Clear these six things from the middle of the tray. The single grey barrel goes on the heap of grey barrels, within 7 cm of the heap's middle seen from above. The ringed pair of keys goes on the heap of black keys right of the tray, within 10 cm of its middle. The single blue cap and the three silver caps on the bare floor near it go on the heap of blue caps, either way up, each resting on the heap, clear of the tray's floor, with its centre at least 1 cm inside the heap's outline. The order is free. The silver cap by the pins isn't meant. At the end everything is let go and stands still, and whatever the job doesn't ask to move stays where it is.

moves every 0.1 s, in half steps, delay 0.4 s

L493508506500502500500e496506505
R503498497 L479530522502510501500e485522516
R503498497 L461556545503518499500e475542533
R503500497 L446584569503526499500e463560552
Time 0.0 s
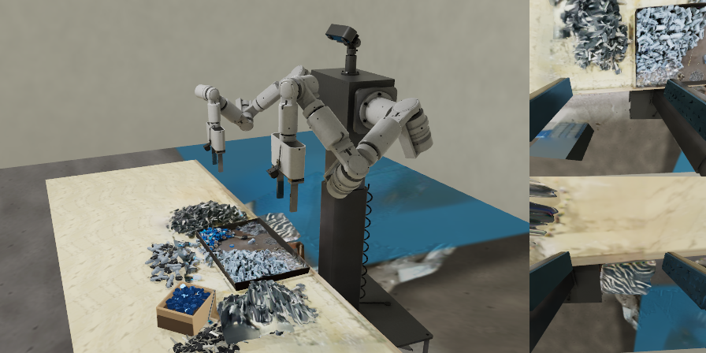C520 R449683793503600502465499594094e479642835 L520642594499600500466500594094e561608571

L437604594504536501500e461576569
L438618613506540502500e462586584
L442624632505544504500e468592597
L447622647503548508500e476592609
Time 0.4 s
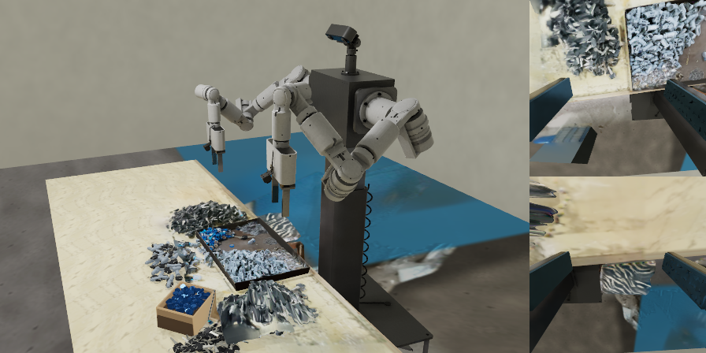C520 R449683793503600502465499594094e479642835 L512652602499600501479499598094e557615578

L453612658504550512500e486588617
L463596659503550514500e497578616
L473578657503546514500e502566612
L480558644505540515500e509554602
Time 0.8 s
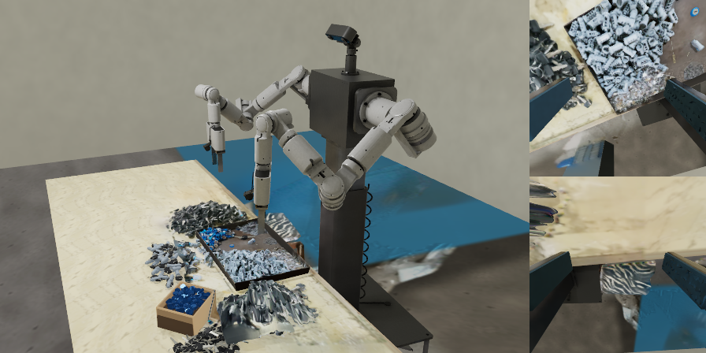C520 R449683793503600502465499594094e479642835 L498677629496600504512496599094e551632597

L486540623503534514500e513542584
L491526593501526513500e512528564
L496512556502514507500e509516538
L499506521e503506514
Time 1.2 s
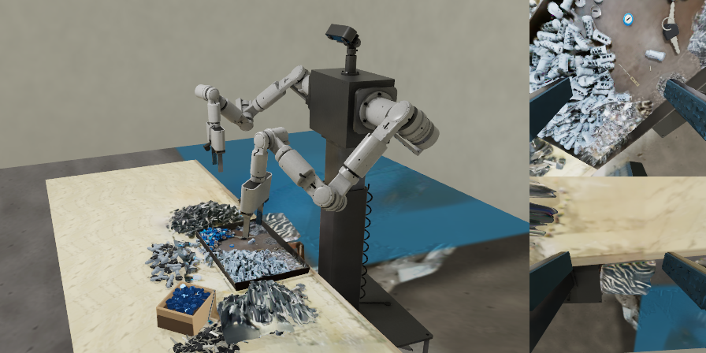C520 R449683793503600502465499594094e479642835 L491694661488599509546498589094e550646618

L500502506
hold
hold
hold
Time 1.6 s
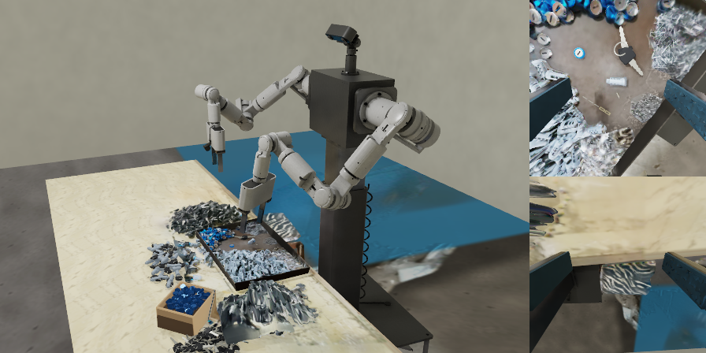C520 R449683793503600502465499594094e479642835 L490697674484598512557500583094e551650629

L501512498502502501460
L501524496502502501460
L501530496500500500460
L501530498500500500469
L501528498500500500482
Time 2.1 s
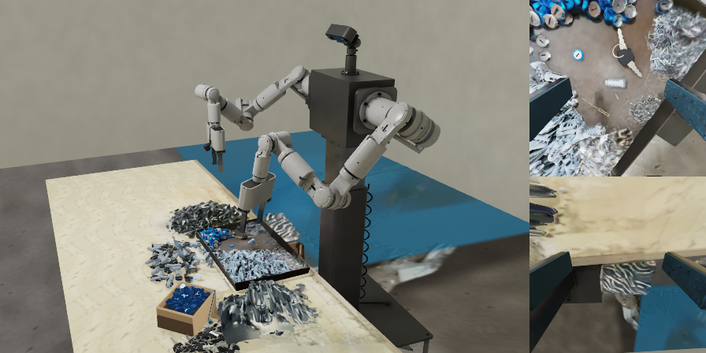C520 R449683793503600502465499594094e479642835 L490698674483598512557500582084e552651629

L501528496500500500494
L501528496
L501522498
L500520500
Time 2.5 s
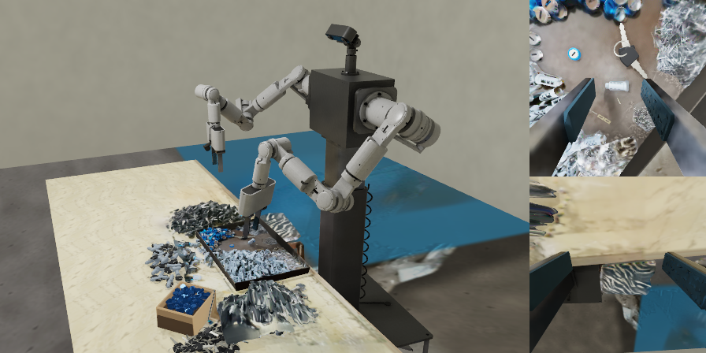C520 R449683793503600502465499594094e479642835 L490704673483598512557500582043e554653628

L500522500
L500520500
L500518500
L500510500499502502482
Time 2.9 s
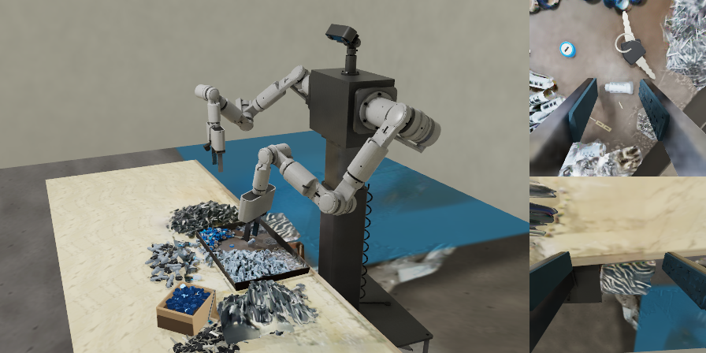C520 R449683793503600502465499594094e479642835 L490709673483598512557499582041e556655627

L502502501500502500482
L502500501500500500491
L500500500500500500493
L500500500500500500493
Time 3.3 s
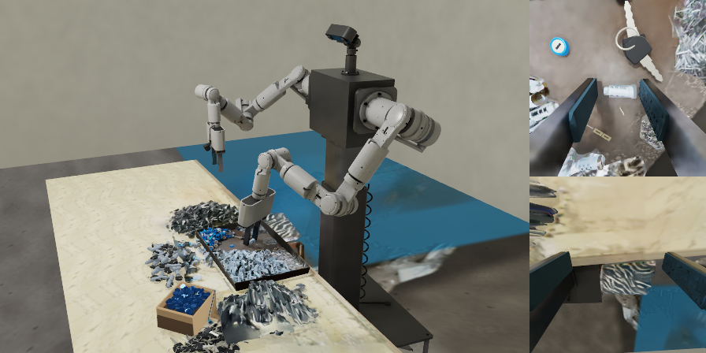C520 R449683793503600502465499594094e479642835 L490713673483598512557500582033e557656627

L500500500500500500493
L500488500
L500476500
L501464485
L502454473
L502450467
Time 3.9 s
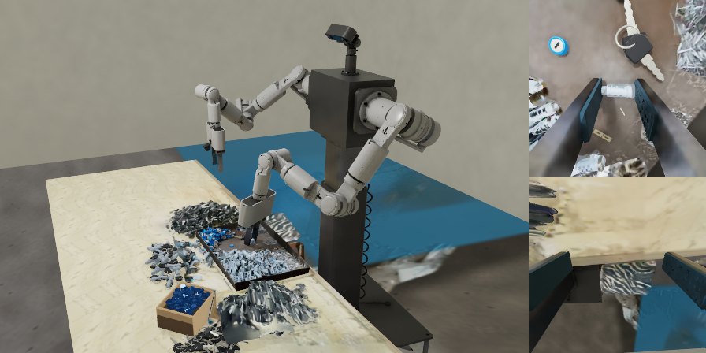C520 R449683793503600502465499594094e479642835 L490712673483598512558500582031e556655626

L504450467
L501472481
L500494494
hold
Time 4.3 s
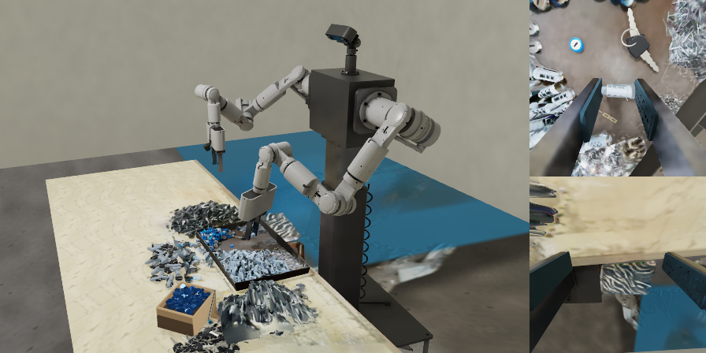C520 R449683793503600502465499594094e479642835 L491703669483598512558500581031e555653625

hold
hold
hold
L500502478500494500490e506502485
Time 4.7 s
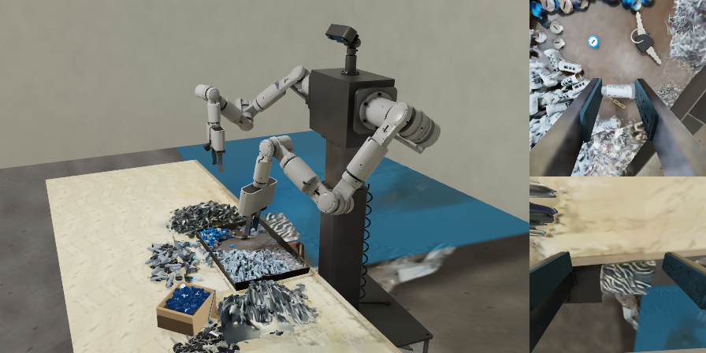C520 R449683793503600502465499594094e479642835 L491699666482598512558500582031e554652621

L503508429501482498490e518502447
L510510373501472498490e532498405
L513504347500466500490e542492390
L516496356498468499504e543486399
L513494402498480499500e529486434
L505498459499492502490e514496473
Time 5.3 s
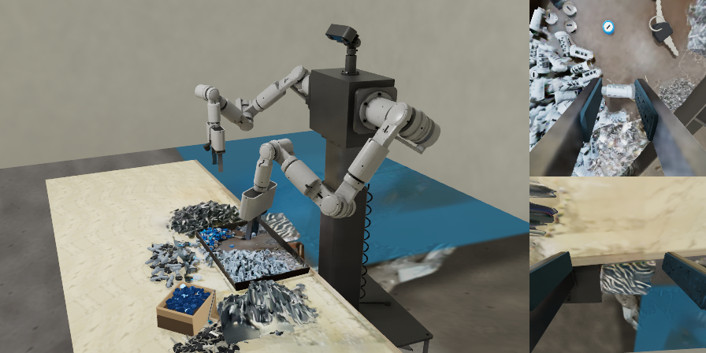C520 R449683793503600502465499594094e479642835 L492701652483598510548499588031e557652613

L500500494
L500500500500500500504
L500500500500500500490
L500500500500500500493
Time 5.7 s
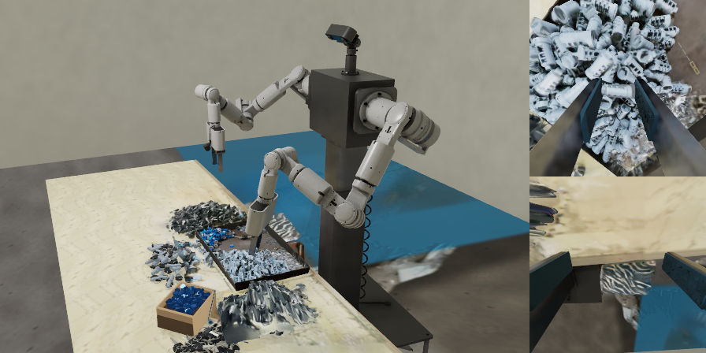C520 R449683793503600502465499594094e479642835 L494700630481598507533500594031e564650598

L500504500500500500494
L500510500500500500493
L499508502500500500514
L500500500500500500511
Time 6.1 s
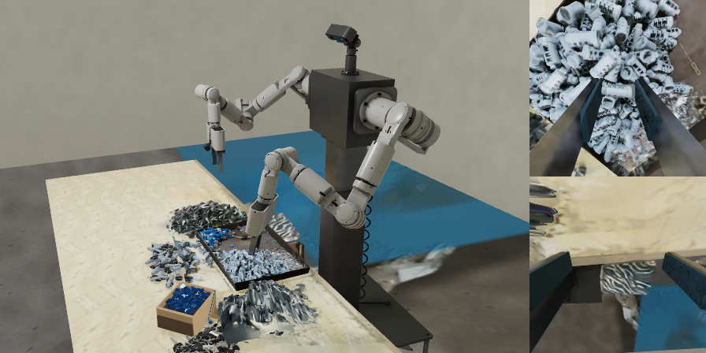C520 R449683793503600502465499594094e479642835 L494700631480598507533500594031e564650597

L500488500500500500505
L500480500
L495470509500500500490
L489464517500500500490
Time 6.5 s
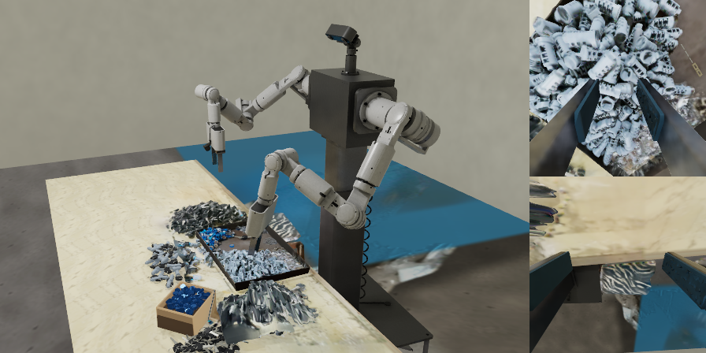C520 R449683793503600502465499594094e479642835 L494701631480598507533500595043e564650597

L493476512500500500494
L499492504
hold
hold
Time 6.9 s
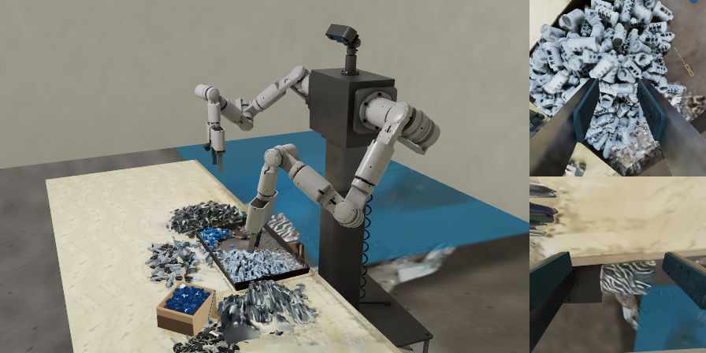C520 R449683793503600502465499594094e479642835 L493695633480598507533500595034e562649598

hold
L486512520502502501500e495504513
L453538568505508508500e487514544
L421560620509516516500e482524575
L412566648510522519500e480526593
L427554637507522520500e484520588
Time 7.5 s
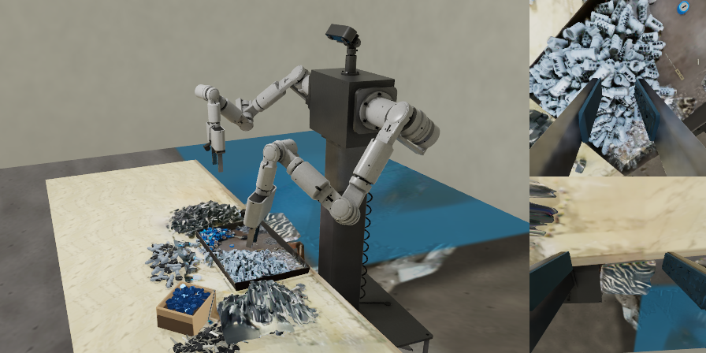C520 R449683793503600502465499594094e479642835 L492695634480598507533500594032e559649602

L451534595503514514500e492512561
L481514538502506505500e496504526
L496500509
hold
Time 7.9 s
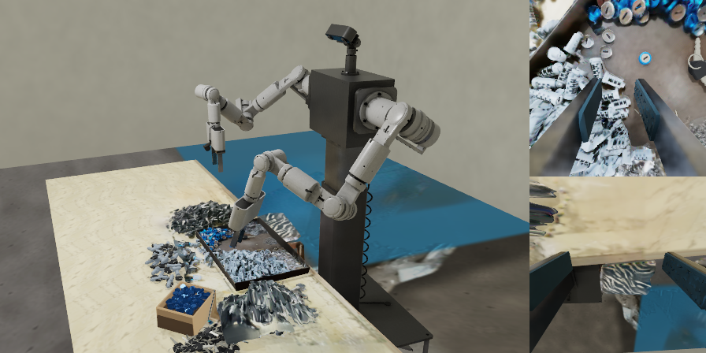C520 R449683793503600502465499594094e479642835 L474707662469593517546499589032e556652615

hold
hold
hold
L500502500
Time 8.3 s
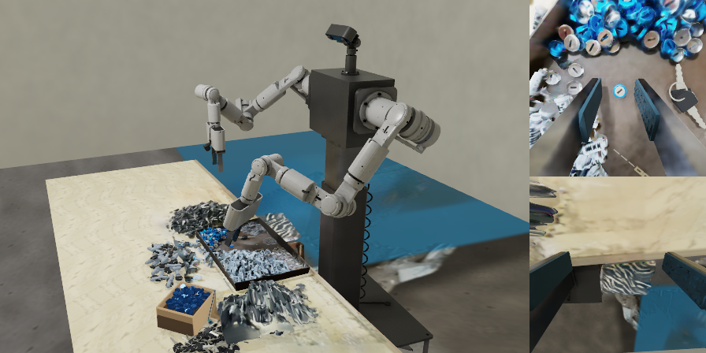C520 R449683793503600502465499594094e479642835 L473710667468593518549500587032e556654620

L502504501
L502506501
L502506501
L501504498
L501504498
L502506501
L502506501498500499500
hold
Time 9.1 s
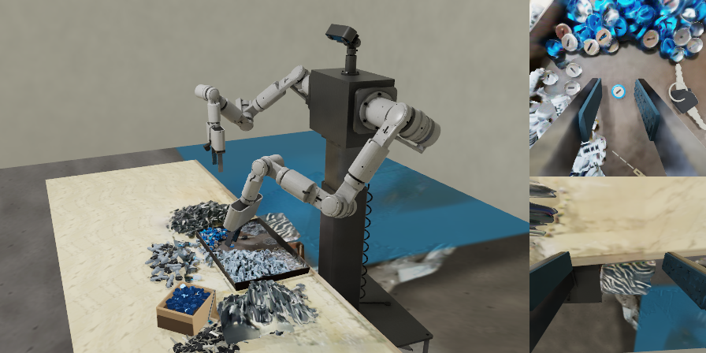C520 R449683793503600502465499594094e479642835 L473710667467593519549500587032e556654620

L500502500
L500504500
L500504500
L500504500
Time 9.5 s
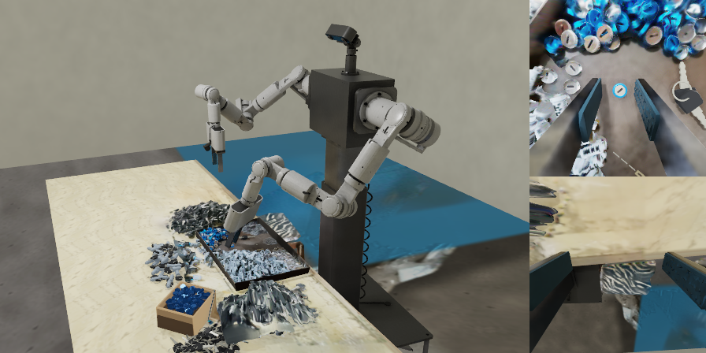C520 R449683793503600502465499594094e479642835 L473711667467593518549500587032e557654621

L500504500
L500504500
L500506500
L500506500
L500504500
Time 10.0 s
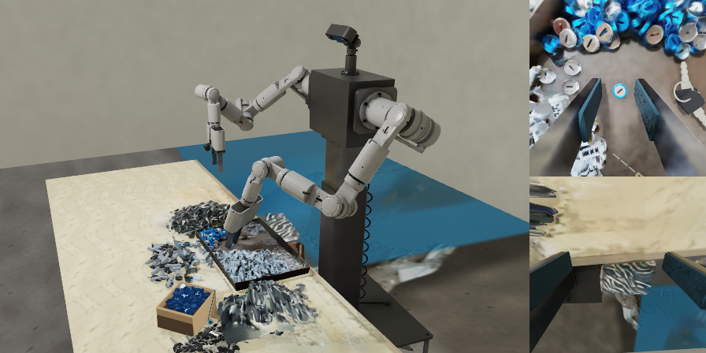C520 R449683793503600502465499594094e479642835 L473712667467593518549500587032e557654621

L500504500
L500504500e505506508
L500500500
L500500500
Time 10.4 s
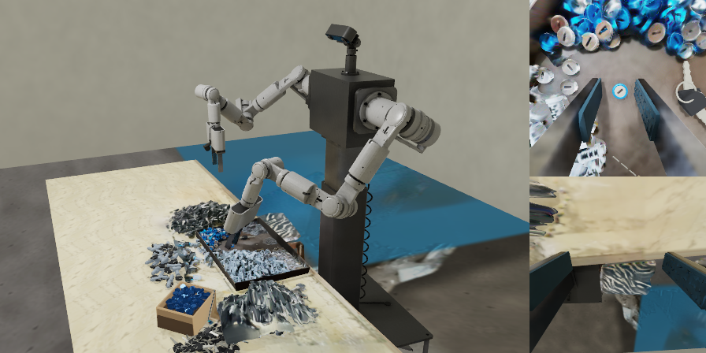C520 R449683793503600502465499594094e479642835 L473713667467593518548500587032e557655621

L501498498
hold
hold
L500500500500500500479
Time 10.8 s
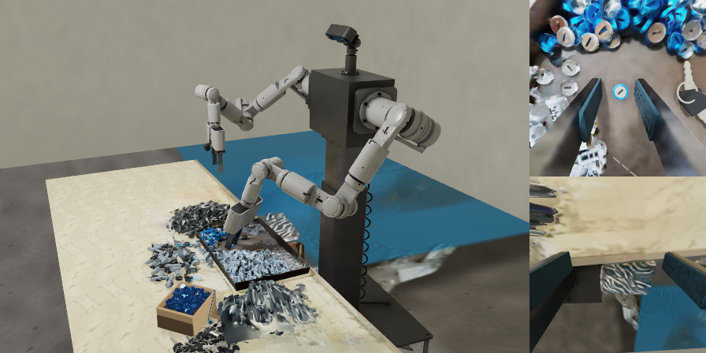C520 R449683793503600502465499594094e479642835 L473713667467593518549500587032e557655622

L500500500500500500479
L500488500500500500488
L500476500500500500495
L496462511
L488454521
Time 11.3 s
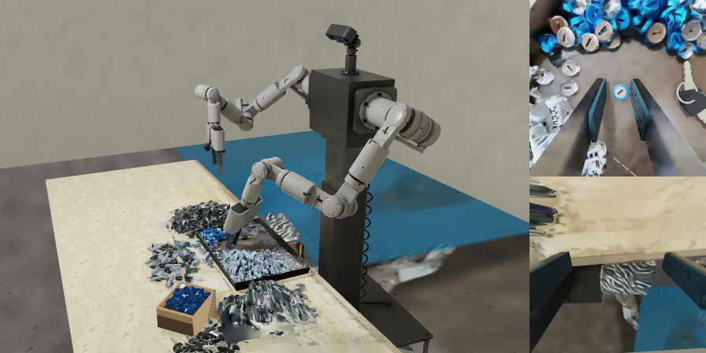C520 R449683793503600502465499594094e479642835 L473713667467593518549500587016e557655622

L484450524502500501506
L486448525
L492472514
L498492506
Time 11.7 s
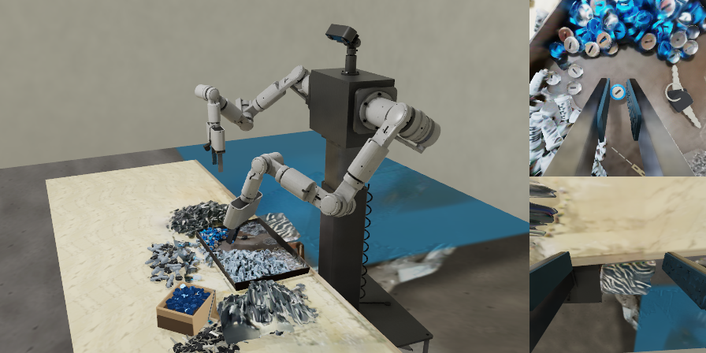C520 R449683793503600502465499594094e479642835 L472706669467593518549500587015e555653623

hold
hold
hold
L495504509e495496507
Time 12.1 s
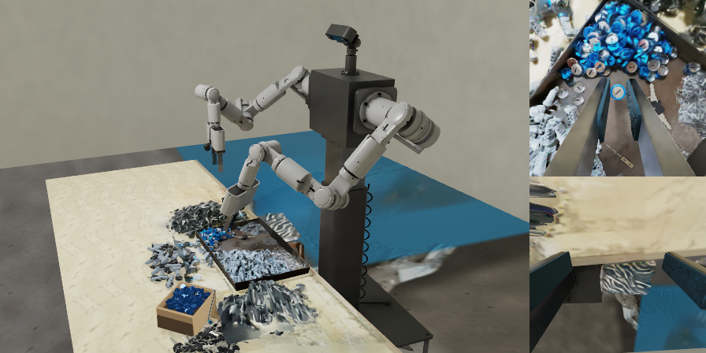C520 R449683793503600502465499594094e479642835 L470699672467592519549500587015e551649626

L480512535e483484521
L467518560e471470536
L461518569e466462545
L464514561e469462542
L476508540e480474529
L490502515e491488512
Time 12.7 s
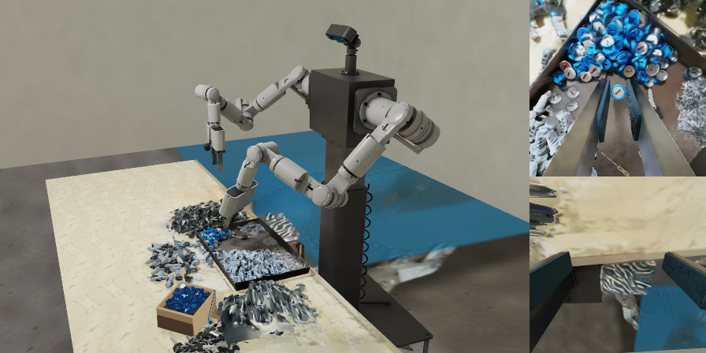C520 R449683793503600502465499594094e479642835 L466702678468593519548499588015e548646629

hold
hold
hold
hold
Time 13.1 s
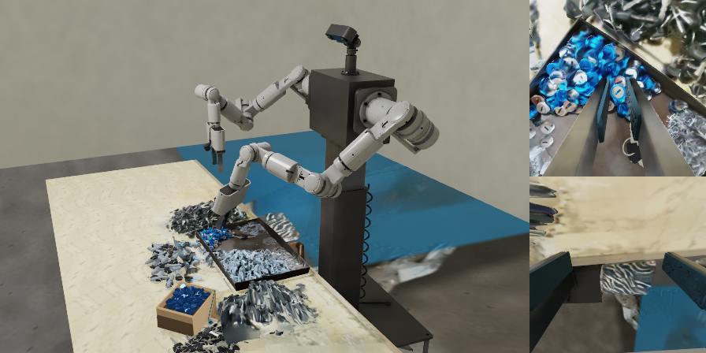C520 R449683793503600502465499594094e479642835 L461704687468593519549499587015e544641635

L500506500
L500510500497500501500
L500508500
L500502500500500500514
L500498500500500500507
L500488500
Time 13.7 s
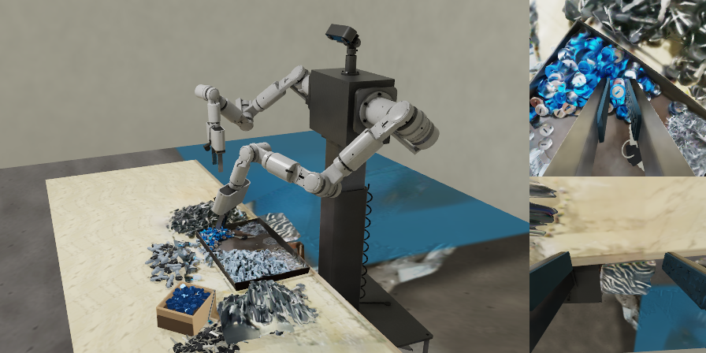C520 R449683793503600502465499594094e479642835 L461705687467593518549500587015e544641635

L500480500
L500476494500500500509
L502474488500500500509
L501486492
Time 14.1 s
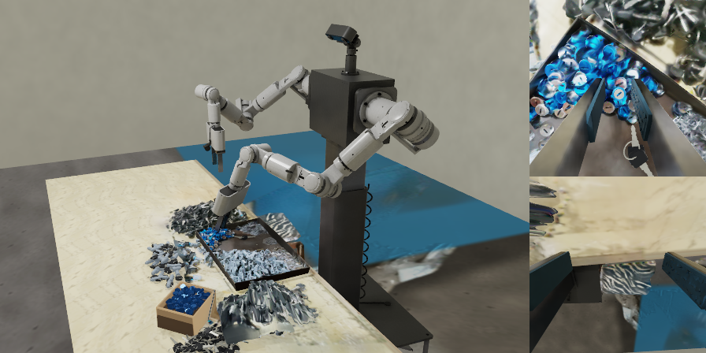C520 R449683793503600502465499594094e479642835 L461705687467593518548501587023e544641635

hold
hold
hold
L501508485502500501500e508510486
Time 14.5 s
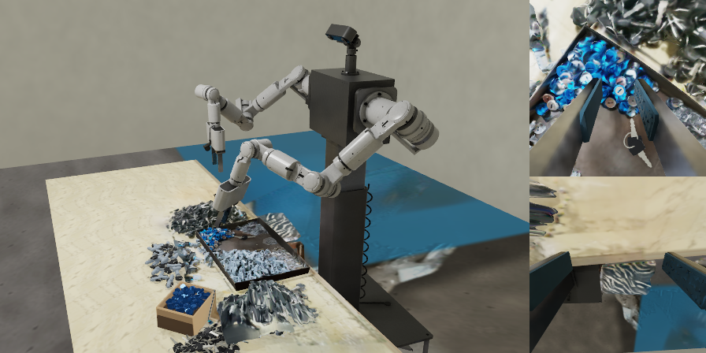C520 R449683793503600502465499594094e479642835 L462700686467593518549501587032e543640634

L502524445507496505500e531538452
L508538398511490511500e561566418
L518542368510488514500e583574399
L523532372505488515500e583560410
L519518411500492511500e559536439
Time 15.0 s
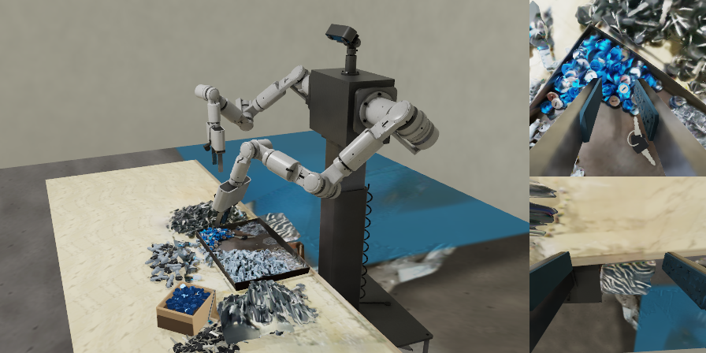C520 R449683793503600502465499594094e479642835 L461702682465591520548499588032e547644628

L510508463e526514476
L503502493
hold
hold
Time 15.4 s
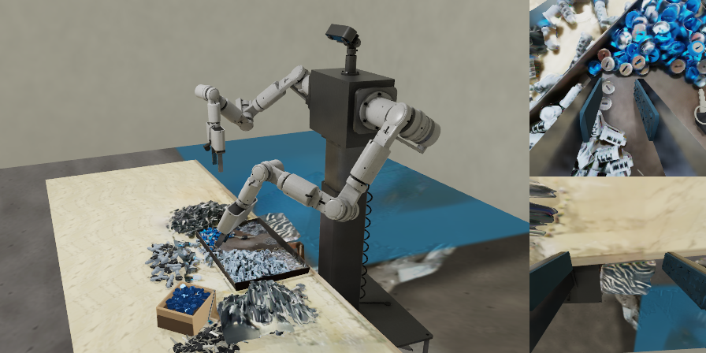C520 R449683793503600502465499594094e479642835 L465709657455587520540500591032e559654614

hold
L500508500500500500468
L502516501500500500468
L501514503501500498478
L500512500501500498492
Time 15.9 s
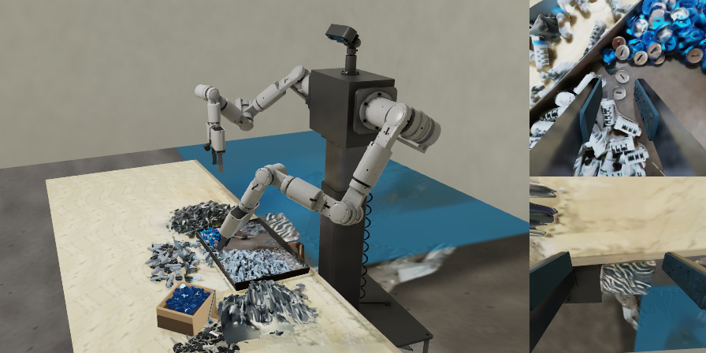C520 R449683793503600502465499594094e479642835 L465709656455587520541500591032e562656612

L500504500
hold
L501502503
L500504504
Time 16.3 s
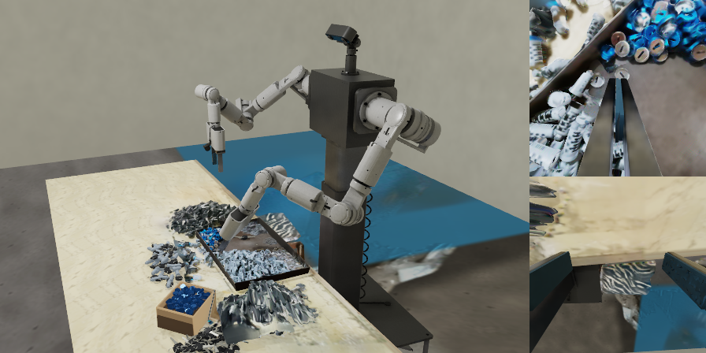C520 R449683793503600502465499594094e479642835 L465711656455587520541500591000e562656612

L500502506e505510515
L502502507e507510515
L507502511
L510502514
L507502511
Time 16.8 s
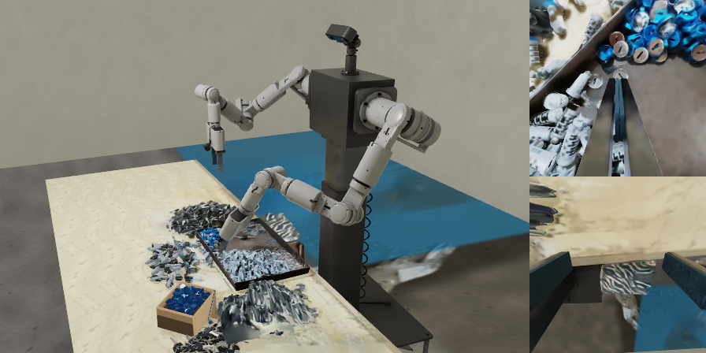C520 R449683793503600502465499594094e479642835 L465711658455587521541500591000e562657613

L505502510
L505502510
L507502511
L507500511
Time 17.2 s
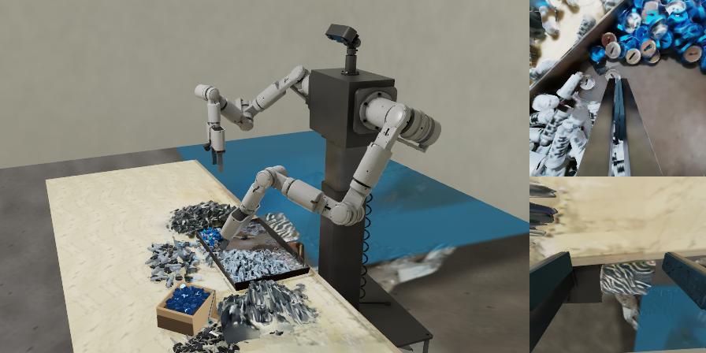C520 R449683793503600502465499594094e479642835 L466711659454587521541499591000e563658615

L507500511
L505502508
L505502508
L504500506e507508511
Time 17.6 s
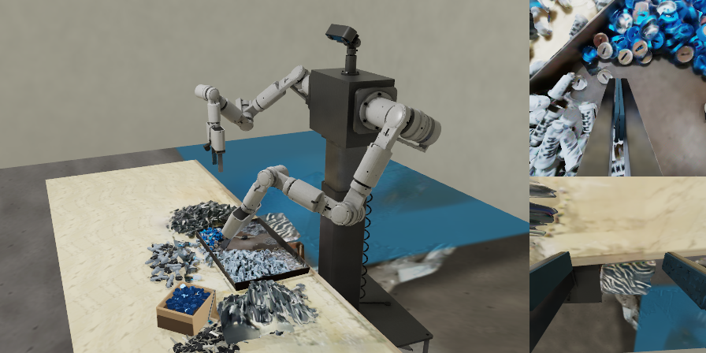C520 R449683793503600502465499594094e479642835 L467711661454586521541500591000e563659616

L502494501e505506508
L502490501
L498486495500500500532
L495486490500500500532
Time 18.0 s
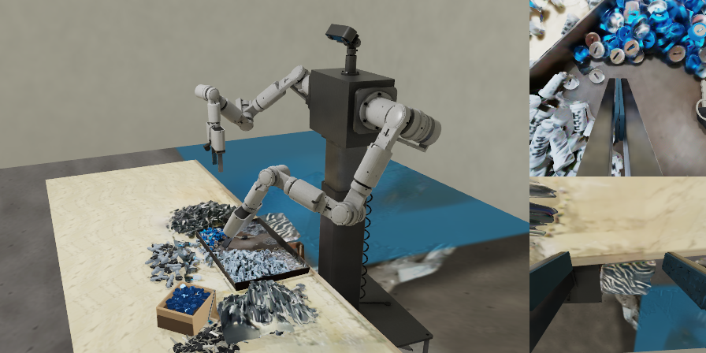C520 R449683793503600502465499594094e479642835 L468711663454586521541500591000e564659617

L497490492500500500524
L499498497500500500511
hold
hold
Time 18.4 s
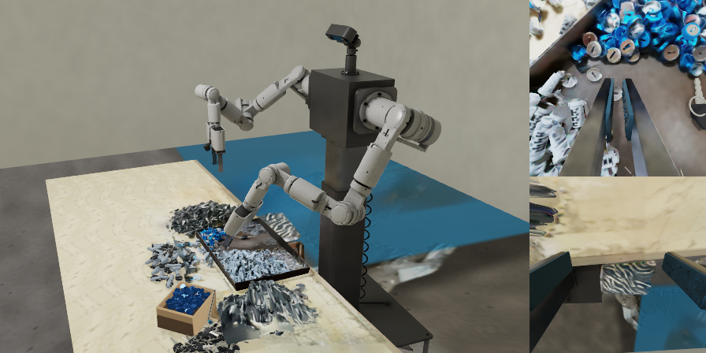C520 R449683793503600502465499594094e479642835 L468710663455587521541499591021e564660618

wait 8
L504506500500490500500
L509510499499480502500
L508514501499488502500
L503512503
L500510500
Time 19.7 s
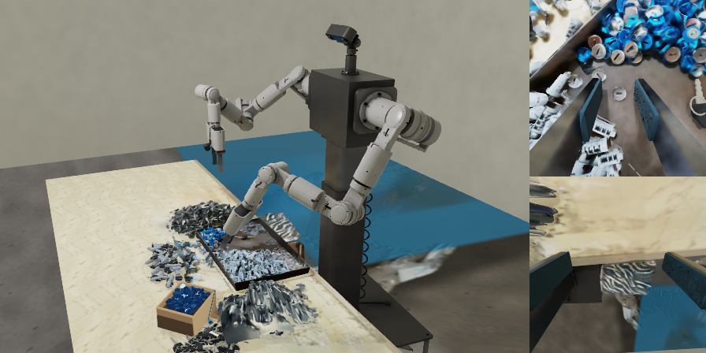C520 R449683793503600502465499594094e479642835 L468709661454587519538500593032e564660618

L500508500
L500504500500500500479
L500502500500500500479
L500500500500500500488
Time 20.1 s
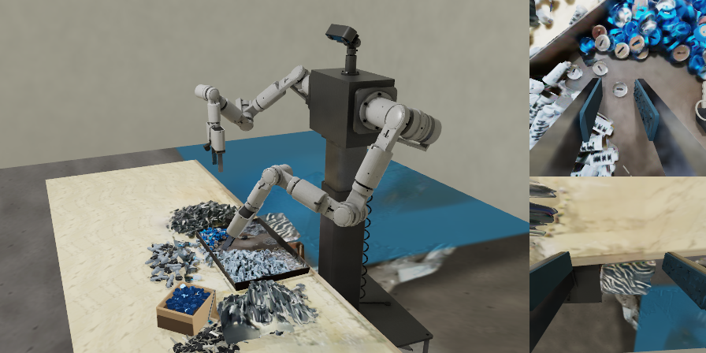C520 R449683793503600502465499594094e479642835 L469711662452586517533500595032e566662620

hold
hold
hold
L500488500500500500506
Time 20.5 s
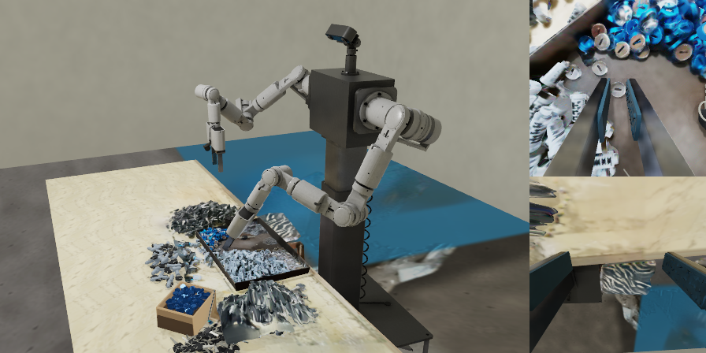C520 R449683793503600502465499594094e479642835 L469712662452586517533500595015e566662620

L500476500
L495466509
L487460518
L491474514
L498492506
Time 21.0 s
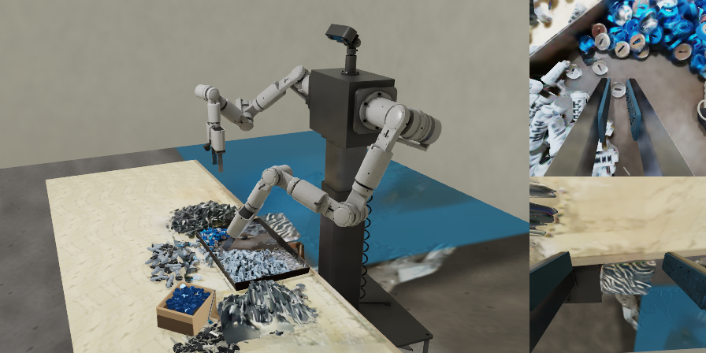C520 R449683793503600502465499594094e479642835 L469710661453586516533500595015e565661621

hold
hold
hold
L492500510500504500500e491494501
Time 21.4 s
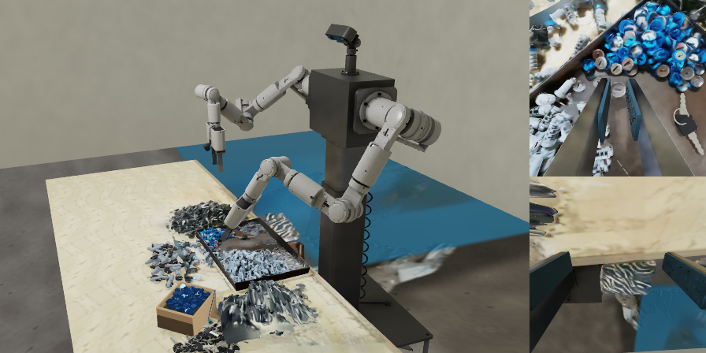C520 R449683793503600502465499594094e479642835 L467704664452586517533500594015e562659622

L478500536500512500500e473478509
L461498562500518500500e453462516
L454494570500520500500e447452521
L458490561500520500500e451454522
L473492537500512500500e470470512
L489496517e488486504
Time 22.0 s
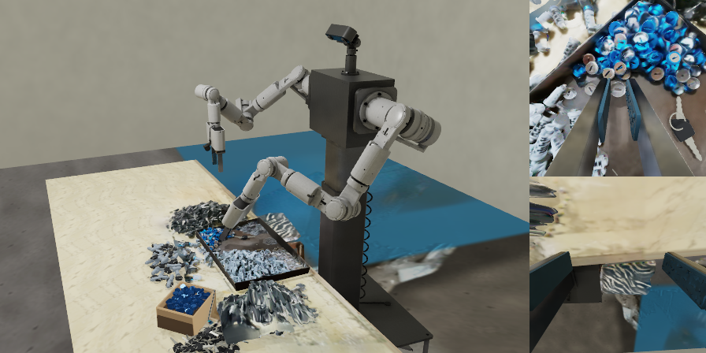C520 R449683793503600502465499594094e479642835 L463705671454587520540500592014e558656623

hold
hold
hold
hold
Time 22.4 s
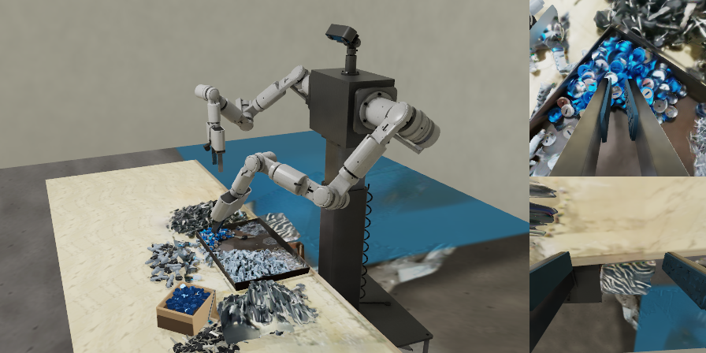C520 R449683793503600502465499594094e479642835 L458704680457587524548500588012e550649627

L500494500500500500520
L500488500500500500520
L499482497500500500511
L500478496
L501486498
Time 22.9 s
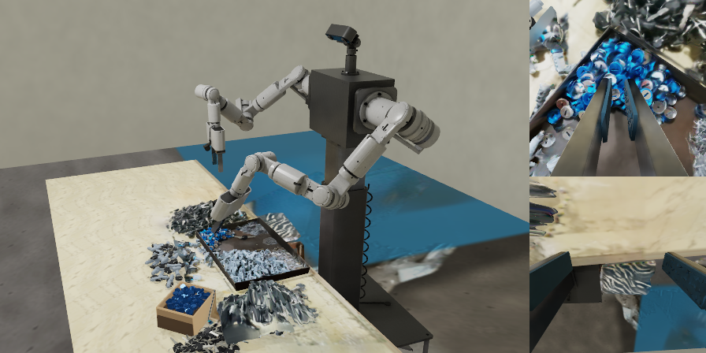C520 R449683793503600502465499594094e479642835 L457704680457587524548500588020e550648626

hold
hold
hold
L502506490500494500500e506506496
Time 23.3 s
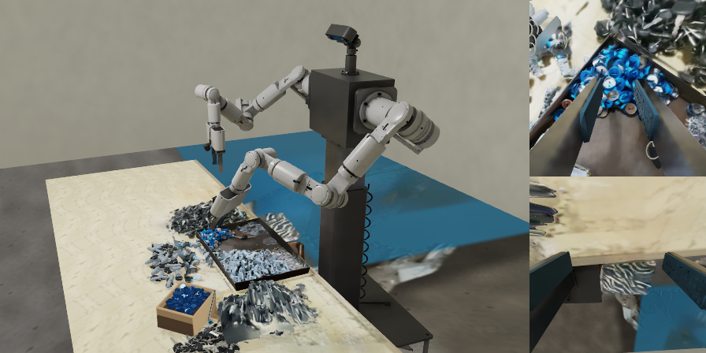C520 R449683793503600502465499594094e479642835 L457700680456587524549500587031e549647626

L505516465500480500500e515516493
L508528439499466497500e527528491
L514534424499458497500e533534491
L517532421500454500500e537536488
L517524432499460502500e532530489
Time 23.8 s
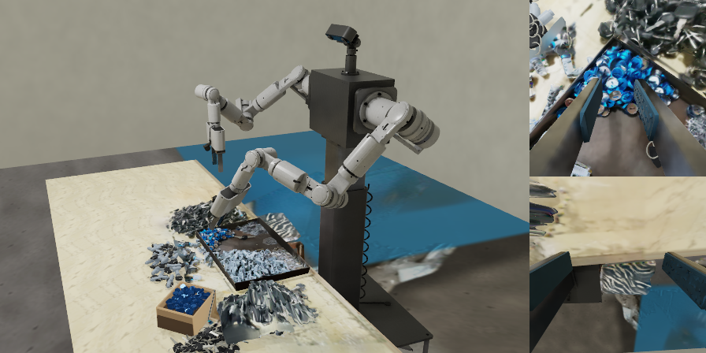C520 R449683793503600502465499594094e479642835 L457701677455586522542500591031e551649625

L513514456499476502500e522520491
L504506482499492502500e510508497
L501502496
hold
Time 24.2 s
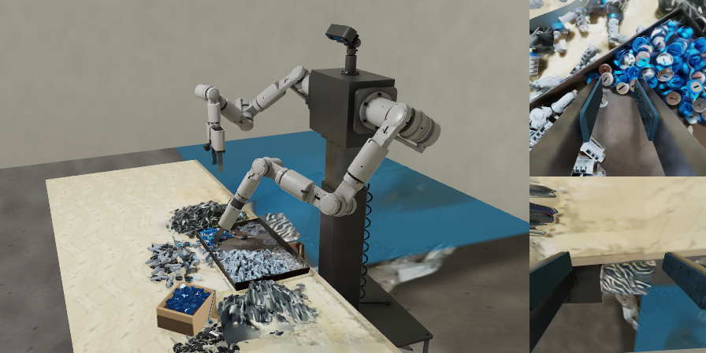C520 R449683793503600502465499594094e479642835 L461707661451587506511500599031e556655623

hold
hold
L499508502500500500468
L499518502501500498468
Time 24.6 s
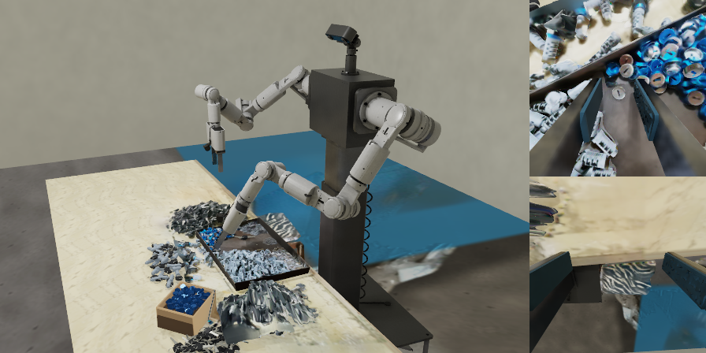C520 R449683793503600502465499594094e479642835 L461708659450586504508500600031e559657623

L500518500501500498479
L500510500500500500492
hold
hold
L502502501
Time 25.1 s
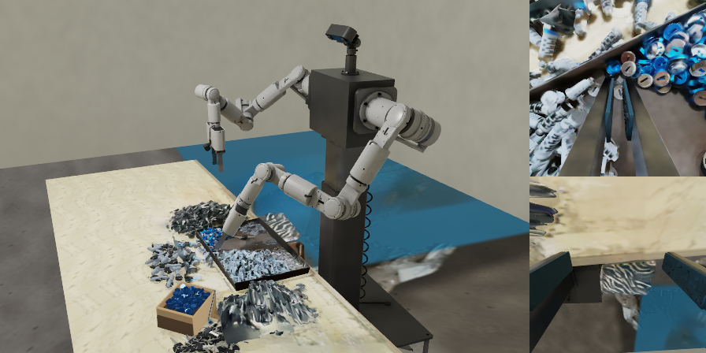C520 R449683793503600502465499594094e479642835 L461711658450587504508500600000e559657623

L503504503
L503502503
L506502502e508508512
L511502504e513512511
L514502508
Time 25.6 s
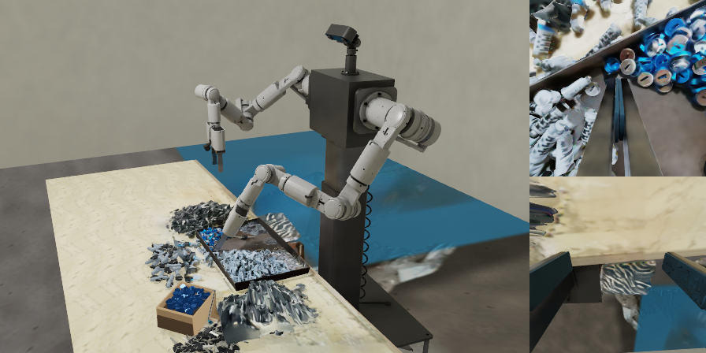C520 R449683793503600502465499594094e479642835 L461711658450587504507500600000e559658623

L513502505
L509504504
L507504503
L509502504
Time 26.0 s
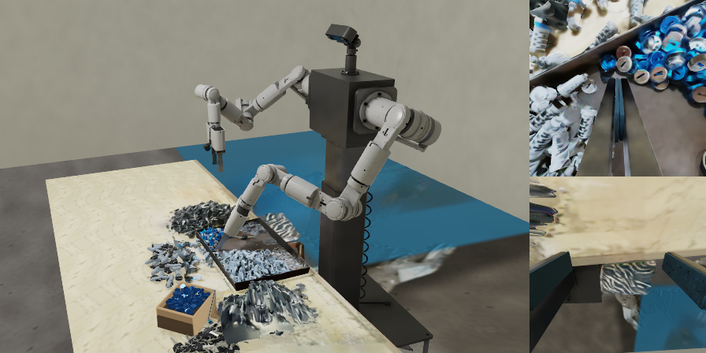C520 R449683793503600502465499594094e479642835 L463711660450586504507499600000e561659625

L511502504
L511502504
L509502504
L506502500
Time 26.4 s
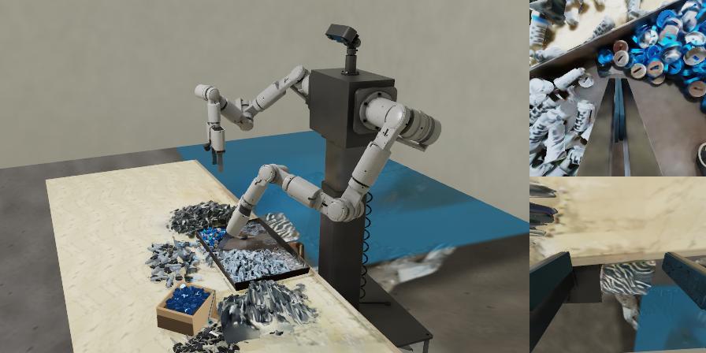C520 R449683793503600502465499594094e479642835 L464711660450586504507499600000e562660625

L502496501
L500490500e500502511
L497486497500500500532e498500510
L491486496500498500532
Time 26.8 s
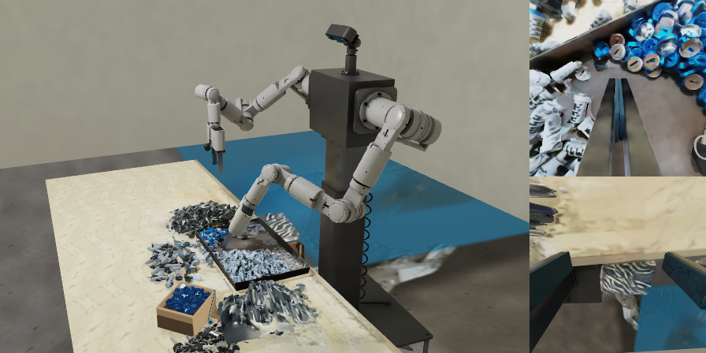C520 R449683793503600502465499594094e479642835 L466711661449586504507499600000e563661625

L493490497500500500524
L497496501500500500511
hold
hold
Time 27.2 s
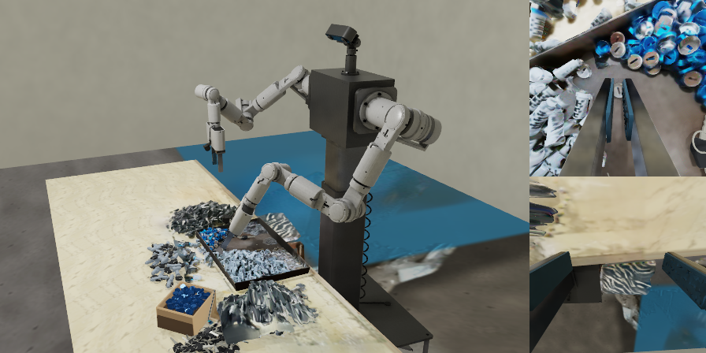C520 R449683793503600502465499594094e479642835 L466710661450587504507500600021e563661626

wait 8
L504504501
L510510502
L508512501
L503512499
L500510500
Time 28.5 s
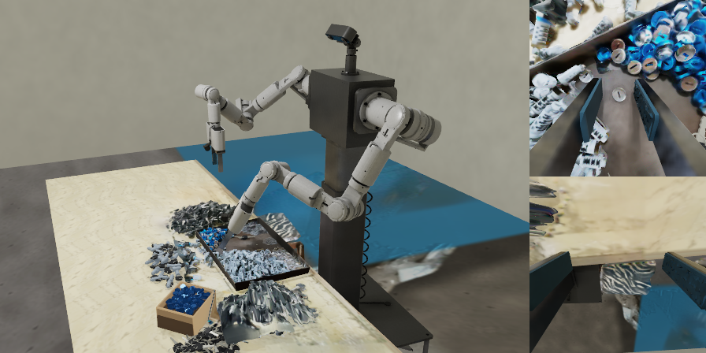C520 R449683793503600502465499594094e479642835 L466709661450587504507500600031e563661626

L500508500
L500504500500500500479
L500500500500500500479
L500500500500500500488
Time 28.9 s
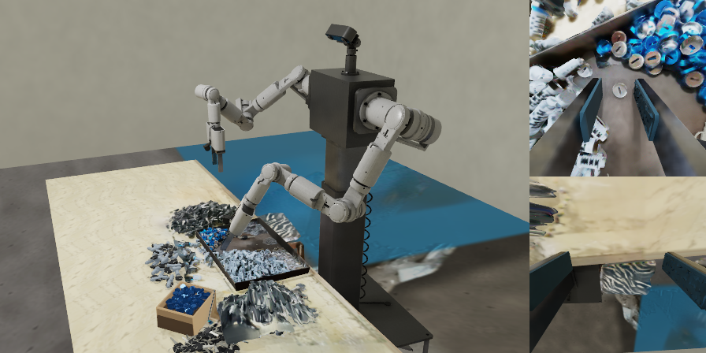C520 R449683793503600502465499594094e479642835 L467711661450587504507500600031e564661626

hold
hold
hold
L500488500500500500506
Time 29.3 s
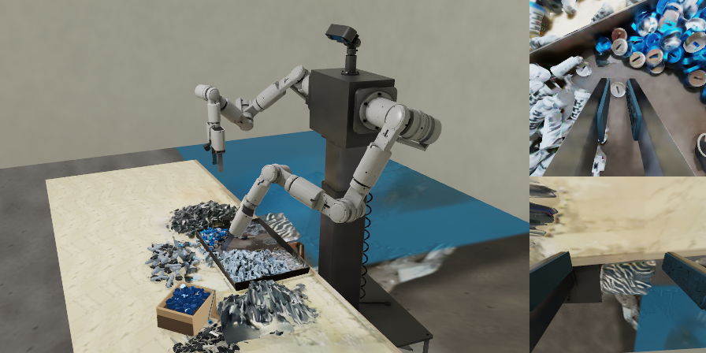C520 R449683793503600502465499594094e479642835 L467712660450587504507500600015e564661626

L500476500
L491456518
L482436536
L488456525
L497488507
hold
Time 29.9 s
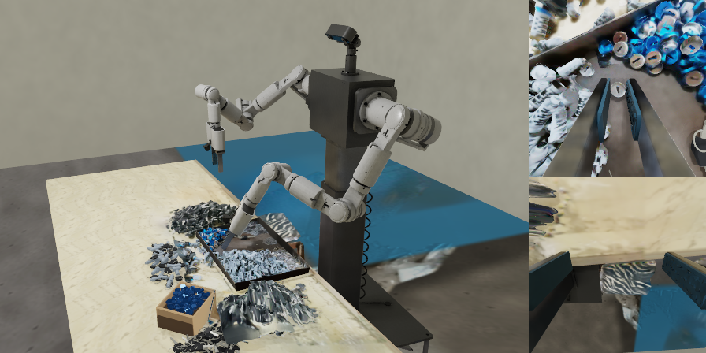C520 R449683793503600502465499594094e479642835 L467708661451587503506500600015e562660627

hold
hold
hold
L492502514500510500500e494494498
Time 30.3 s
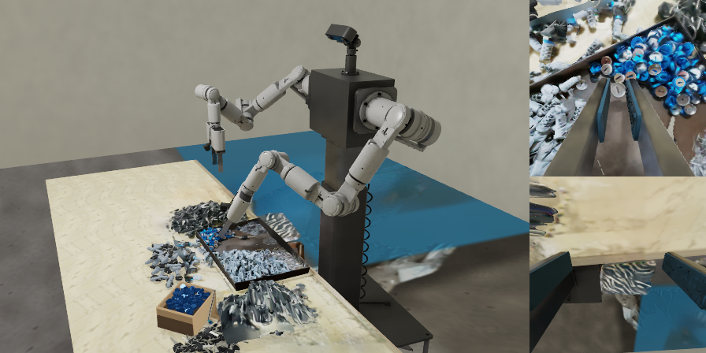C520 R449683793503600502465499594094e479642835 L464701665450587504507500600015e558657630

L476504551500530500500e476478502
L462506584500548500500e456458505
L456502594500554500500e446444507
L460496579502546501500e452446509
L472494551504528501500e469462508
L490496522502510501500e488484504
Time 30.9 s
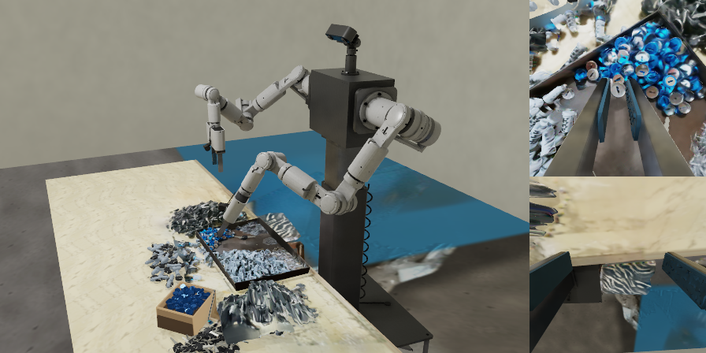C520 R449683793503600502465499594094e479642835 L461703675453587513528500596015e554653630

L499498504
hold
hold
hold
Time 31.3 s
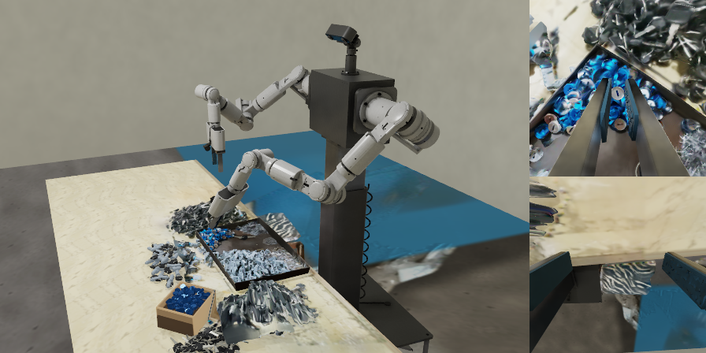C520 R449683793503600502465499594094e479642835 L455703686457587525549499587012e547646631

L500494500500500500520
L500488500500500500520
L501482498500500500511
L501478496
L501488498
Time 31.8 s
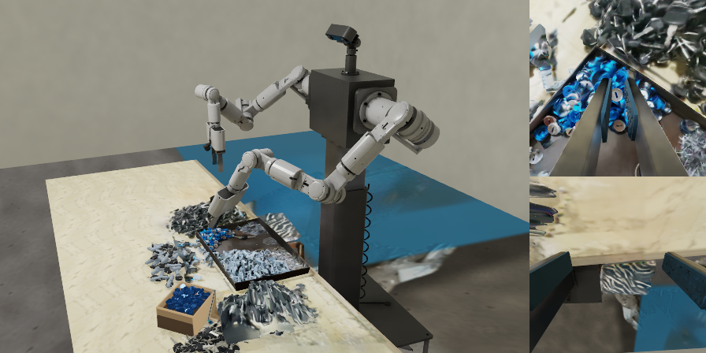C520 R449683793503600502465499594094e479642835 L455703686457587525549500587020e547645631

hold
hold
hold
L501506479e504504484
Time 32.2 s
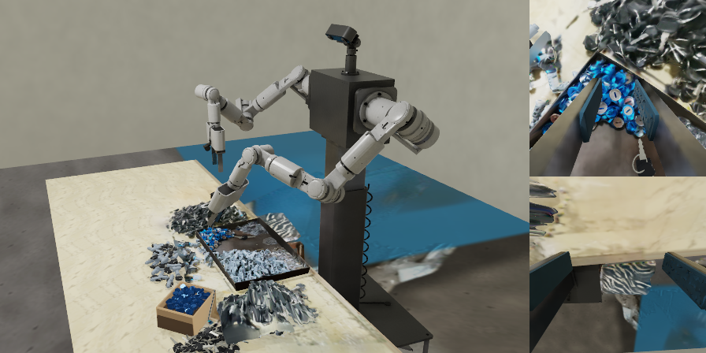C520 R449683793503600502465499594094e479642835 L455699687456586525549500587032e546645631

L509520431501504498500e517514449
L520532379501510498500e532520410
L527530354500510500500e544518388
L528518363500508500500e545510397
L519506409e531504435
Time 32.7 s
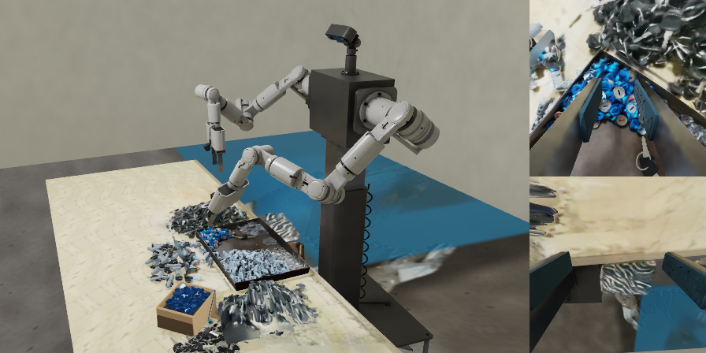C520 R449683793503600502465499594094e479642835 L456700680457587526551500586032e549645624

L508502462e514502473
L503502493
hold
hold
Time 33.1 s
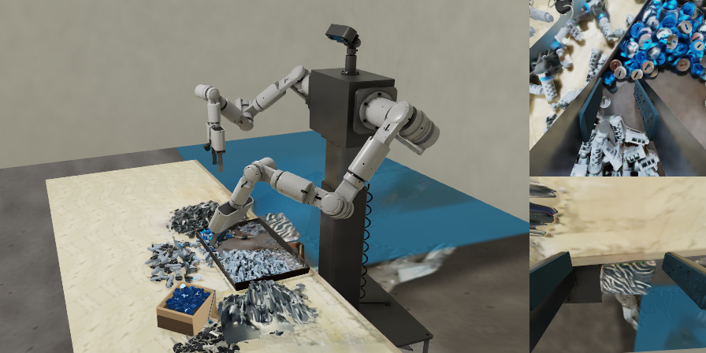C520 R449683793503600502465499594094e479642835 L461704653459587528555499583032e555648608

hold
L499502504497502501468
L497506507497502503468
L500518504499502502478
L502528501500500500492
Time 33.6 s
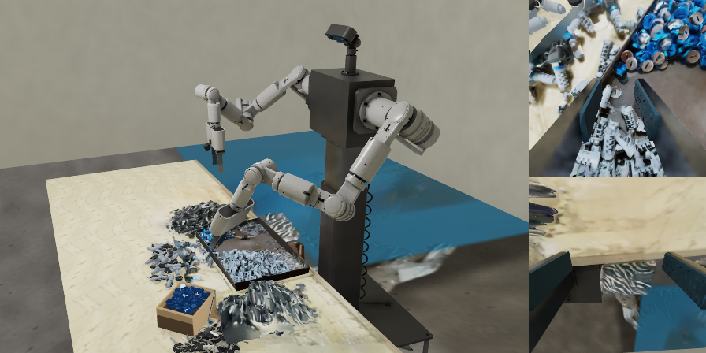C520 R449683793503600502465499594094e479642835 L461704653459587528555499583032e556648606

L503528499
L503518499
L500510500
L498508499
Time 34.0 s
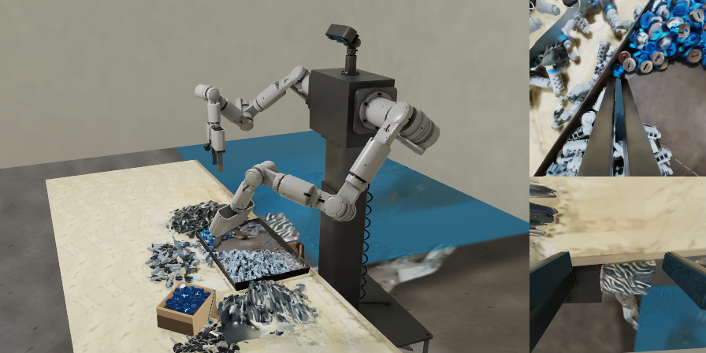C520 R449683793503600502465499594094e479642835 L461708654458586528556501583000e557649607

L498508499
L499504502
L500502504
L502504505
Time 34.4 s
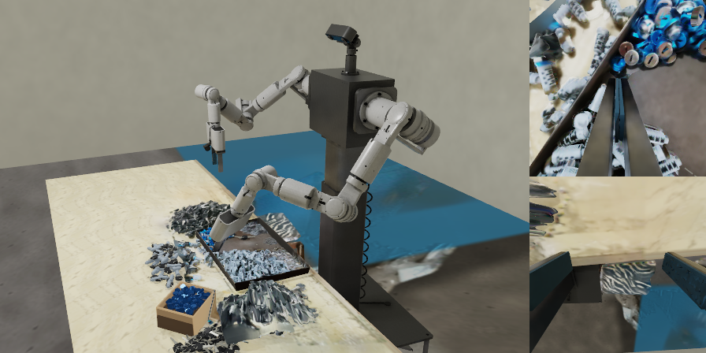C520 R449683793503600502465499594094e479642835 L461711654458587528556501583000e558650607

L502502505
L502500505
L509500510
L513500516
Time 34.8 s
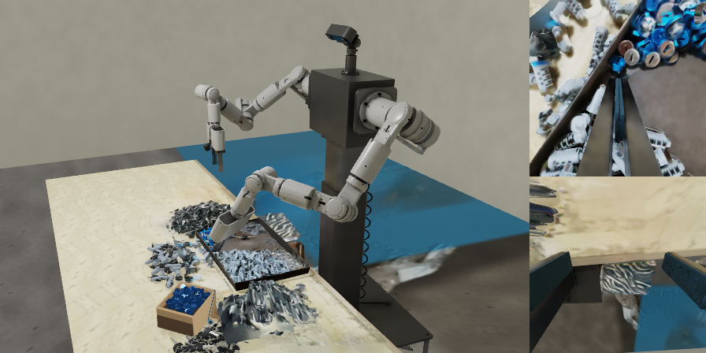C520 R449683793503600502465499594094e479642835 L461711654458586528556501583000e558651608

L509502510
L507502509
L508504512e507514515
L508504512e509514516
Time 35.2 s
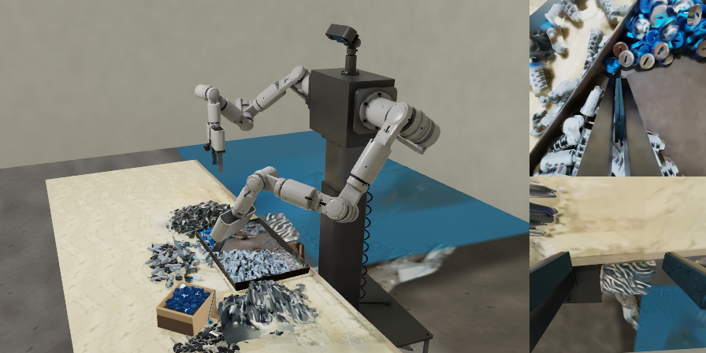C520 R449683793503600502465499594094e479642835 L462711657458586528556501583000e559652609

L511502511
L510500508
L507500509
L505502508
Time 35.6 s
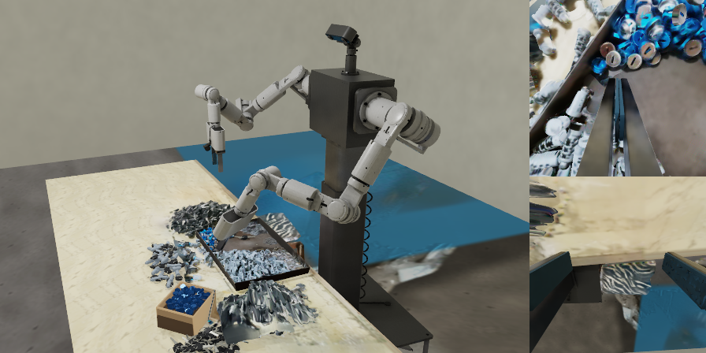C520 R449683793503600502465499594094e479642835 L463711659457586528556501583000e560653610

L502496505
L502490501
L495486490500500500532
L488484481500500500532
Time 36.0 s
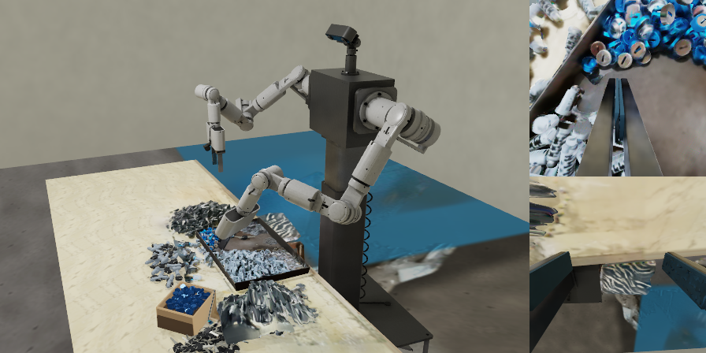C520 R449683793503600502465499594094e479642835 L465711660457586528556501583000e560655611

L490490488500500500524
L497498497500500500511
hold
hold
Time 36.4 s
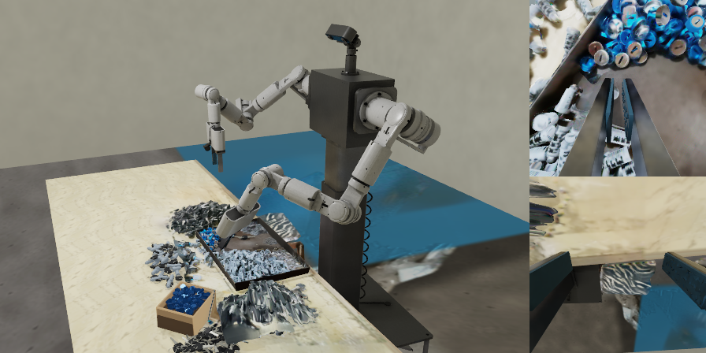C520 R449683793503600502465499594094e479642835 L465709660458586528557501582021e560654611

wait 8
L500502500499500497500
L500504500496500494500
L501504503497500492500
L499504502497500492500
L500504500494500493500
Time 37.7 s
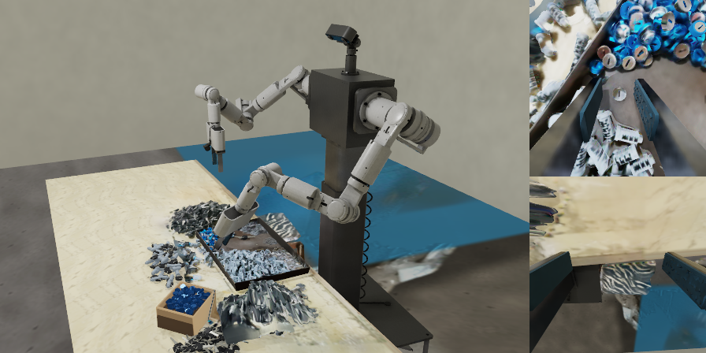C520 R449683793503600502465499594094e479642835 L465710659459587527557501582031e559653611

L500504500496500494500
L500504500496500494500
L500504500497498492500
L502504501497498492500
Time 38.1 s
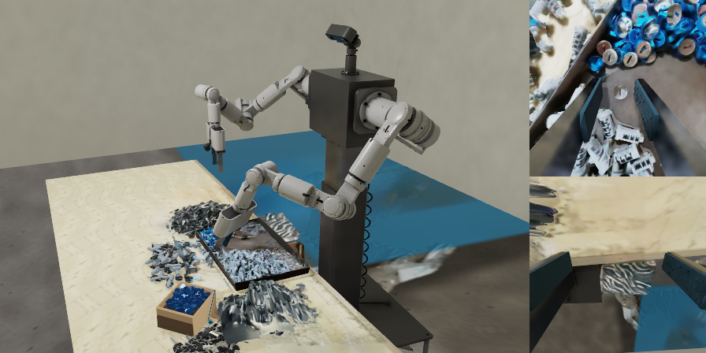C520 R449683793503600502465499594094e479642835 L464710659463590525556500583031e556650612

L502504501495500492500
L500504500495500492500
L499502502496500494500
L500502500
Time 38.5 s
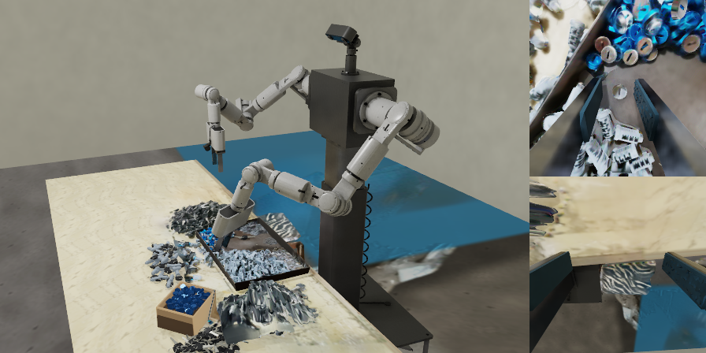C520 R449683793503600502465499594094e479642835 L465711659467592522556500583031e552648615

L500504500
L500504500
L500504500
L501504498
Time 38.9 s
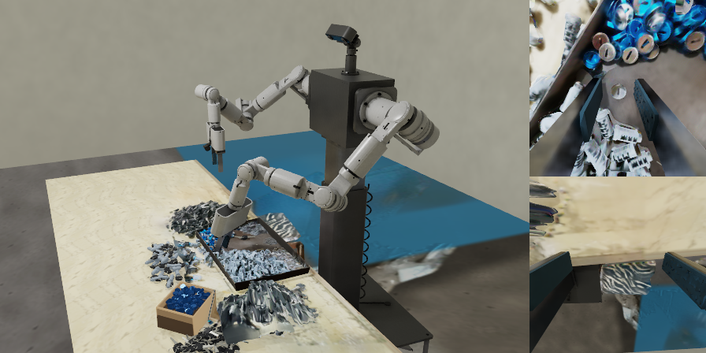C520 R449683793503600502465499594094e479642835 L465712659471594520556500583031e550646617

L500504500
hold
L501504498
L501504498
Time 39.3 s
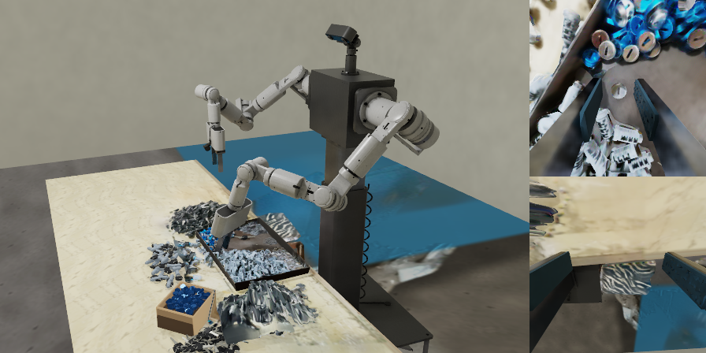C520 R449683793503600502465499594094e479642835 L465713659472594519556500583031e550645617

L500500500
L500500500
L501500498
L503498499
L503496499
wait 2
L501502498500500500479
L501502498500500500479
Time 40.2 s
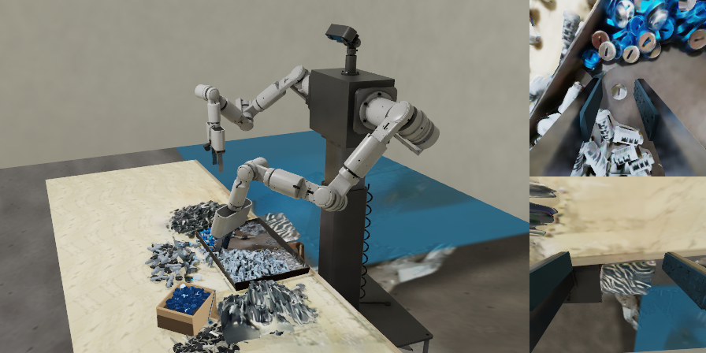C520 R449683793503600502465499594094e479642835 L465713659471594519556500583031e550646617

L500488500500500500488
L500476500500500500495
L495466509
L487460517
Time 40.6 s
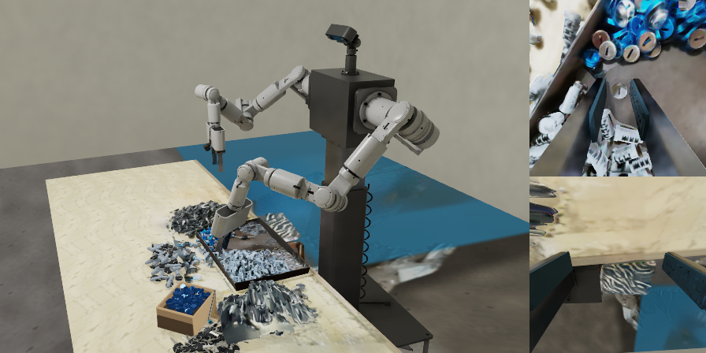C520 R449683793503600502465499594094e479642835 L465713659471594519556500583016e550645617

L489474513500500500506
L496492505
hold
hold
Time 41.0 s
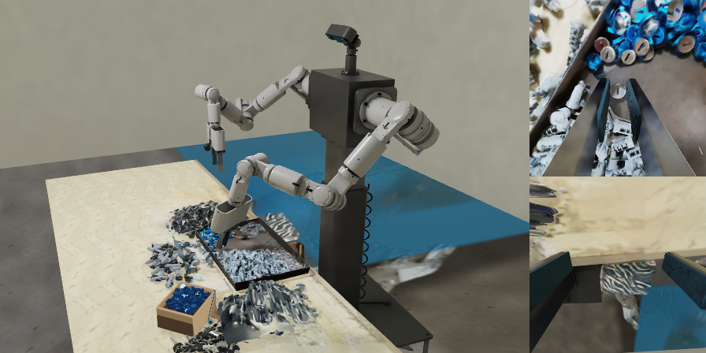C520 R449683793503600502465499594094e479642835 L464706661472594519556500583015e548644617

hold
L492500510e495494507
L473498537502500501500e478478524
L454492564503502503500e465460542
L447488572502502505500e461450552
L454488560502500505500e466450549
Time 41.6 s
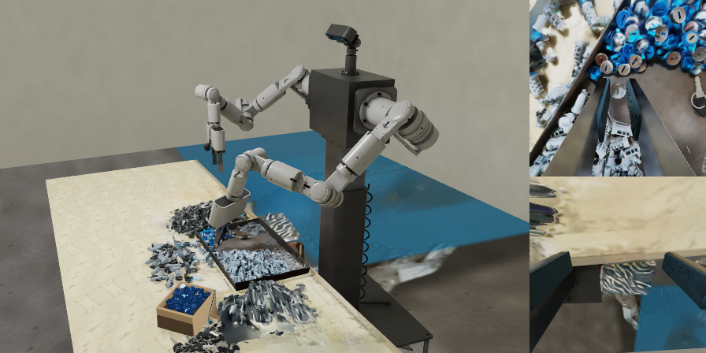C520 R449683793503600502465499594094e479642835 L463706661472594519556500583015e545640620

L468488539e479466533
L487494517e490484515
L497498503
hold
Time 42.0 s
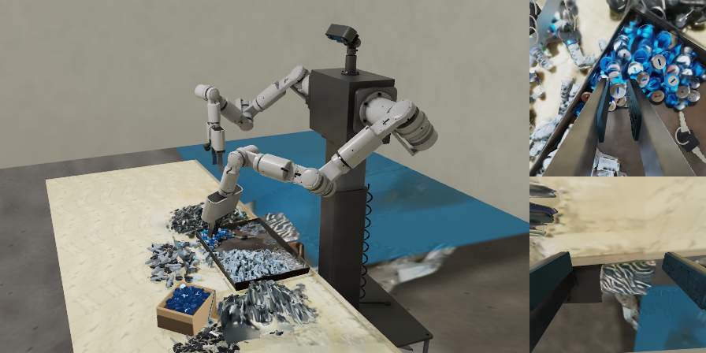C520 R449683793503600502465499594094e479642835 L453704675470593521556499583015e540634627

hold
hold
L499504502
L499510502
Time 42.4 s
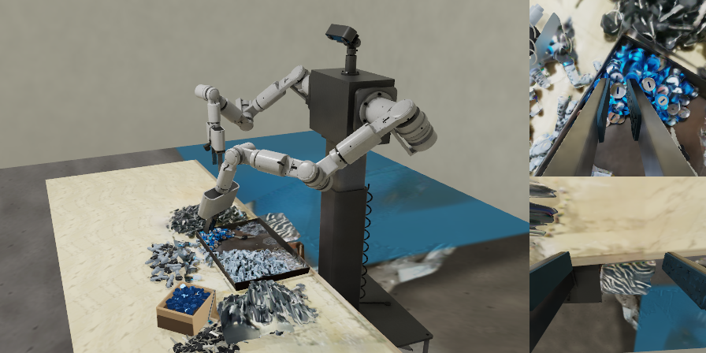C520 R449683793503600502465499594094e479642835 L452703677469593521556500583015e538630630

L500506500500498500514
L500500500500498500507
L500490500
L500480500
L515464501500500500515
L528450504500500500515
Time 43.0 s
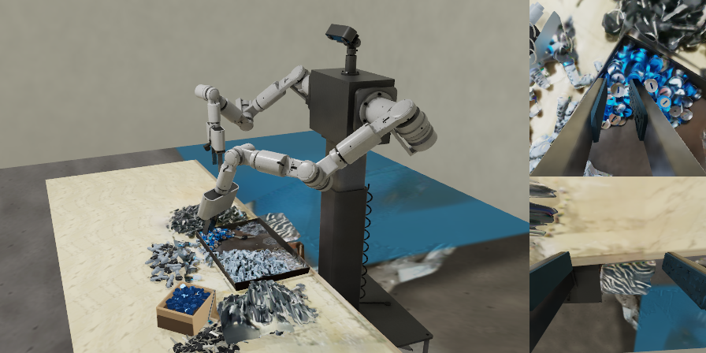C520 R449683793503600502465499594094e479642835 L451704677469593521555500583025e538630630

L519472501498502499507
L505494498e505508504
Le503510508
hold
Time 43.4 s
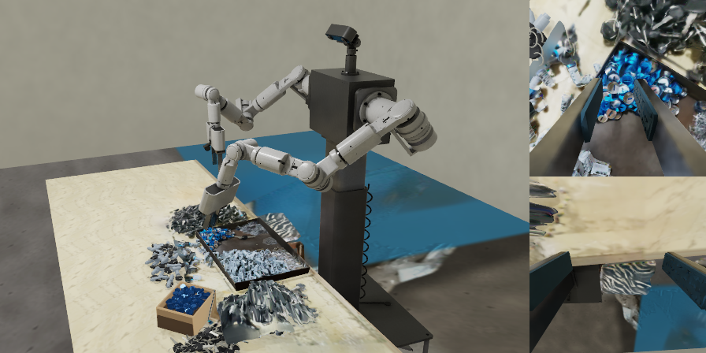C520 R449683793503600502465499594094e479642835 L454696678469592521555499583038e538630629

hold
hold
L506508502500498500500e506512502
L525526507496492499500e517534511
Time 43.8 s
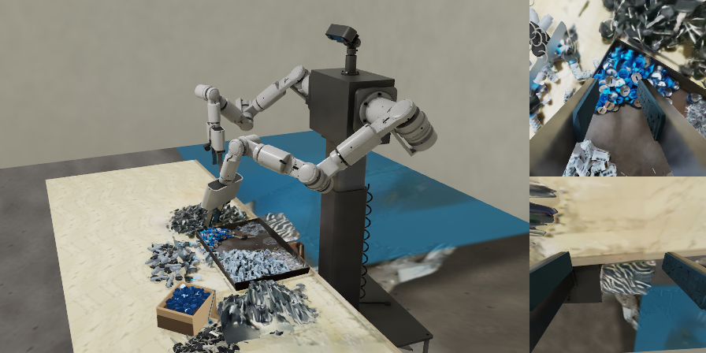C520 R449683793503600502465499594094e479642835 L455696677469593521556500583038e539632628

L550544515495484496500e532560523
L569550522494476498500e549580535
L578546521496466500500e563588543
L581536518499460502500e571586548
L579524511501458503500e575578550
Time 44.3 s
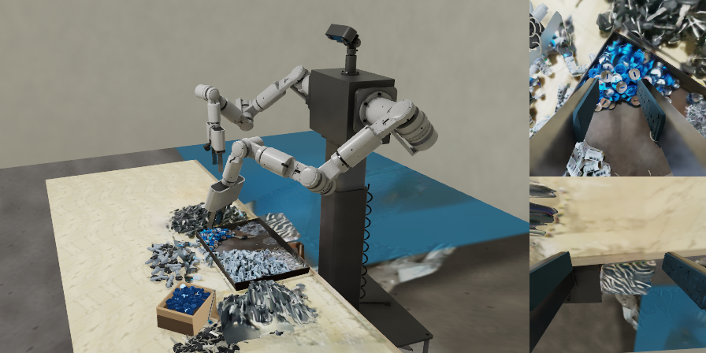C520 R449683793503600502465499594094e479642835 L460700679469593517550501586038e543639631

L571512503504456501500e572562547
L556506498506462502500e559546537
L534502496504478501500e537528520
L516502497502492501500e516512508
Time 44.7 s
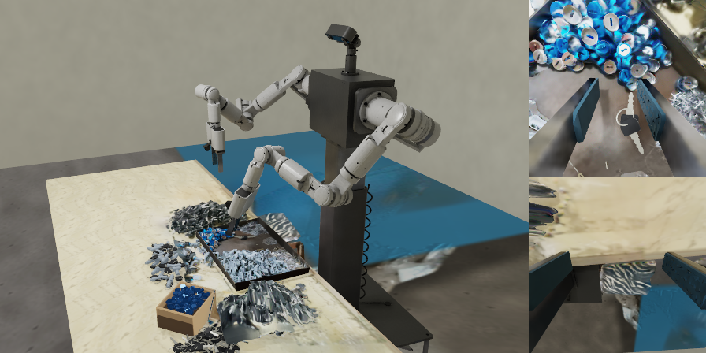C520 R449683793503600502465499594094e479642835 L476708682464593506523503597038e555655639

hold
hold
hold
hold
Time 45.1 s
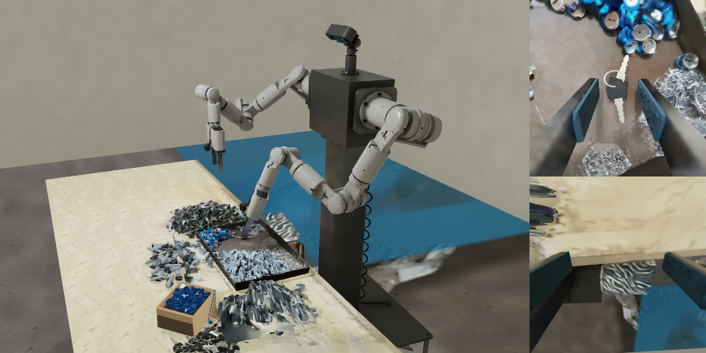C520 R449683793503600502465499594094e479642835 L484708682463593502505500600038e565662645

L500508496499498513500
L501516492502498524500
L505520493501500515500
L503516497
L500510500
L500508500
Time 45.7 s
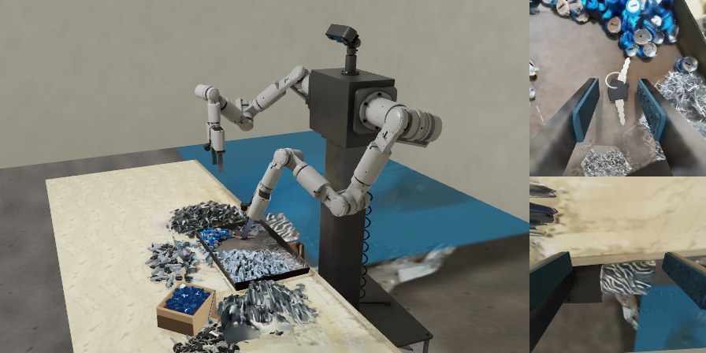C520 R449683793503600502465499594094e479642835 L484710681454589502504500600038e568665644

L500504500500500500477
L500502500500500500477e507502511
L500500500500500500486e505502510
L502500501500500500492
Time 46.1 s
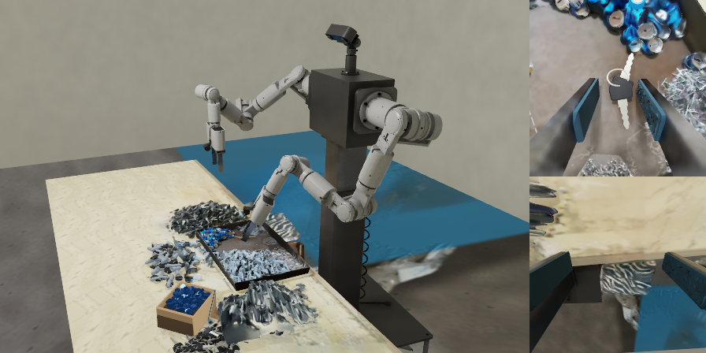C520 R449683793503600502465499594094e479642835 L484712681453588502504500600038e572668642

L500500500500500500492
L500500500500500500492
L500488500
L500478500
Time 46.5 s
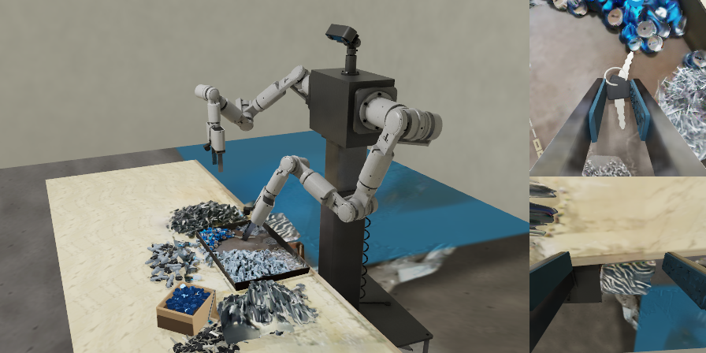C520 R449683793503600502465499594094e479642835 L484712681452588502505500600023e573668643

L489462511502514505490
L481452523505528510490
L479450526505530510490
L479450526505530510490
L486470514503518508490
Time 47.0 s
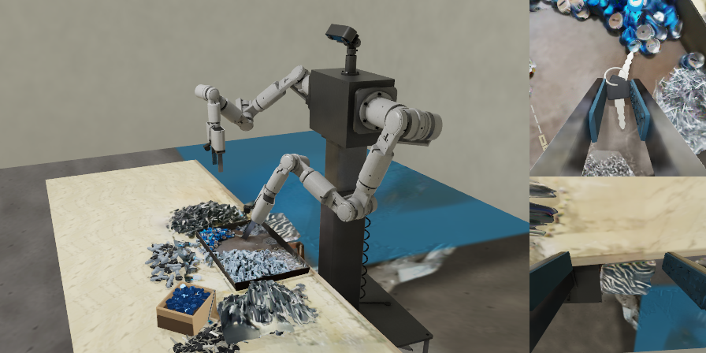C520 R449683793503600502465499594094e479642835 L484708682452588505509500600023e571667642

L497492503e504502501
L500500500e505504508
hold
hold
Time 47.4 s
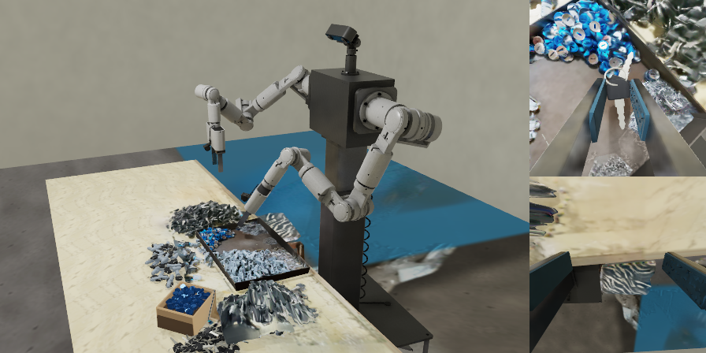C520 R449683793503600502465499594094e479642835 L480698687447583517528498596023e569666638

hold
L495500509500502500490e497498503
L482502530501512503490e484490503
L467504558500522506490e472482500
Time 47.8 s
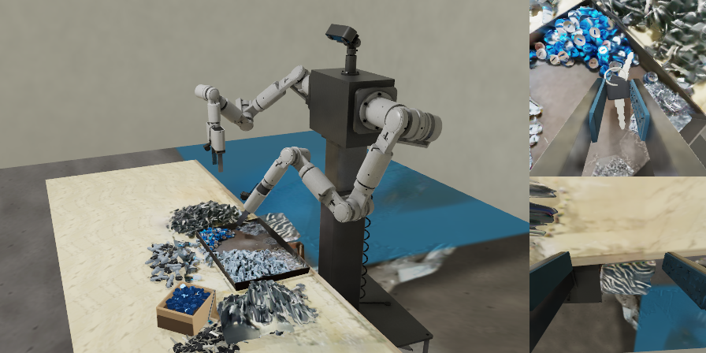C520 R449683793503600502465499594094e479642835 L480699687448583518529498596023e568665638

L455506575502528507490e461472500
L448504585503534508490e452464501
L443502588505534510490e449458500
L444502579507530511490e451456501
L444498569507526509490e452454503
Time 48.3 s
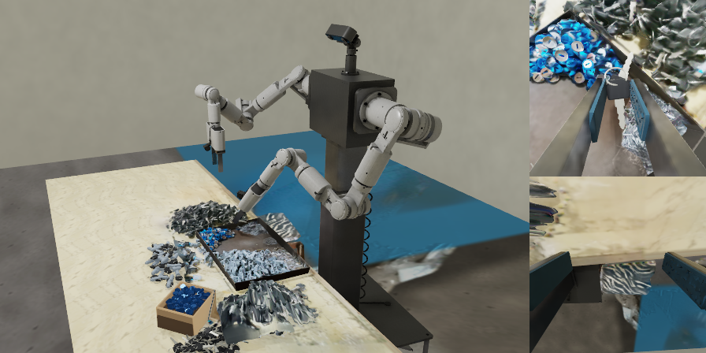C520 R449683793503600502465499594094e479642835 L474700698448582525542498591023e564662638

L446494552507520509490e456454503
L452492537507514511490e465462502
L462492522503510508490e476470502
L476492512502506505490e484480503
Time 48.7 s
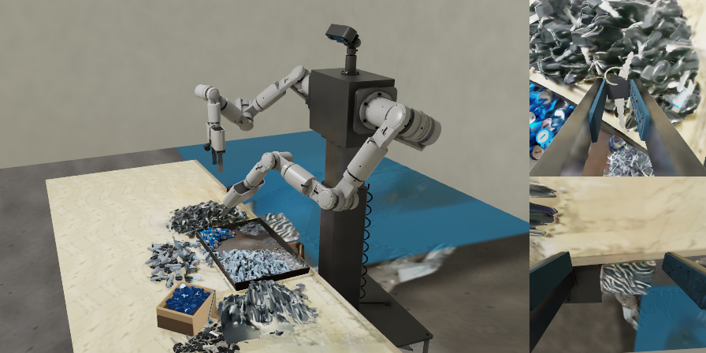C520 R449683793503600502465499594094e479642835 L462701714450577541562498579023e554653638

L490494505e496494500
hold
hold
hold
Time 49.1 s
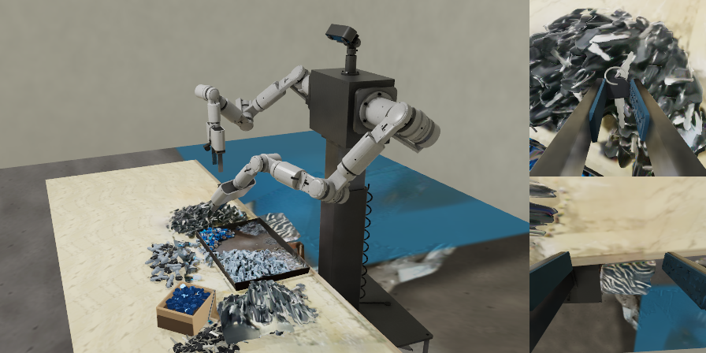C520 R449683793503600502465499594094e479642835 L454700720449572547568500573023e548647639

hold
L499506502
L499514502
L499508502501500498516
L500500500501500498516e513514522
L505488498500500500509e519520518
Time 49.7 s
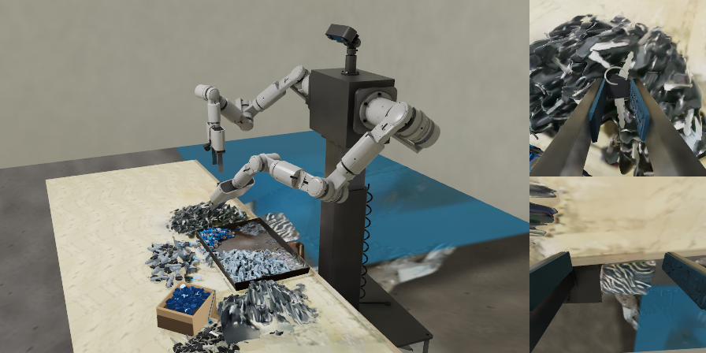C520 R449683793503600502465499594094e479642835 L454700720449572547568500573023e548647639

L512482496
L527454480500500500522
L544432468500500500522
L548428463500500500513
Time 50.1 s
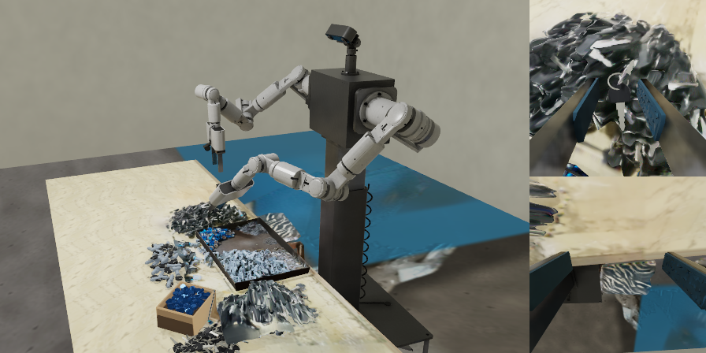C520 R449683793503600502465499594094e479642835 L454700721450572548569499573038e549648640

L549428461e514514473
L549426461e510510478
L548426463
L526458478
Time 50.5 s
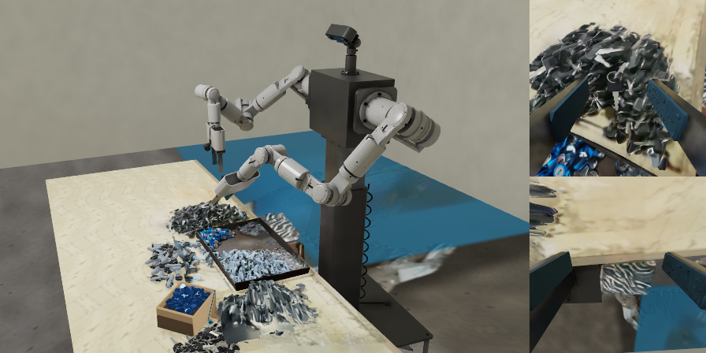C520 R449683793503600502465499594094e479642835 L461687715449572548568499573059e551651635

L507490494
hold
hold
hold
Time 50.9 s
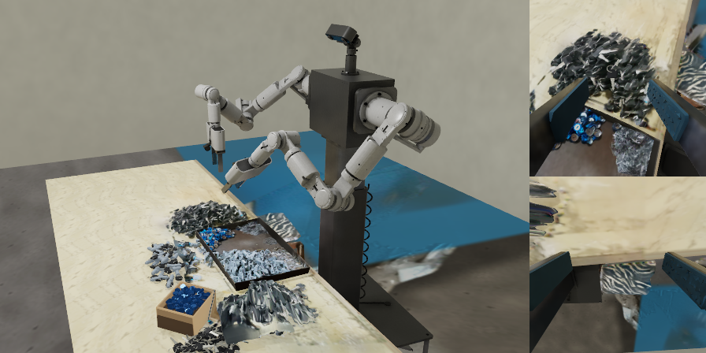C520 R449683793503600502465499594094e479642835 L470673709449572548569500572059e553652630

hold
hold
hold
hold
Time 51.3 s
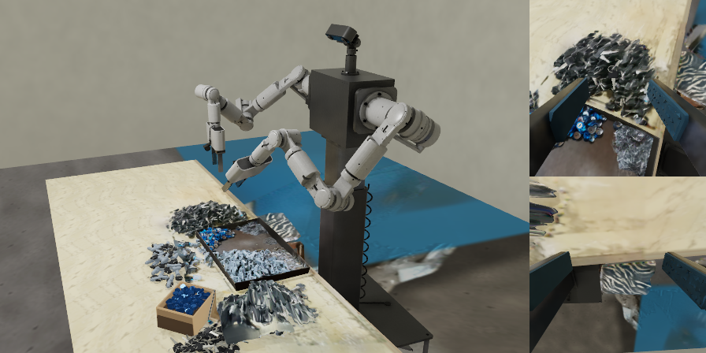C520 R449683793503600502465499594094e479642835 L470673709449572548569500573059e552652630

hold
hold
hold
hold
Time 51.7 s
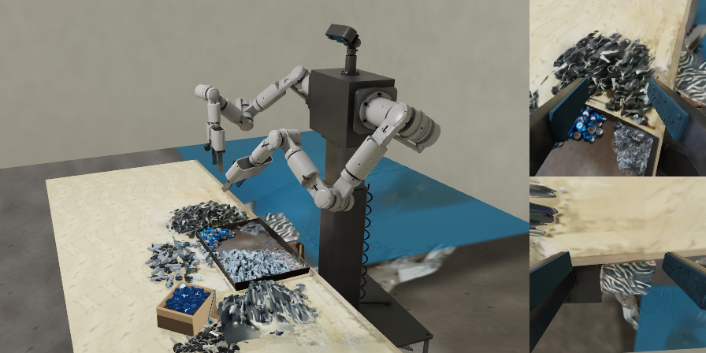C520 R449683793503600502465499594094e479642835 L470673709449572548569500573059e552652630

hold
hold
hold
hold
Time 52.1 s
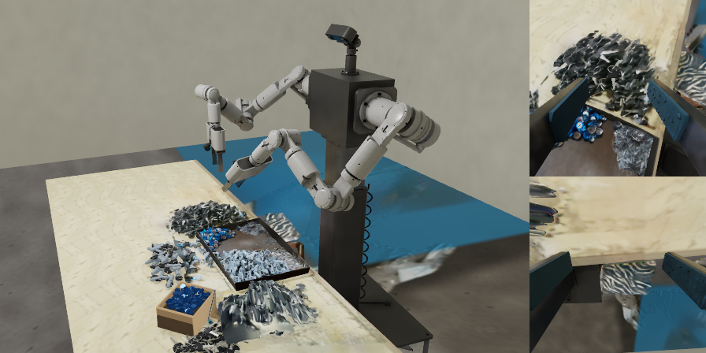C520 R449683793503600502465499594094e479642835 L470673709449572548569500573059e552652630

done
